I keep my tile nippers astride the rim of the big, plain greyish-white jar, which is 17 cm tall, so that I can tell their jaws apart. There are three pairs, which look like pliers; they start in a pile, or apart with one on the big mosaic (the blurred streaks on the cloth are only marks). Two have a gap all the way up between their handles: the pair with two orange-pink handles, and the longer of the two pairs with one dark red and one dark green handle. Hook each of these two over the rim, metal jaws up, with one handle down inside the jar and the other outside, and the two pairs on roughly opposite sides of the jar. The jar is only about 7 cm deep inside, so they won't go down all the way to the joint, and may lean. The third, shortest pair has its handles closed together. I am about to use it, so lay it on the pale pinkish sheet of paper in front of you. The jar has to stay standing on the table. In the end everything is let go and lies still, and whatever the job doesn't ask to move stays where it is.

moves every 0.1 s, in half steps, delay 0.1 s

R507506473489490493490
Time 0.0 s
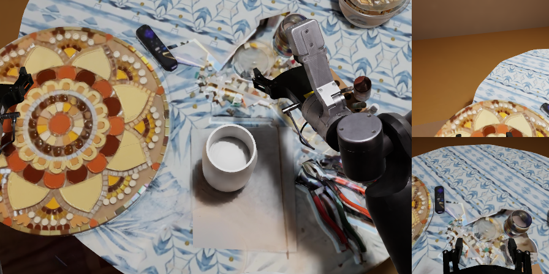C575 R534708341466559573590497544070e599696233 L417703333487557581599501515069e431694208

R512512443475480487491
R519508438473478485486
R526508440476476479490
R525512436476476479485e612390566
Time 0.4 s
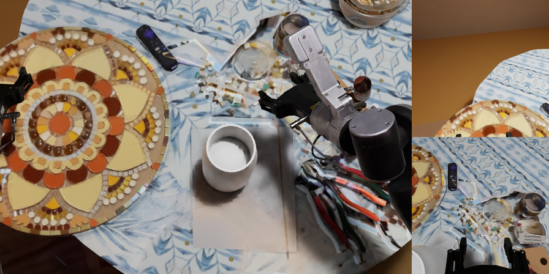C575 R535711328461575553582501558053e612686240 L417703333487557581599501515069e431694208

R526510440476476479490
R530514441476478479486
R532516441476480481490e554398542
R522512462485488488494e537418532
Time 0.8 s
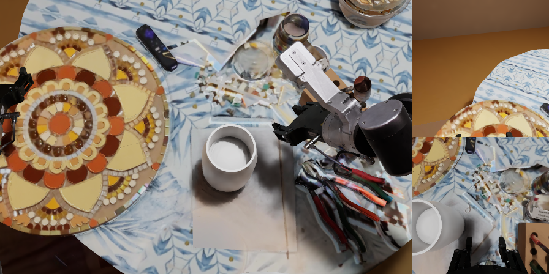C575 R540714314464588531571505570036e627667249 L417703333487557581599501515069e431694208

R531512469487492489493
R537522452481492488494
R543526450479492486500e525428511
R547528451479496488500e525408513
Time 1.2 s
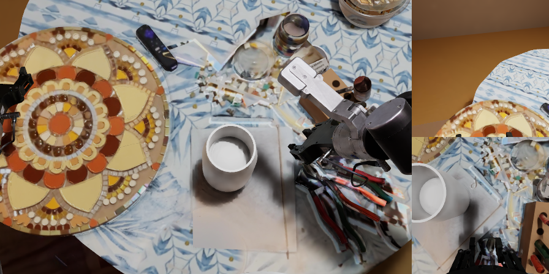C575 R546718305469593518567509573030e633653252 L417703333487557581599501515069e431694208

R559528458483498486500
R557532454483500486500
R540526468487500491500
R540526466487500491500e483364544
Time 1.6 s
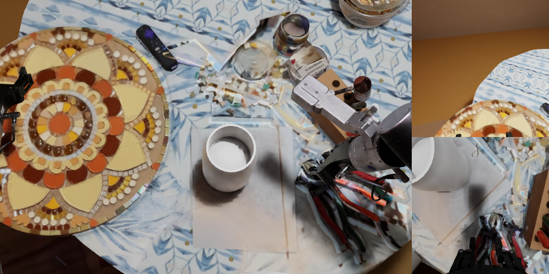C575 R555723298476597507568511573030e635635255 L417703333487557581599501515069e431694208

R550530463487504491500e477352548
R576530466488500481500
R545518477491502491500
R532516485493502493500
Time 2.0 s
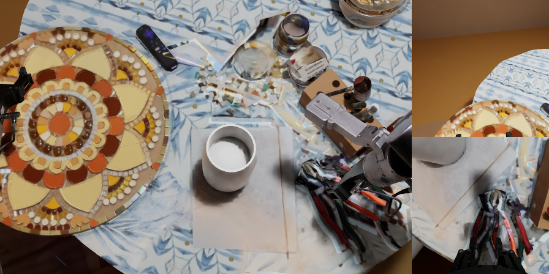C575 R564728290482598499570514570030e633618260 L417703333487557581599501515069e431694208

R532516483493502493500
R528516481492502495500
R524512484494502495500
R519510490
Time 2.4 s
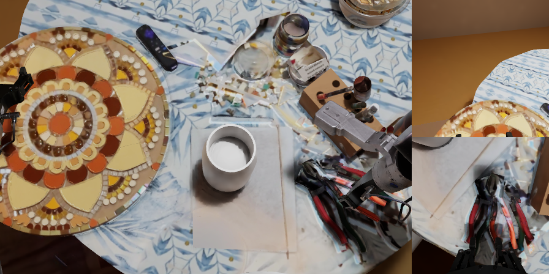C575 R570731287486599494571514569030e632615261 L417703333487557581599501515069e431694208

R515508490496502498500
R515506492
R513506493496500498500
R513506493e502506496
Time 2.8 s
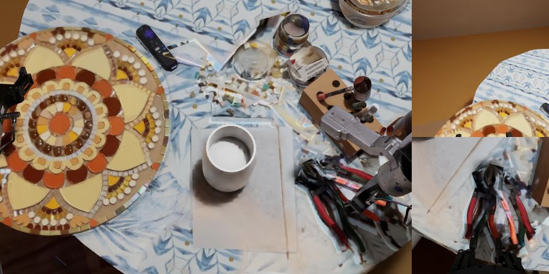C575 R573732285487599492572515568030e632614261 L417703333487557581599501515069e431694208

R511508493496502498500
R505504494
hold
hold
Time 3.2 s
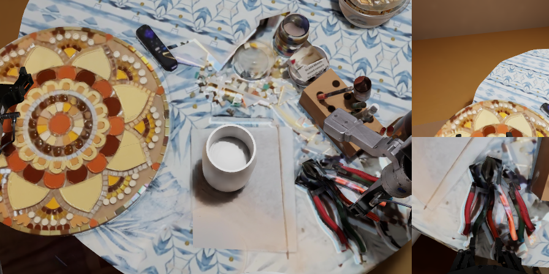C575 R574733284488599491573515567030e633617260 L417703333487557581599501515069e431694208

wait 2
R510528497509488491494
R521554496516478484494
R510564481509482489495
R506558485505488492500
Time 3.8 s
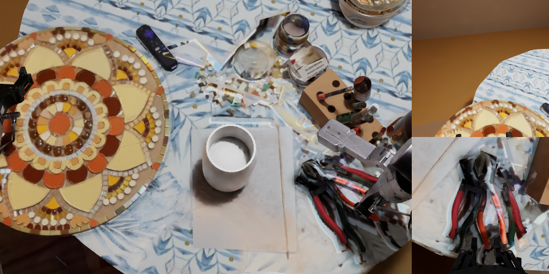C575 R578743285499600500564501577024e635628257 L417703333487557581599501515069e431694208

R501538488502494496500
R495530493
R498532498
R496532496
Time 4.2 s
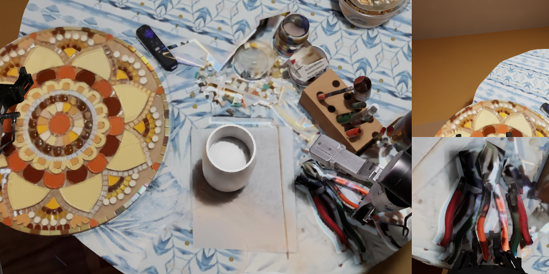C575 R579750284500600501562499578024e636639253 L417703333487557581599501515069e431694208

R496518498
R493506493498502502510
R489502493498502500510
R487500493500504500518
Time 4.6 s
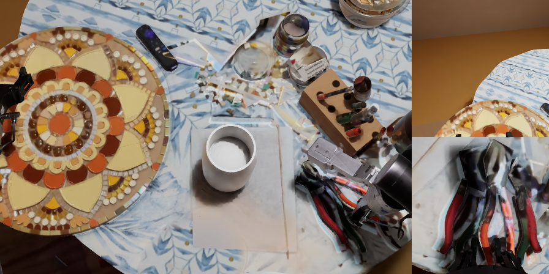C575 R578751283501600500563500577031e636643252 L417703333487557581599501515069e431694208

R481500492500504502513e497502508
R487500493500502502507e497494514
R490496499502500500513
R488498497502502500512
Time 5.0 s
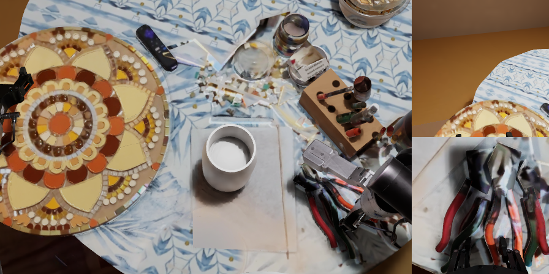C575 R575751282500600500565500576047e636645252 L417703333487557581599501515069e431694208

R489500493500500500507
R493500493
R496500498e499494506
Re499494508
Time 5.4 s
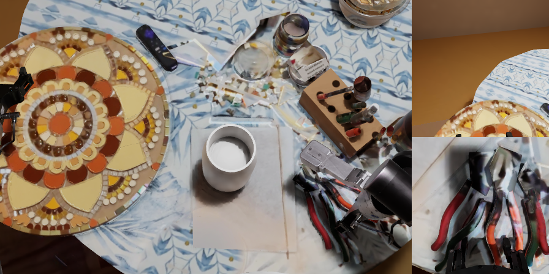C575 R574752281500600500565500576054e636646252 L417703333487557581599501515069e431694208

hold
hold
hold
hold
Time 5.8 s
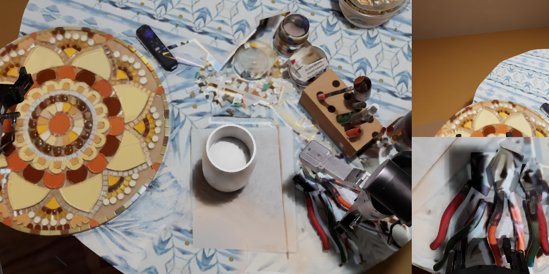C575 R574751281500600500565500576054e635646252 L417703333487557581599501515069e431694208

hold
hold
hold
R497500508504504498483
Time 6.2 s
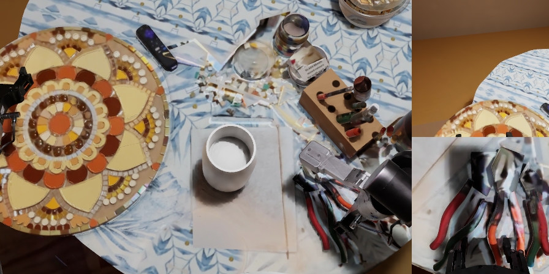C575 R574751281500600500565500576054e635646252 L417703333487557581599501515069e431694208

R492500515508506499483
R486500519508508499472
R488500519510508499480
R484500516510512497486e494522501
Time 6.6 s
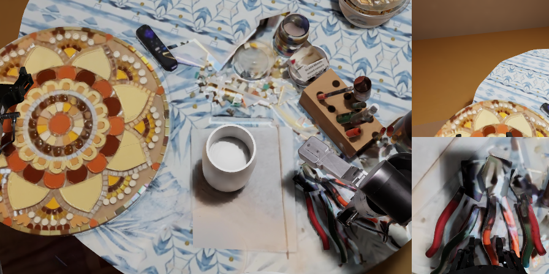C575 R573751285502600507569493572023e635650252 L417703333487557581599501515069e431694208

R484500514511518495500e490530503
R480498518510520497500
R480500516510522497500
R487500511506512499481
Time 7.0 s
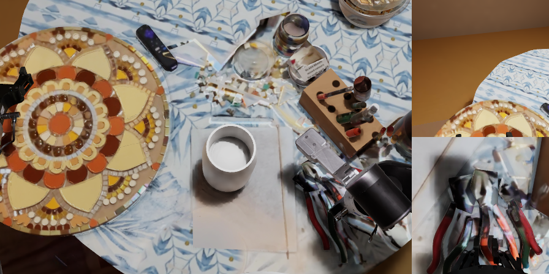C575 R571751288508599514578485560019e633655251 L417703333487557581599501515069e431694208

R492500503502502500481
R498502500500500500486
R498502500500500500487
R498502500500500500487
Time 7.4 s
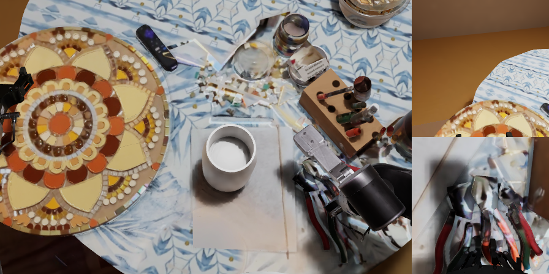C575 R570751289508599515579484559013e632657251 L417703333487557581599501515069e431694208

R500492498
R500482498
R500464502
R501452506e510454521
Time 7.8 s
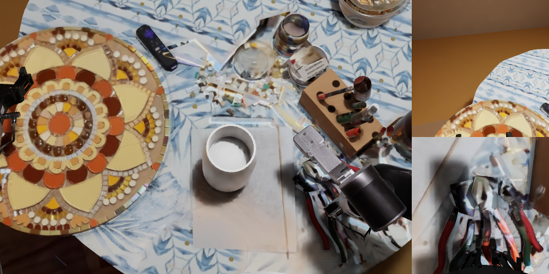C575 R570748287508599513579485559013e633654252 L417703333487557581599501515069e431694208

R501448508e510448523
R505446511
R501468508
R501488508
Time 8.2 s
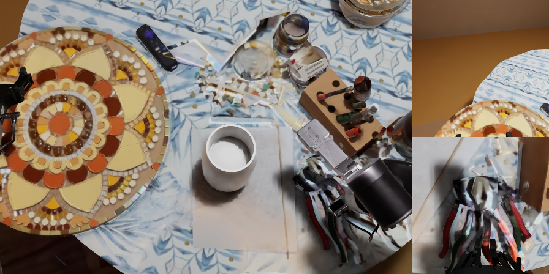C575 R570739288508599514579485559013e634647255 L417703333487557581599501515069e431694208

R500498504
R500498504
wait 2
R487470509496496516490
R474442515491490531490
R485430529493486529490
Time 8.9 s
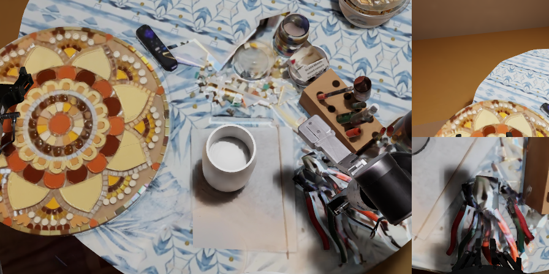C575 R565733289494599510578498562013e635636256 L417703333487557581599501515069e431694208

R489432527491488527490
R487434527491488529490
R487434531493488529490
R485436525491490529493
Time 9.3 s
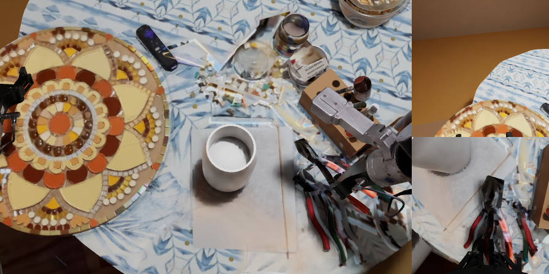C575 R559720292470595500569522569000e634614256 L417703333487557581599501515069e431694208

R481436524491490531500
R478438522494490534500
R500500500500500500500
R500500500500500500500
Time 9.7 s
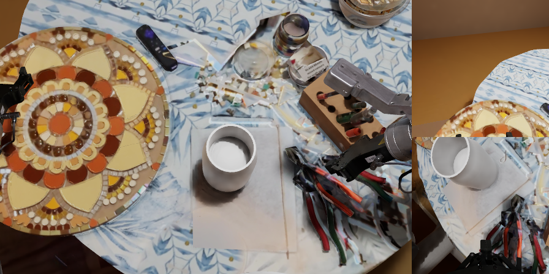C575 R557711297457590496562533571000e633608253 L417703333487557581599501515069e431694208

R481484490495494514500
R501492508
hold
hold
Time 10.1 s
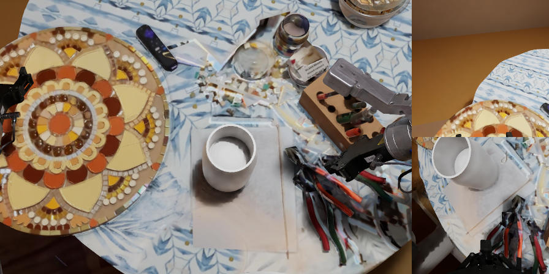C575 R554709295452587492558538572000e634610254 L417703333487557581599501515069e431694208

hold
R506530501497510488514
R510558501497520476508
R501564492495522475509
R497564490492522477500
R495564491492522477508
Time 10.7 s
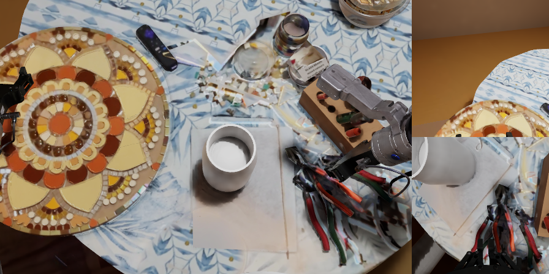C575 R558722296471596497576525560010e635625256 L417703333487557581599501515069e431694208

R495566493494522479506
R493566493494522479510
R493564493492522479507
R486536497495512489500
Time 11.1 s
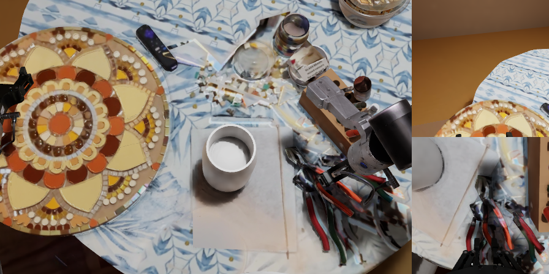C575 R560736295489599496588512545021e633648257 L417703333487557581599501515069e431694208

R488530501498506496500e486522515
R498536504500506496500e491510513
R498534500500504496500
R496526500498504498500
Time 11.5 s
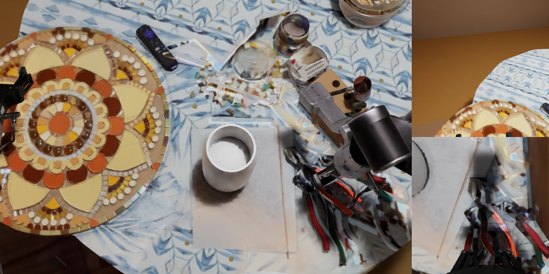C575 R559742295492600497590509542021e630655259 L417703333487557581599501515069e431694208

R496524498
R498520500
R498518496e497496508
R498516496e499494510
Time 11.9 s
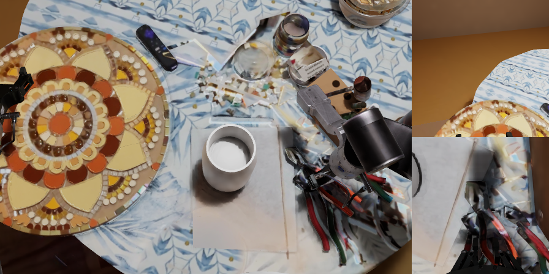C575 R558746295492600495591509541021e629658259 L417703333487557581599501515069e431694208

R502514502
R500514502
R498512498
R498506498
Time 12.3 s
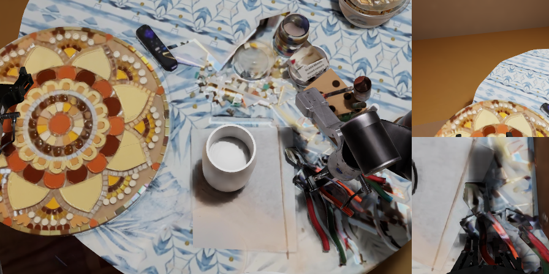C575 R559749295492600496591509541021e628658260 L417703333487557581599501515069e431694208

hold
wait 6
R498506496500500500494
R497510494500500500494
R498506496500500500479
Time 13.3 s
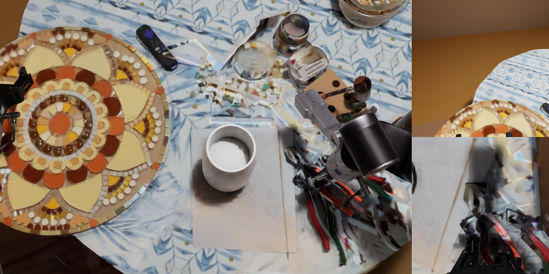C575 R559750295493600496591508541017e628658260 L417703333487557581599501515069e431694208

R498502500500500500482
R500500500500500500487
R498500500500500500486
R498500500500500500486
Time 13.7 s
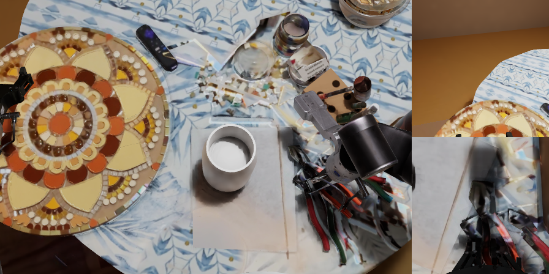C575 R559750295493600496591508541014e628659260 L417703333487557581599501515069e431694208

R498490500
R500480500
R500464502
R501452506
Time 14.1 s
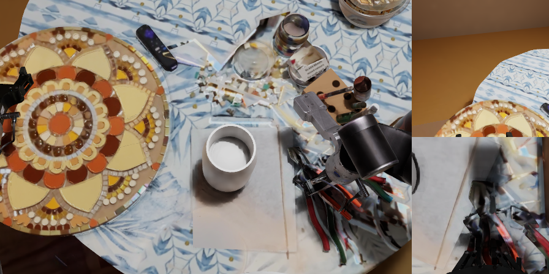C575 R558747293493600494591509540014e629657260 L417703333487557581599501515069e431694208

R501446508e511458511
R503446510e511456511
R503466510
R501488508
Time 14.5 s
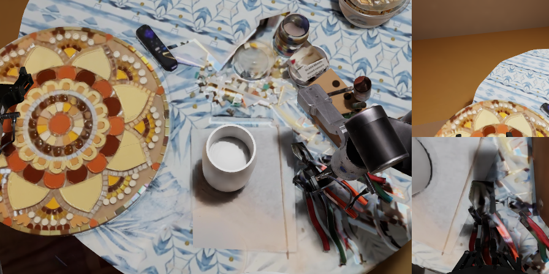C575 R558738294492600495591509541014e630651262 L417703333487557581599501515069e431694208

hold
R502498502
R502496502
R502496502
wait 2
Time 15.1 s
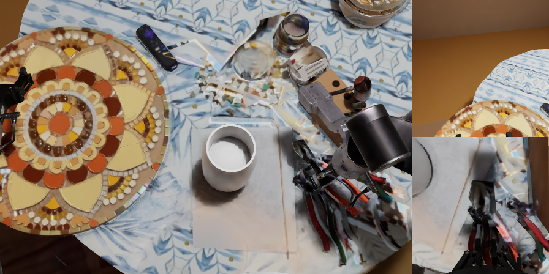C575 R559738294493600496591508541014e632646260 L417703333487557581599501515069e431694208

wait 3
R502490500509496513490
R502478500519494526490
R519476494519494526490
R521478488518494524490
R523480488518494524490
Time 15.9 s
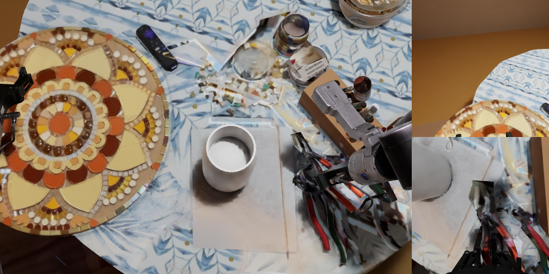C575 R557732296470595511586522547014e635629256 L417703333487557581599501515069e431694208

R522480486517494526490
R523482490520494524490
R519482490520494524490
R515480490517494526490
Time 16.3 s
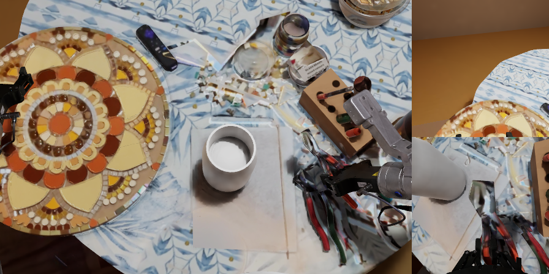C575 R559726295449583523577532556014e634611253 L417703333487557581599501515069e431694208

R515480492517496526490
R513478495519496526490
R505476492519494526490
R493472491519494526490
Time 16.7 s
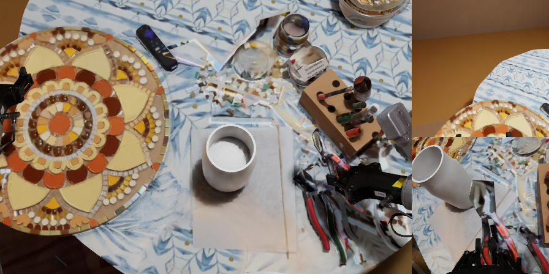C575 R559720294432566532567538564014e633606252 L417703333487557581599501515069e431694208

R481468490519494528490
R465462488521494528490
R457460489521494528490
R443452488521494528490
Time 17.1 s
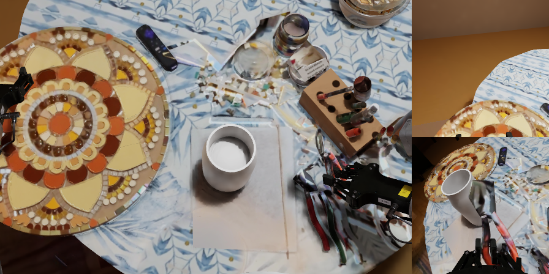C575 R551710292418542538554539575014e634611253 L417703333487557581599501515069e431694208

R435448487521494528490
R421442484523492529490
R415438485523492529490
R409434484523494529490
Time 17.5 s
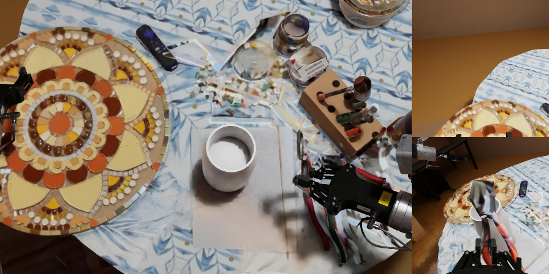C575 R538700290410522538544535583014e636619254 L417703333487557581599501515069e431694208

R407432486525494529490
R407432486523492529490
R407436486521494528490
R433464491512496517490
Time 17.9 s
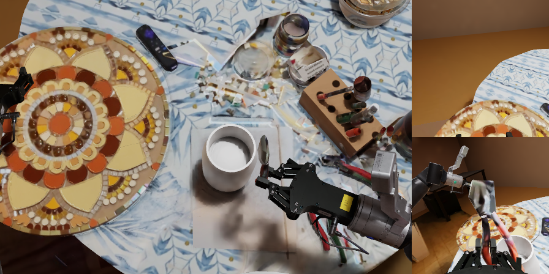C575 R520687288407498536534527590014e636631255 L417703333487557581599501515069e431694208

R460488494503498508490
R476498497
R480500498
R482500498
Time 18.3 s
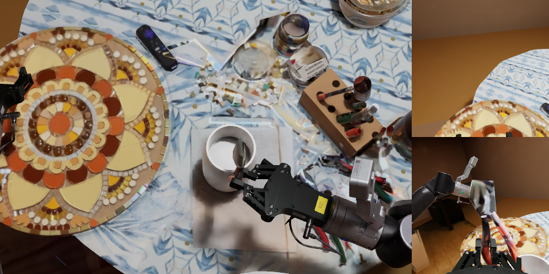C575 R513686287407494536533527591014e635640256 L417703333487557581599501515069e431694208

R482500498
R482500496
R484498496
R488498497
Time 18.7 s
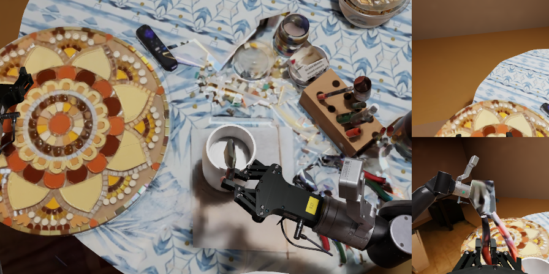C575 R511687287407495536533527591014e634642257 L417703333487557581599501515069e431694208

R494496497
R496498498
hold
hold
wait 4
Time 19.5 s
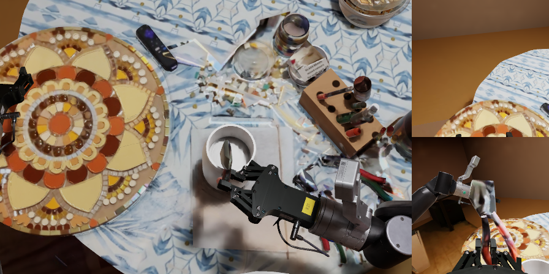C575 R510687286407494536533526591014e634645257 L417703333487557581599501515069e431694208

hold
R502516502500502500490
R502534504500506500490
R502544502500506500490
R502544500500506500490
R502544500
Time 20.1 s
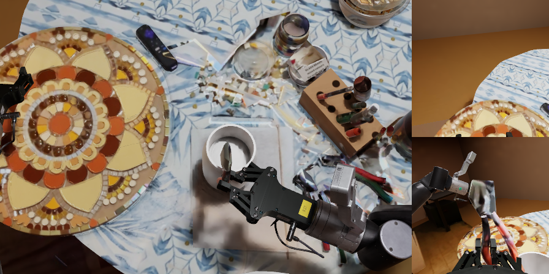C575 R510694287408494539536525590014e633650257 L417703333487557581599501515069e431694208

R500544498
R500526498
R500522498
R500526498
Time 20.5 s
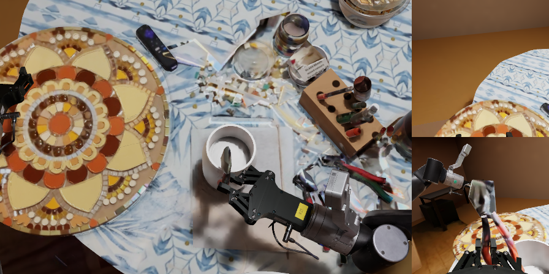C575 R510700288409494540537525589014e631655256 L417703333487557581599501515069e431694208

R500528498
R500516496
R500512498
R500514498502498500490
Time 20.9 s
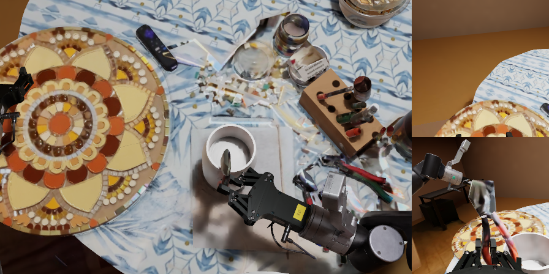C575 R510704288408494540537525589014e630658256 L417703333487557581599501515069e431694208

R500516498
R500516498
R502516498
R502514498
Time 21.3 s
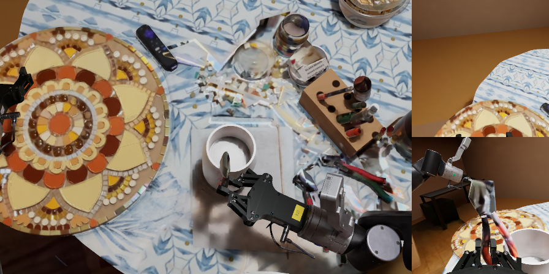C575 R510707288408493539536525590014e629659256 L417703333487557581599501515069e431694208

R500508500
hold
hold
hold
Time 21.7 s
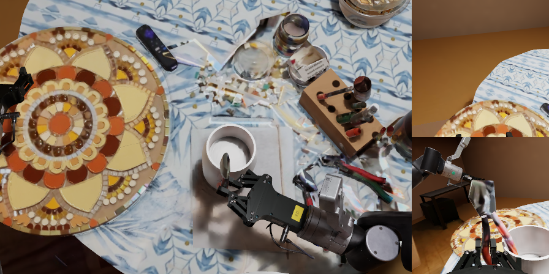C575 R510708288408493539536525590014e629660256 L417703333487557581599501515069e431694208

R500500496500500500514
R499500492500500500513
R499500494498500500511
hold
R519504490
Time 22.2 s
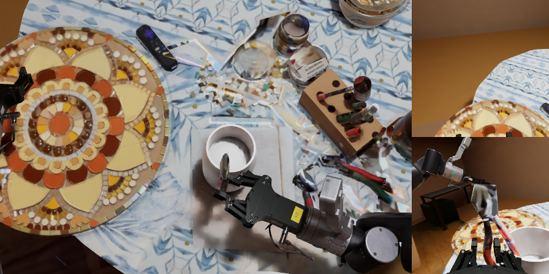C575 R510707287408493539536525590026e629660256 L417703333487557581599501515069e431694208

R538506482
R530510485
R526508487
R530502485
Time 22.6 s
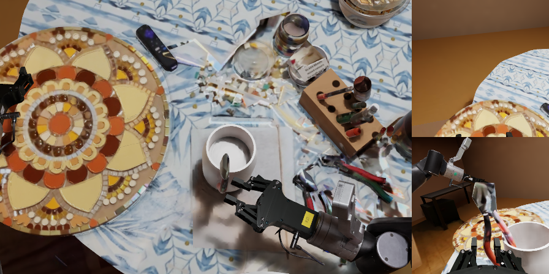C575 R515707285408492539536525590026e631657255 L417703333487557581599501515069e431694208

R530504485
R526504487
R519504488
R517504490
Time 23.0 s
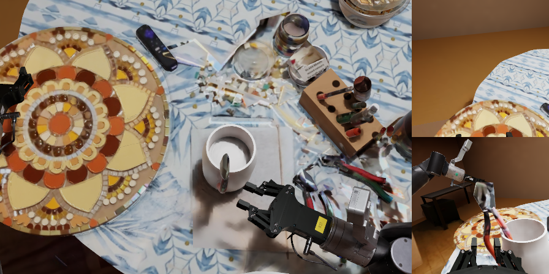C575 R520707283408493539536525590026e632653255 L417703333487557581599501515069e431694208

R517504492
R517504492
R515504492e507492489
R511504493e507494487
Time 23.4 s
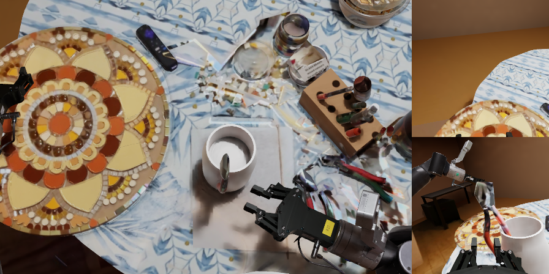C575 R522706281408492539536525590026e633652254 L417703333487557581599501515069e431694208

R509506495
R505506494
R502504498
R502504498
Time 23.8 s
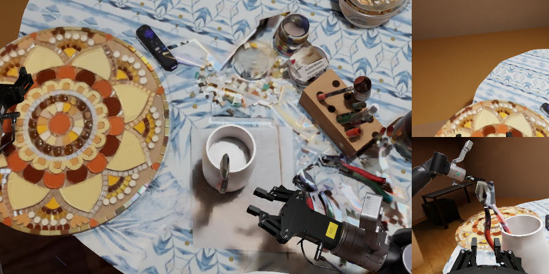C575 R523707281408493539536525590026e634649253 L417703333487557581599501515069e431694208

R502504498
R502504498
R502504500
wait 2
R525514507498500484500
R551526515495498469500
R564528519496498465500
R563528517496496465500
R561528516494496463500
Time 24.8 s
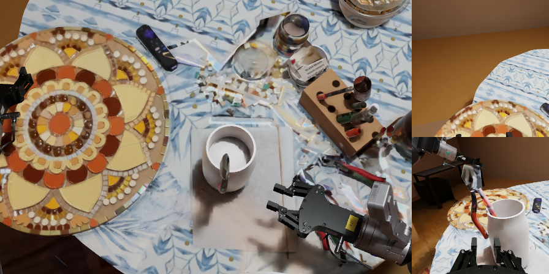C575 R536714284409520537541519589026e636634255 L417703333487557581599501515069e431694208

R558524518496498463500
R558522520496498465500
R558524520494498465500
R556522518496496465500
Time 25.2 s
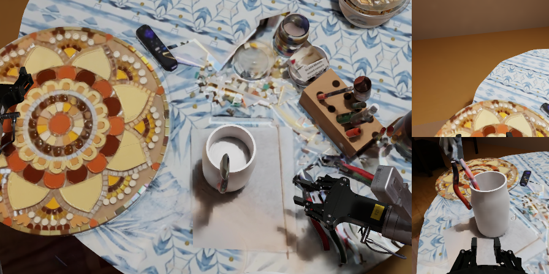C575 R547720287416543534543513589026e635621255 L417703333487557581599501515069e431694208

R554520518495496467500
R556522520496498465500
R556522520496498465500
R556522520495496467500
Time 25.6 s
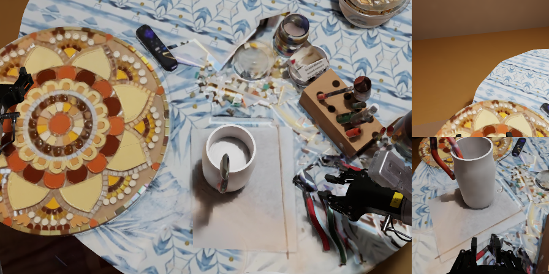C575 R559725291430564530544506590026e633611255 L417703333487557581599501515069e431694208

R556522520495496467500
R556522520496498465500
R556522520496498465500
R550520519495498469505
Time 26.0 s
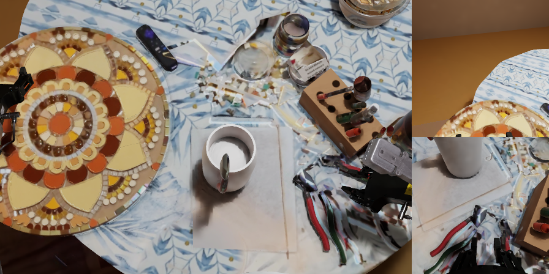C575 R573731295450583525542498591026e632605255 L417703333487557581599501515069e431694208

R542518517495498475505
R537514514496498479500
R519508508499498490500
R515506506499498492500
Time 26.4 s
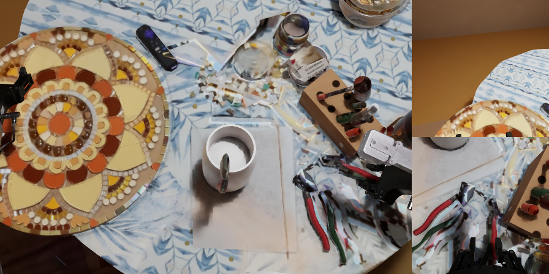C575 R579734297460589523541495591030e631604255 L417703333487557581599501515069e431694208

R519508506499500490500
R517508508499500490500
R515508506499500492500e509512491
R512506505499498494500e509514489
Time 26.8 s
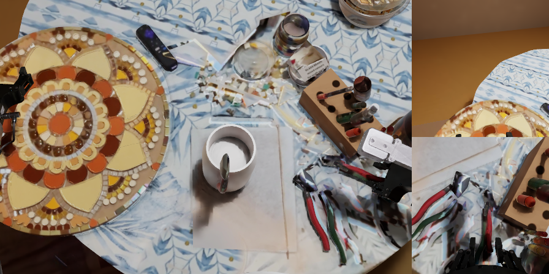C575 R583735297467592521540493592030e631605255 L417703333487557581599501515069e431694208

R507504509501500494500
R509504509501500494500
R509506507499500494500
R506504503
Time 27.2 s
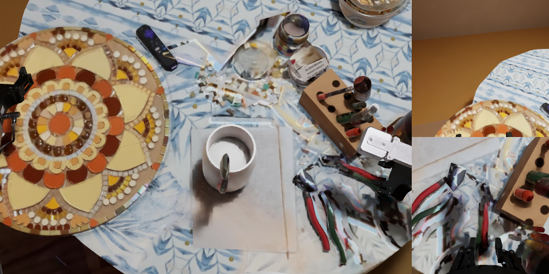C575 R586736299472594521539491592030e632606254 L417703333487557581599501515069e431694208

hold
hold
hold
R486524503500496502500
R476544503
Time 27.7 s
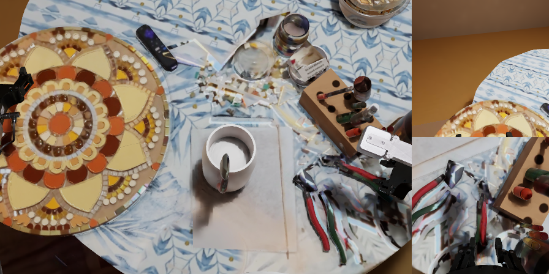C575 R585738299472594521538491592030e633609255 L417703333487557581599501515069e431694208

R478536502500498502500
R481530504
R487530507
R485528504500498502500
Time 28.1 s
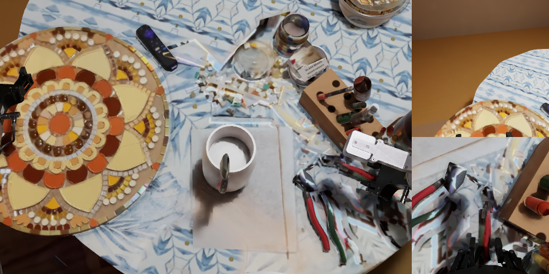C575 R582745299471594520537491593030e635618256 L417703333487557581599501515069e431694208

R492518503
R494516503
R496516504
R494514503
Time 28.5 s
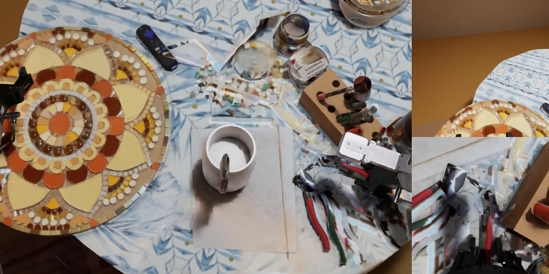C575 R580749300471594520536491593030e636623256 L417703333487557581599501515069e431694208

R494514503
R494514503
R496514502
R498508502
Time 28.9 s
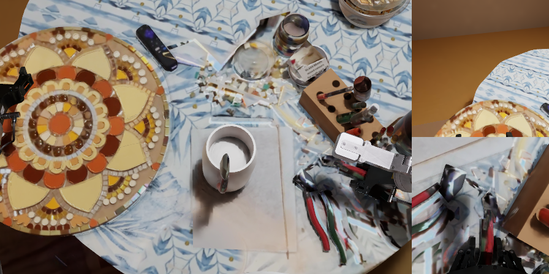C575 R579752301471594520536491593030e636627256 L417703333487557581599501515069e431694208

hold
hold
hold
R500500500500500500469
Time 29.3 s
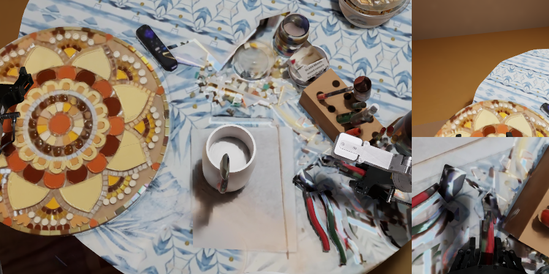C575 R579752301471594520536492593030e636627256 L417703333487557581599501515069e431694208

R500500500500500500469
R498500500500500500480
R500500500500500500479
R500500500500500500479
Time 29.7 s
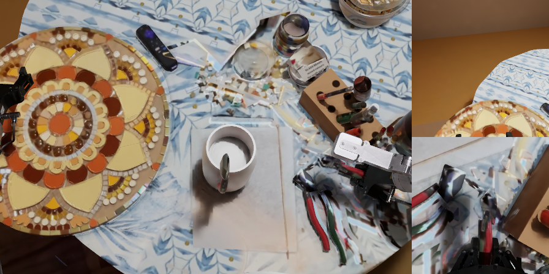C575 R579752301471594520536491593021e636626256 L417703333487557581599501515069e431694208

R498490498
R498480498
R497464494
R497452492
R494448483
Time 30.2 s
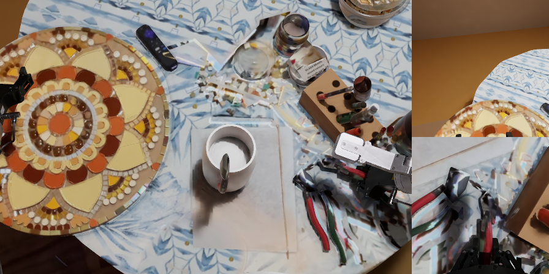C575 R578745298471594519536492593021e635620256 L417703333487557581599501515069e431694208

R492448479
R493468487
R498488500
R500498504
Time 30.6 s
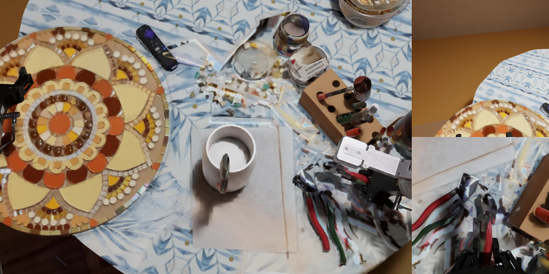C575 R577740296471594519536492593021e634613255 L417703333487557581599501515069e431694208

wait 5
R479494492502484502490
R460490482504468504490
R448488474503462506490
R450490475503462506490
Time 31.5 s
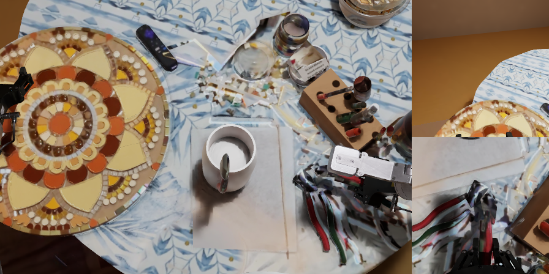C575 R570737293465592515514489598021e634614256 L417703333487557581599501515069e431694208

R448490474503462506490
R448492474504462504490
R439496471502468504490
R431498469502474504490
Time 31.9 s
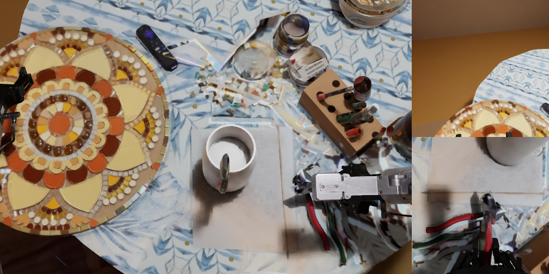C575 R559736288460591508489487598021e635620256 L417703333487557581599501515069e431694208

R438500473500478504490
R438506473498488500490
R434510475
R421508467496498502490
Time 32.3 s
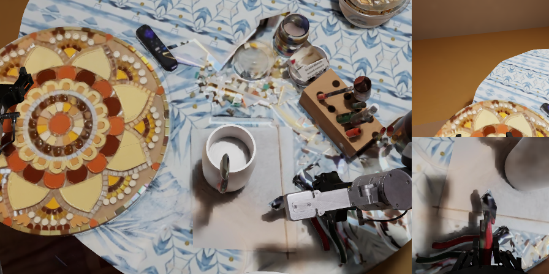C575 R547738283461592504481487597021e635634256 L417703333487557581599501515069e431694208

R446506480
R442506482498502502490
R440514478498504496490
R419512467496504500490
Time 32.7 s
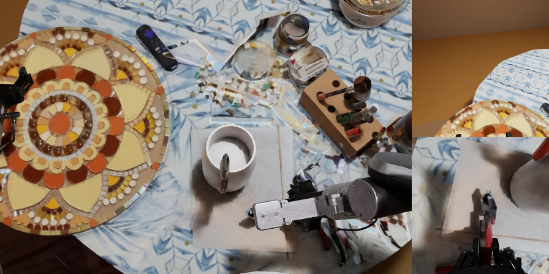C575 R539740280464593504482489598021e633649256 L417703333487557581599501515069e431694208

R442506478
R452512483496502502490
R461524486
R456522483498502500490
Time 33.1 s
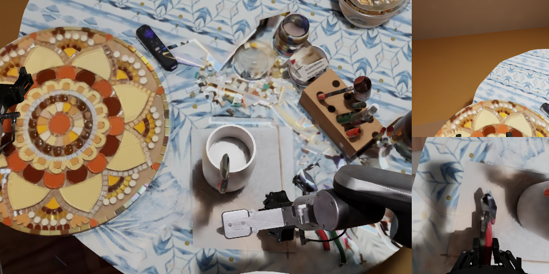C575 R529743277465593503484490598021e627663256 L417703333487557581599501515069e431694208

R465518486
R477510490
R488512497
R492516499
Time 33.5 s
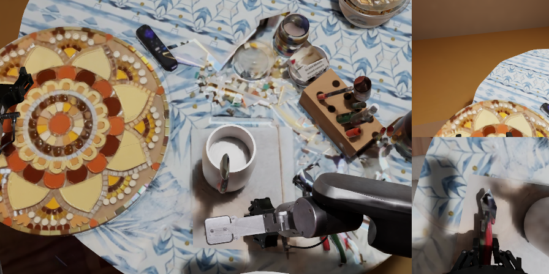C575 R524746275465594503485491598021e623669257 L417703333487557581599501515069e431694208

R490516497
R490514495
R490514495
R490514495
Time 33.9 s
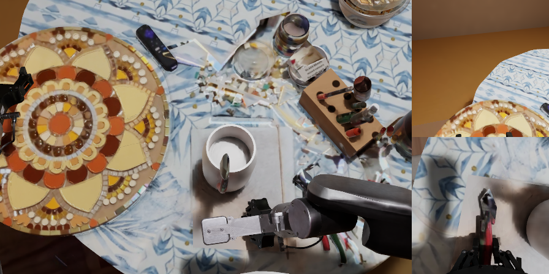C575 R523750275465594504485491598021e622672257 L417703333487557581599501515069e431694208

R490514495
R492508497
R496504498
hold
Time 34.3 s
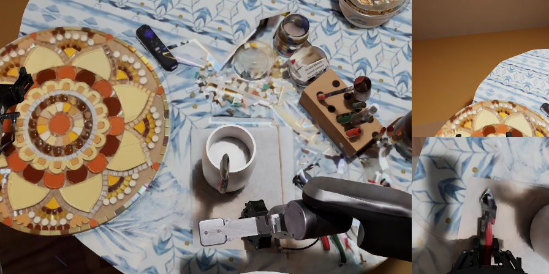C575 R522751275465594503485491598021e621673257 L417703333487557581599501515069e431694208

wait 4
R498500498498502500517
R498500498498502500517
R500500500500500500515
hold
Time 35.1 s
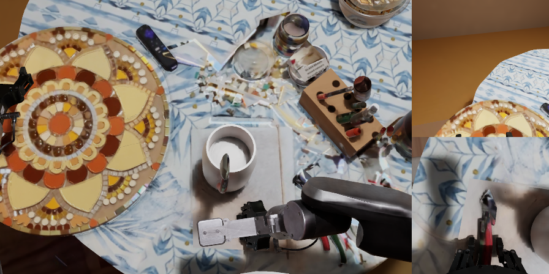C575 R522751274465593503485491599036e620673256 L417703333487557581599501515069e431694208

hold
hold
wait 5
R526470501
R550440501498502500500
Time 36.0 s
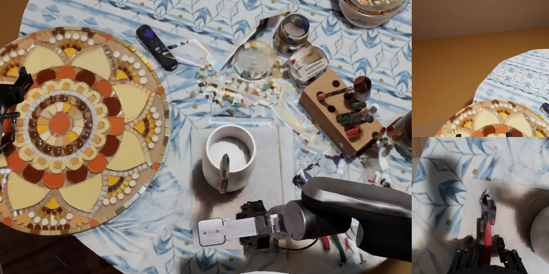C575 R525747274464593503486492599037e624667255 L417703333487557581599501515069e431694208

R563450511498510504509
R569474517495518508509
R573490516493518507506
R573494518491520507510
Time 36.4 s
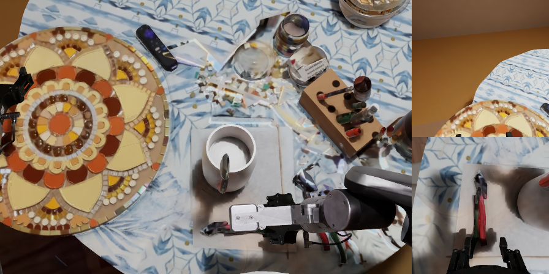C575 R535741277459591503496495600046e632652254 L417703333487557581599501515069e431694208

R577496518489522505509
R576498520492520503506
R567500515494520499508
R555502512494518497507
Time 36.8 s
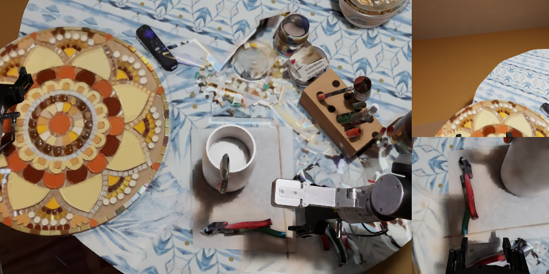C575 R548739282454589505513501599056e636632256 L417703333487557581599501515069e431694208

R541500508492516499500
R533500510494514499500
R519500506498508498500
R515500506496512496500
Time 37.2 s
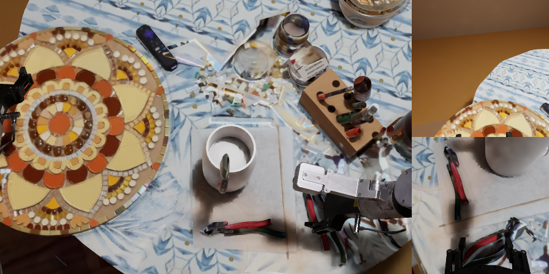C575 R555739283456590506524505597060e634622259 L417703333487557581599501515069e431694208

R514498505492518495500
R514498503493518493500
R510498503496512496500
R504498502493516491500
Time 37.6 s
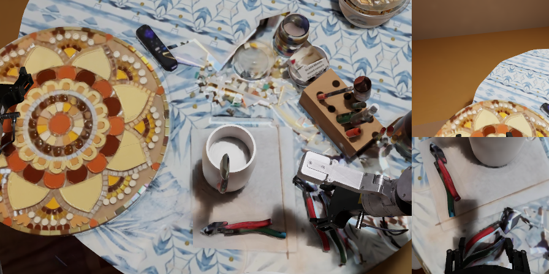C575 R557739284460591507535508593060e634622258 L417703333487557581599501515069e431694208

R502500502488526485500
R492496503490530485500
R490496503489530487500
R490496503487528487500
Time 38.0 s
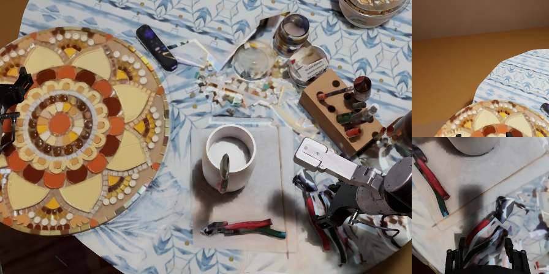C575 R560740284474596505555510583060e635630257 L417703333487557581599501515069e431694208

R491496505489530487500
R489498507489530487500
R491498505490530485500e489592487
R487498507489530487500
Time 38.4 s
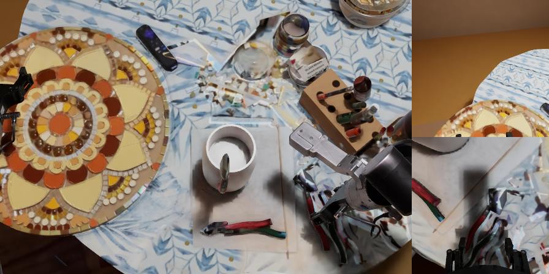C575 R560739284489599501574508567060e635644255 L417703333487557581599501515069e431694208

R489498507489530487500
R491498507489530487500
R491498507489530487500
R491498507495516493500e485510527
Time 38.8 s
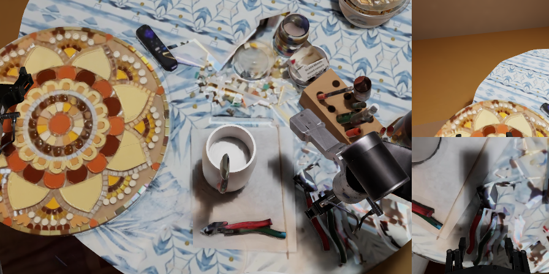C575 R560739285500600493588503548060e631656256 L417703333487557581599501515069e431694208

R489498507e496494518
R499498508
hold
hold
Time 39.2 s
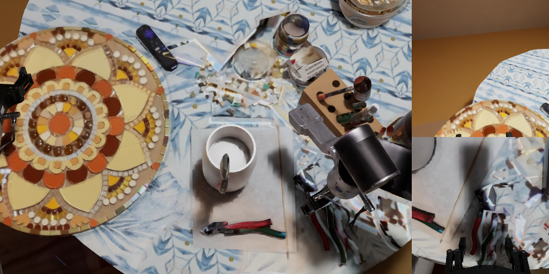C575 R559739285500600493588504547060e629658259 L417703333487557581599501515069e431694208

hold
R497518512500510500500
R492532521500518500500
R491524513498514500500
R493522505500506500500e494496517
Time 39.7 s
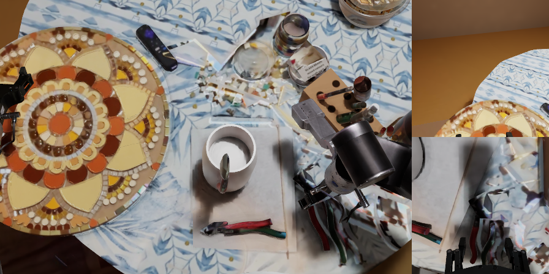C575 R559743288500600493592503539060e628659259 L417703333487557581599501515069e431694208

R494526503500504502500e496488518
R501522506
R501514506
R498512500
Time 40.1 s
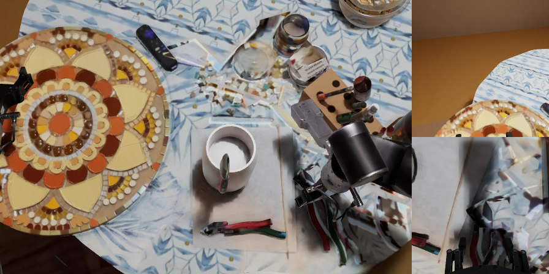C575 R558748289499600493593503537060e627659261 L417703333487557581599501515069e431694208

R498514498e497494510
R496516496e497494512
R502514502
R500514502
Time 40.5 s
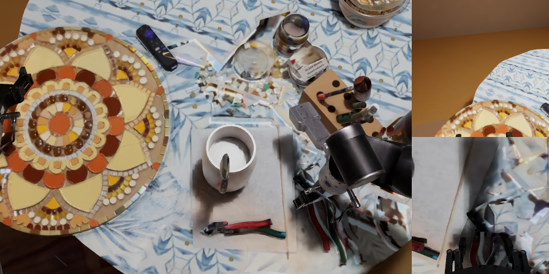C575 R558751289499600493593504537060e626659262 L417703333487557581599501515069e431694208

R498510498
R496506498
R498502498
hold
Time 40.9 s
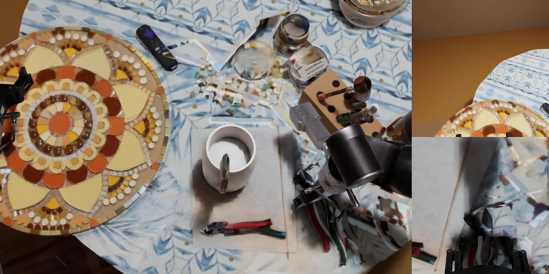C575 R558752289499600493593504537060e626660262 L417703333487557581599501515069e431694208

hold
hold
R498500498500500500460
R498500500500500500460
R498500500500500500460
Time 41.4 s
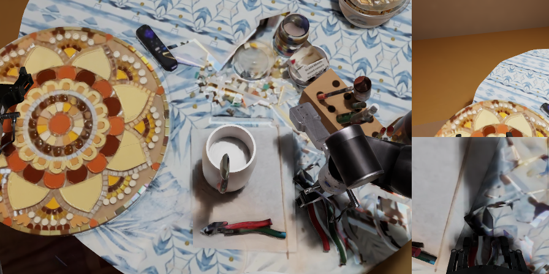C575 R558752289499600493593504537044e626660262 L417703333487557581599501515069e431694208

R498500500500500500460
R498500500500500500460
R500500500500500500460
R500490500
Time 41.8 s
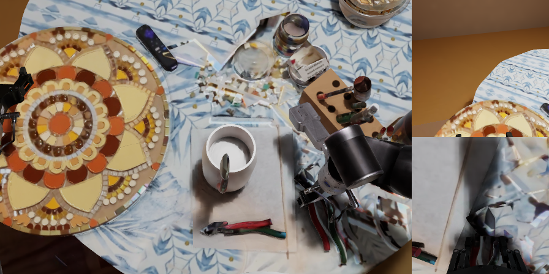C575 R558752289499600493593504537044e626660262 L417703333487557581599501515069e431694208

R500480500
R500464502
R501454506
R501448508
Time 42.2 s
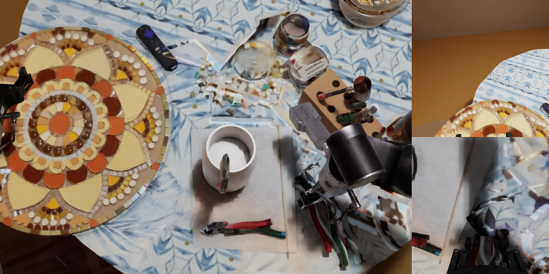C575 R557746288499600491593504537044e627657263 L417703333487557581599501515069e431694208

R503448508e511458511
R503468508e507468511
R503488508
R502496504
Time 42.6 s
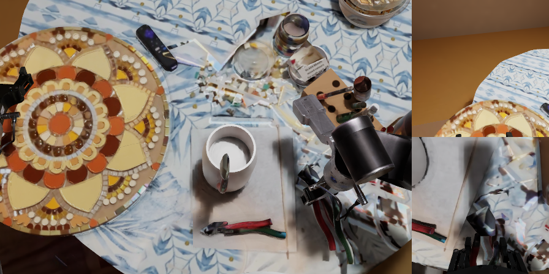C575 R558740288499600492593504537044e629652264 L417703333487557581599501515069e431694208

hold
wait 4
R490482515509490509490
R479466528518478516490
R481460532520474516490
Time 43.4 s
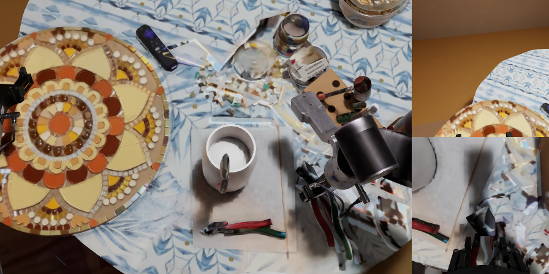C575 R555736292493600499589507545044e630649263 L417703333487557581599501515069e431694208

R481460530520474518490
R483460530520474518490
R485462529520474516490
R485462531520474516490
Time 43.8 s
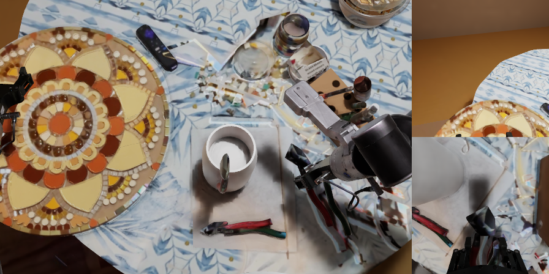C575 R549727299475596512575511565044e634639259 L417703333487557581599501515069e431694208

R485460531520476518490
R485460531520476518490
R485462531520476516490
R483460528522476518490
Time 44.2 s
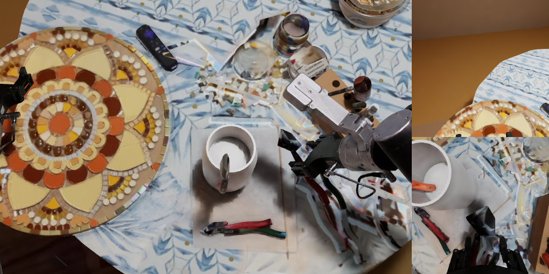C575 R544718305458589520559510580044e636630256 L417703333487557581599501515069e431694208

R481458526522476520490
R484458520520480518490
R484456518522482518490
R482452514522482520490
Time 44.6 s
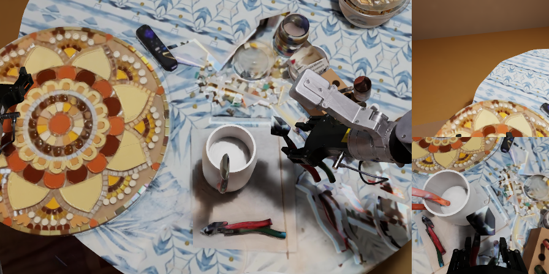C575 R540709310443578526546504588044e636622253 L417703333487557581599501515069e431694208

R481452510522480522490
R481450508524482523490
R483450506524486525490
R484448500524486525490
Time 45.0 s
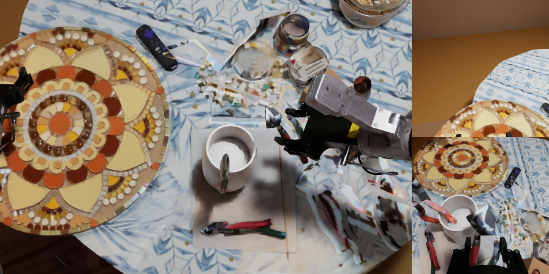C575 R534698310426561529533496594044e636616250 L417703333487557581599501515069e431694208

R484448496522488524490
R482444496521488526490
R481444494523488527490
R481444494523488527490
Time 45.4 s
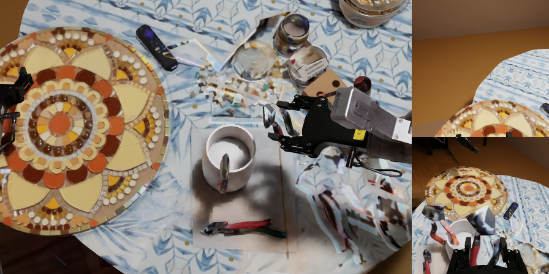C575 R530686309413540529525486596044e636613248 L417703333487557581599501515069e431694208

R481444494521488528490
R470448497521490526490
R458452498521490526490
R460472502512494517490
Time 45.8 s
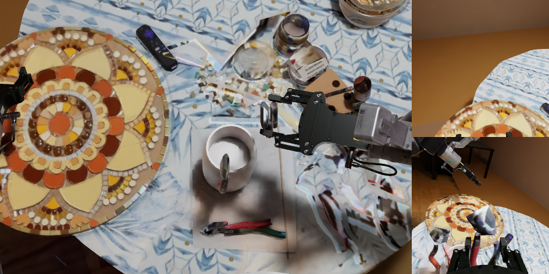C575 R523674307405517526521474594044e637617250 L417703333487557581599501515069e431694208

R471496509
R477500508
R481498508
R485498506
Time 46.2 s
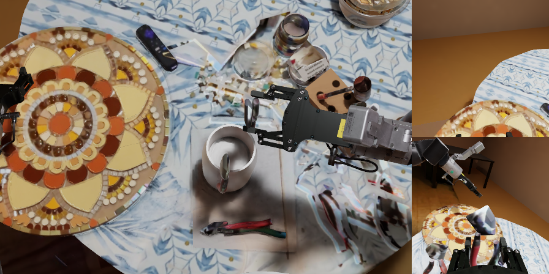C575 R519675308405516525521474594044e637623252 L417703333487557581599501515069e431694208

R485498506
R485500506
R485500506
R489498505
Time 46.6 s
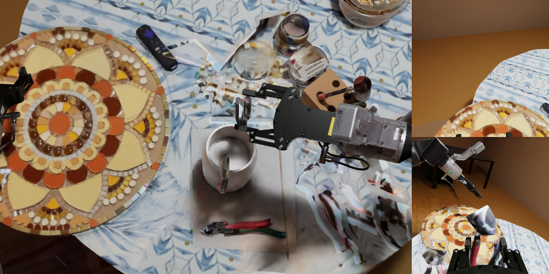C575 R516675309405516525521474594044e637625254 L417703333487557581599501515069e431694208

R496496504
R498498504
hold
hold
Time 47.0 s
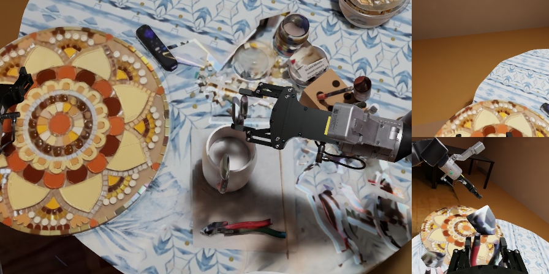C575 R515675309404515525521474594044e636627254 L417703333487557581599501515069e431694208

R500498504
hold
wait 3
R500512500
R500524498
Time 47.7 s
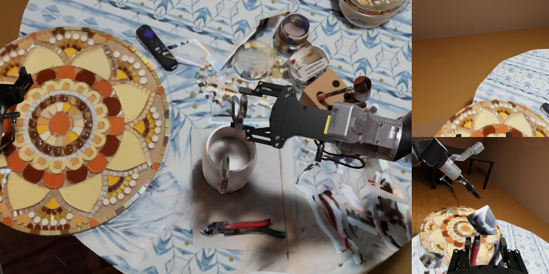C575 R515675310405515526521473594044e636628255 L417703333487557581599501515069e431694208

R500532496
R500532496496498500490
R500534496
R500532496
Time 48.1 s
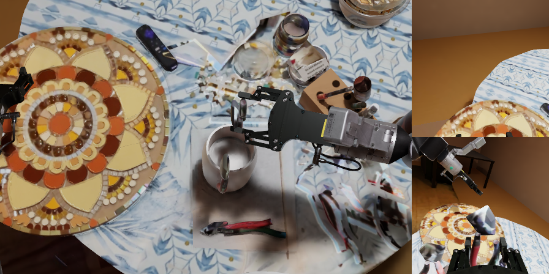C575 R515681310404515525520474594044e636631256 L417703333487557581599501515069e431694208

R500532498
R500532500
R502532502496500502490
R502532504
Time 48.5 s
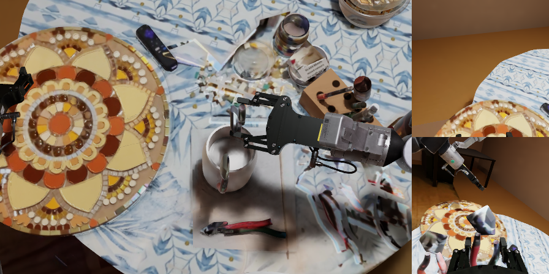C575 R515687310404515525521475595044e635635257 L417703333487557581599501515069e431694208

R504534504494500501490
R504526504
R504522504
R502514502496500500490
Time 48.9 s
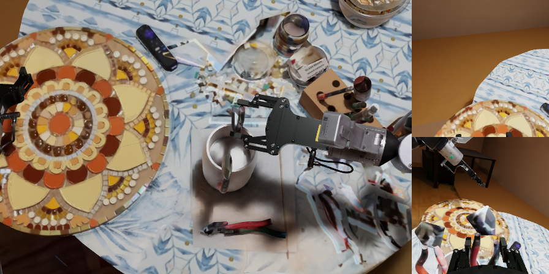C575 R516692311404515524521477595044e634639259 L417703333487557581599501515069e431694208

R504512502
R504514502496500502490
R504518504
R504522504496502500490
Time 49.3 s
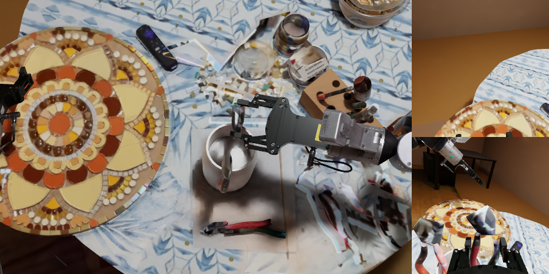C575 R516693312404513524521479596044e634640259 L417703333487557581599501515069e431694208

R506522503
R506520501
R506518499
R506518499
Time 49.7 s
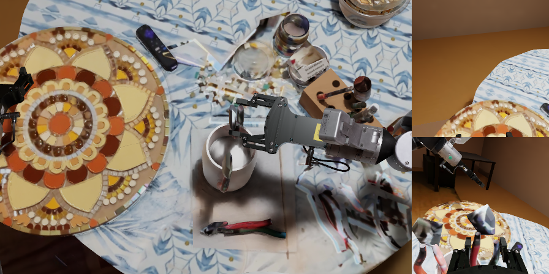C575 R516694312404512524521480596044e634642259 L417703333487557581599501515069e431694208

R506516499
R506516501
R506514501
R506514501
R506514501
R506512501
R506512501
R504512500
R504512500
R504512498
R506512499
R504512500
R504510500
R504510500
R504510498
R504510498
R504510500
R504510500
R504510500
R504508500
R504508500
R504508500
R504508500
R504508498
R504508498
R502506500
R502506500
R502506498
R502506500
R502506500
R502506500
R502504500
R502504500
R502504500
R502504500
R502504500
R502504500498500500516
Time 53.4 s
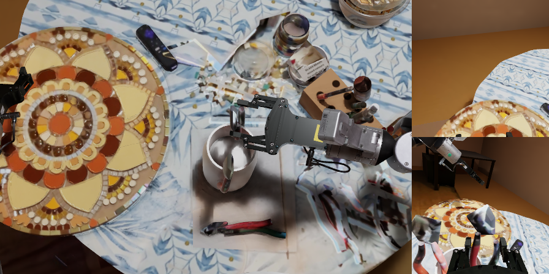C575 R516695312404513524522481596044e634642259 L417703333487557581599501515069e431694208

R502504500498500500516
R502504498500500498513
R494490497
R496490498
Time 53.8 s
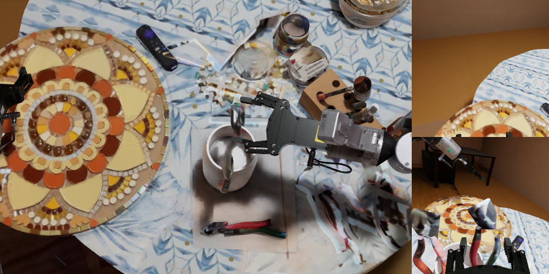C575 R517697312404515524521481596058e634642259 L417703333487557581599501515069e431694208

R498492500
R498496500
R519494496
R539492490
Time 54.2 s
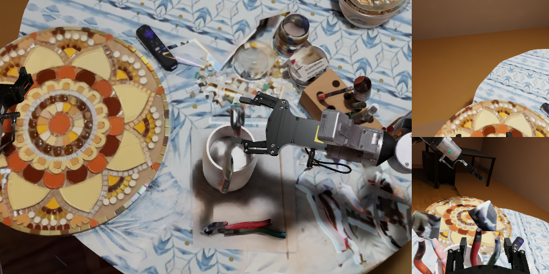C575 R519695312404514525522480596058e634638258 L417703333487557581599501515069e431694208

R558488486
R558484482
R548486487
R539488488
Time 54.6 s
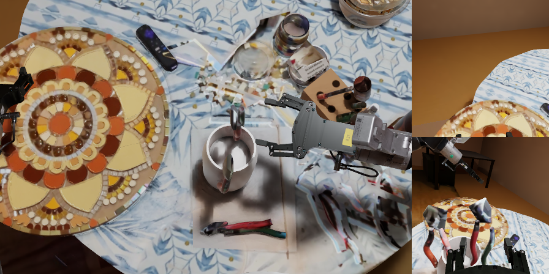C575 R528692309404514525522480596058e636630256 L417703333487557581599501515069e431694208

R533488489
R527490491
R521492492
R519494494
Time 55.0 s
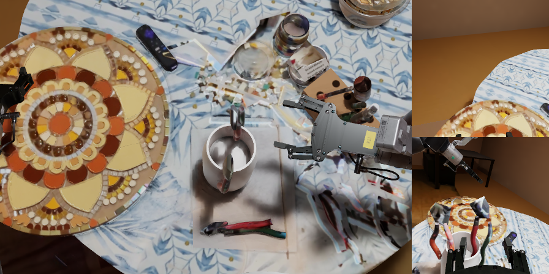C575 R534689308404514525522480596058e636623253 L417703333487557581599501515069e431694208

R515496494
R513496493
R513494493
R515494496
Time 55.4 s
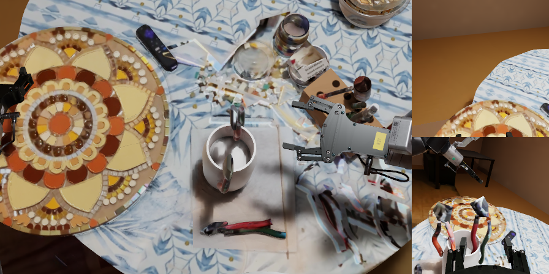C575 R537687307404514525522480596058e636620252 L417703333487557581599501515069e431694208

R511496495
R506500497
hold
hold
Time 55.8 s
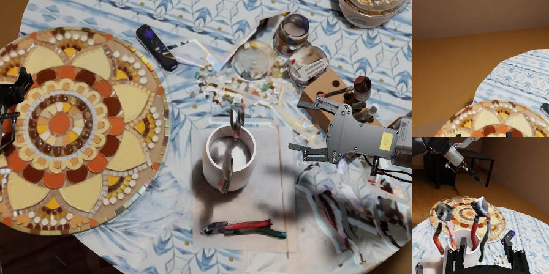C575 R538687307404514525522480596058e636619252 L417703333487557581599501515069e431694208

hold
hold
hold
hold
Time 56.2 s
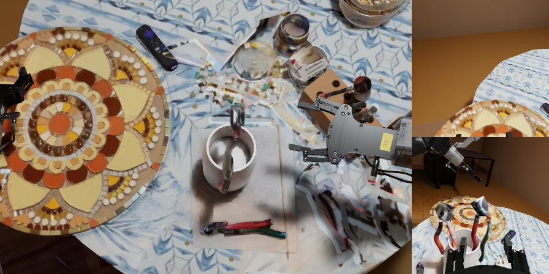C575 R538687307404515524521481596058e636619252 L417703333487557581599501515069e431694208

hold
hold
hold
hold
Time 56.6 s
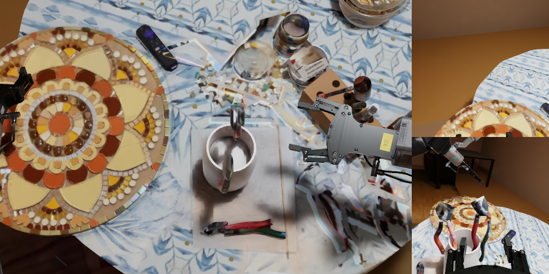C575 R538687307404515524521481596058e636619252 L417703333487557581599501515069e431694208

hold
hold
hold
hold
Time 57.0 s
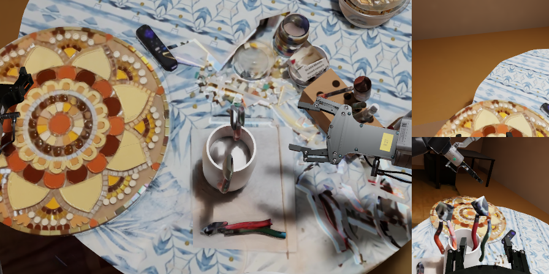C575 R538687307404515524521481596058e636619252 L417703333487557581599501515069e431694208

done
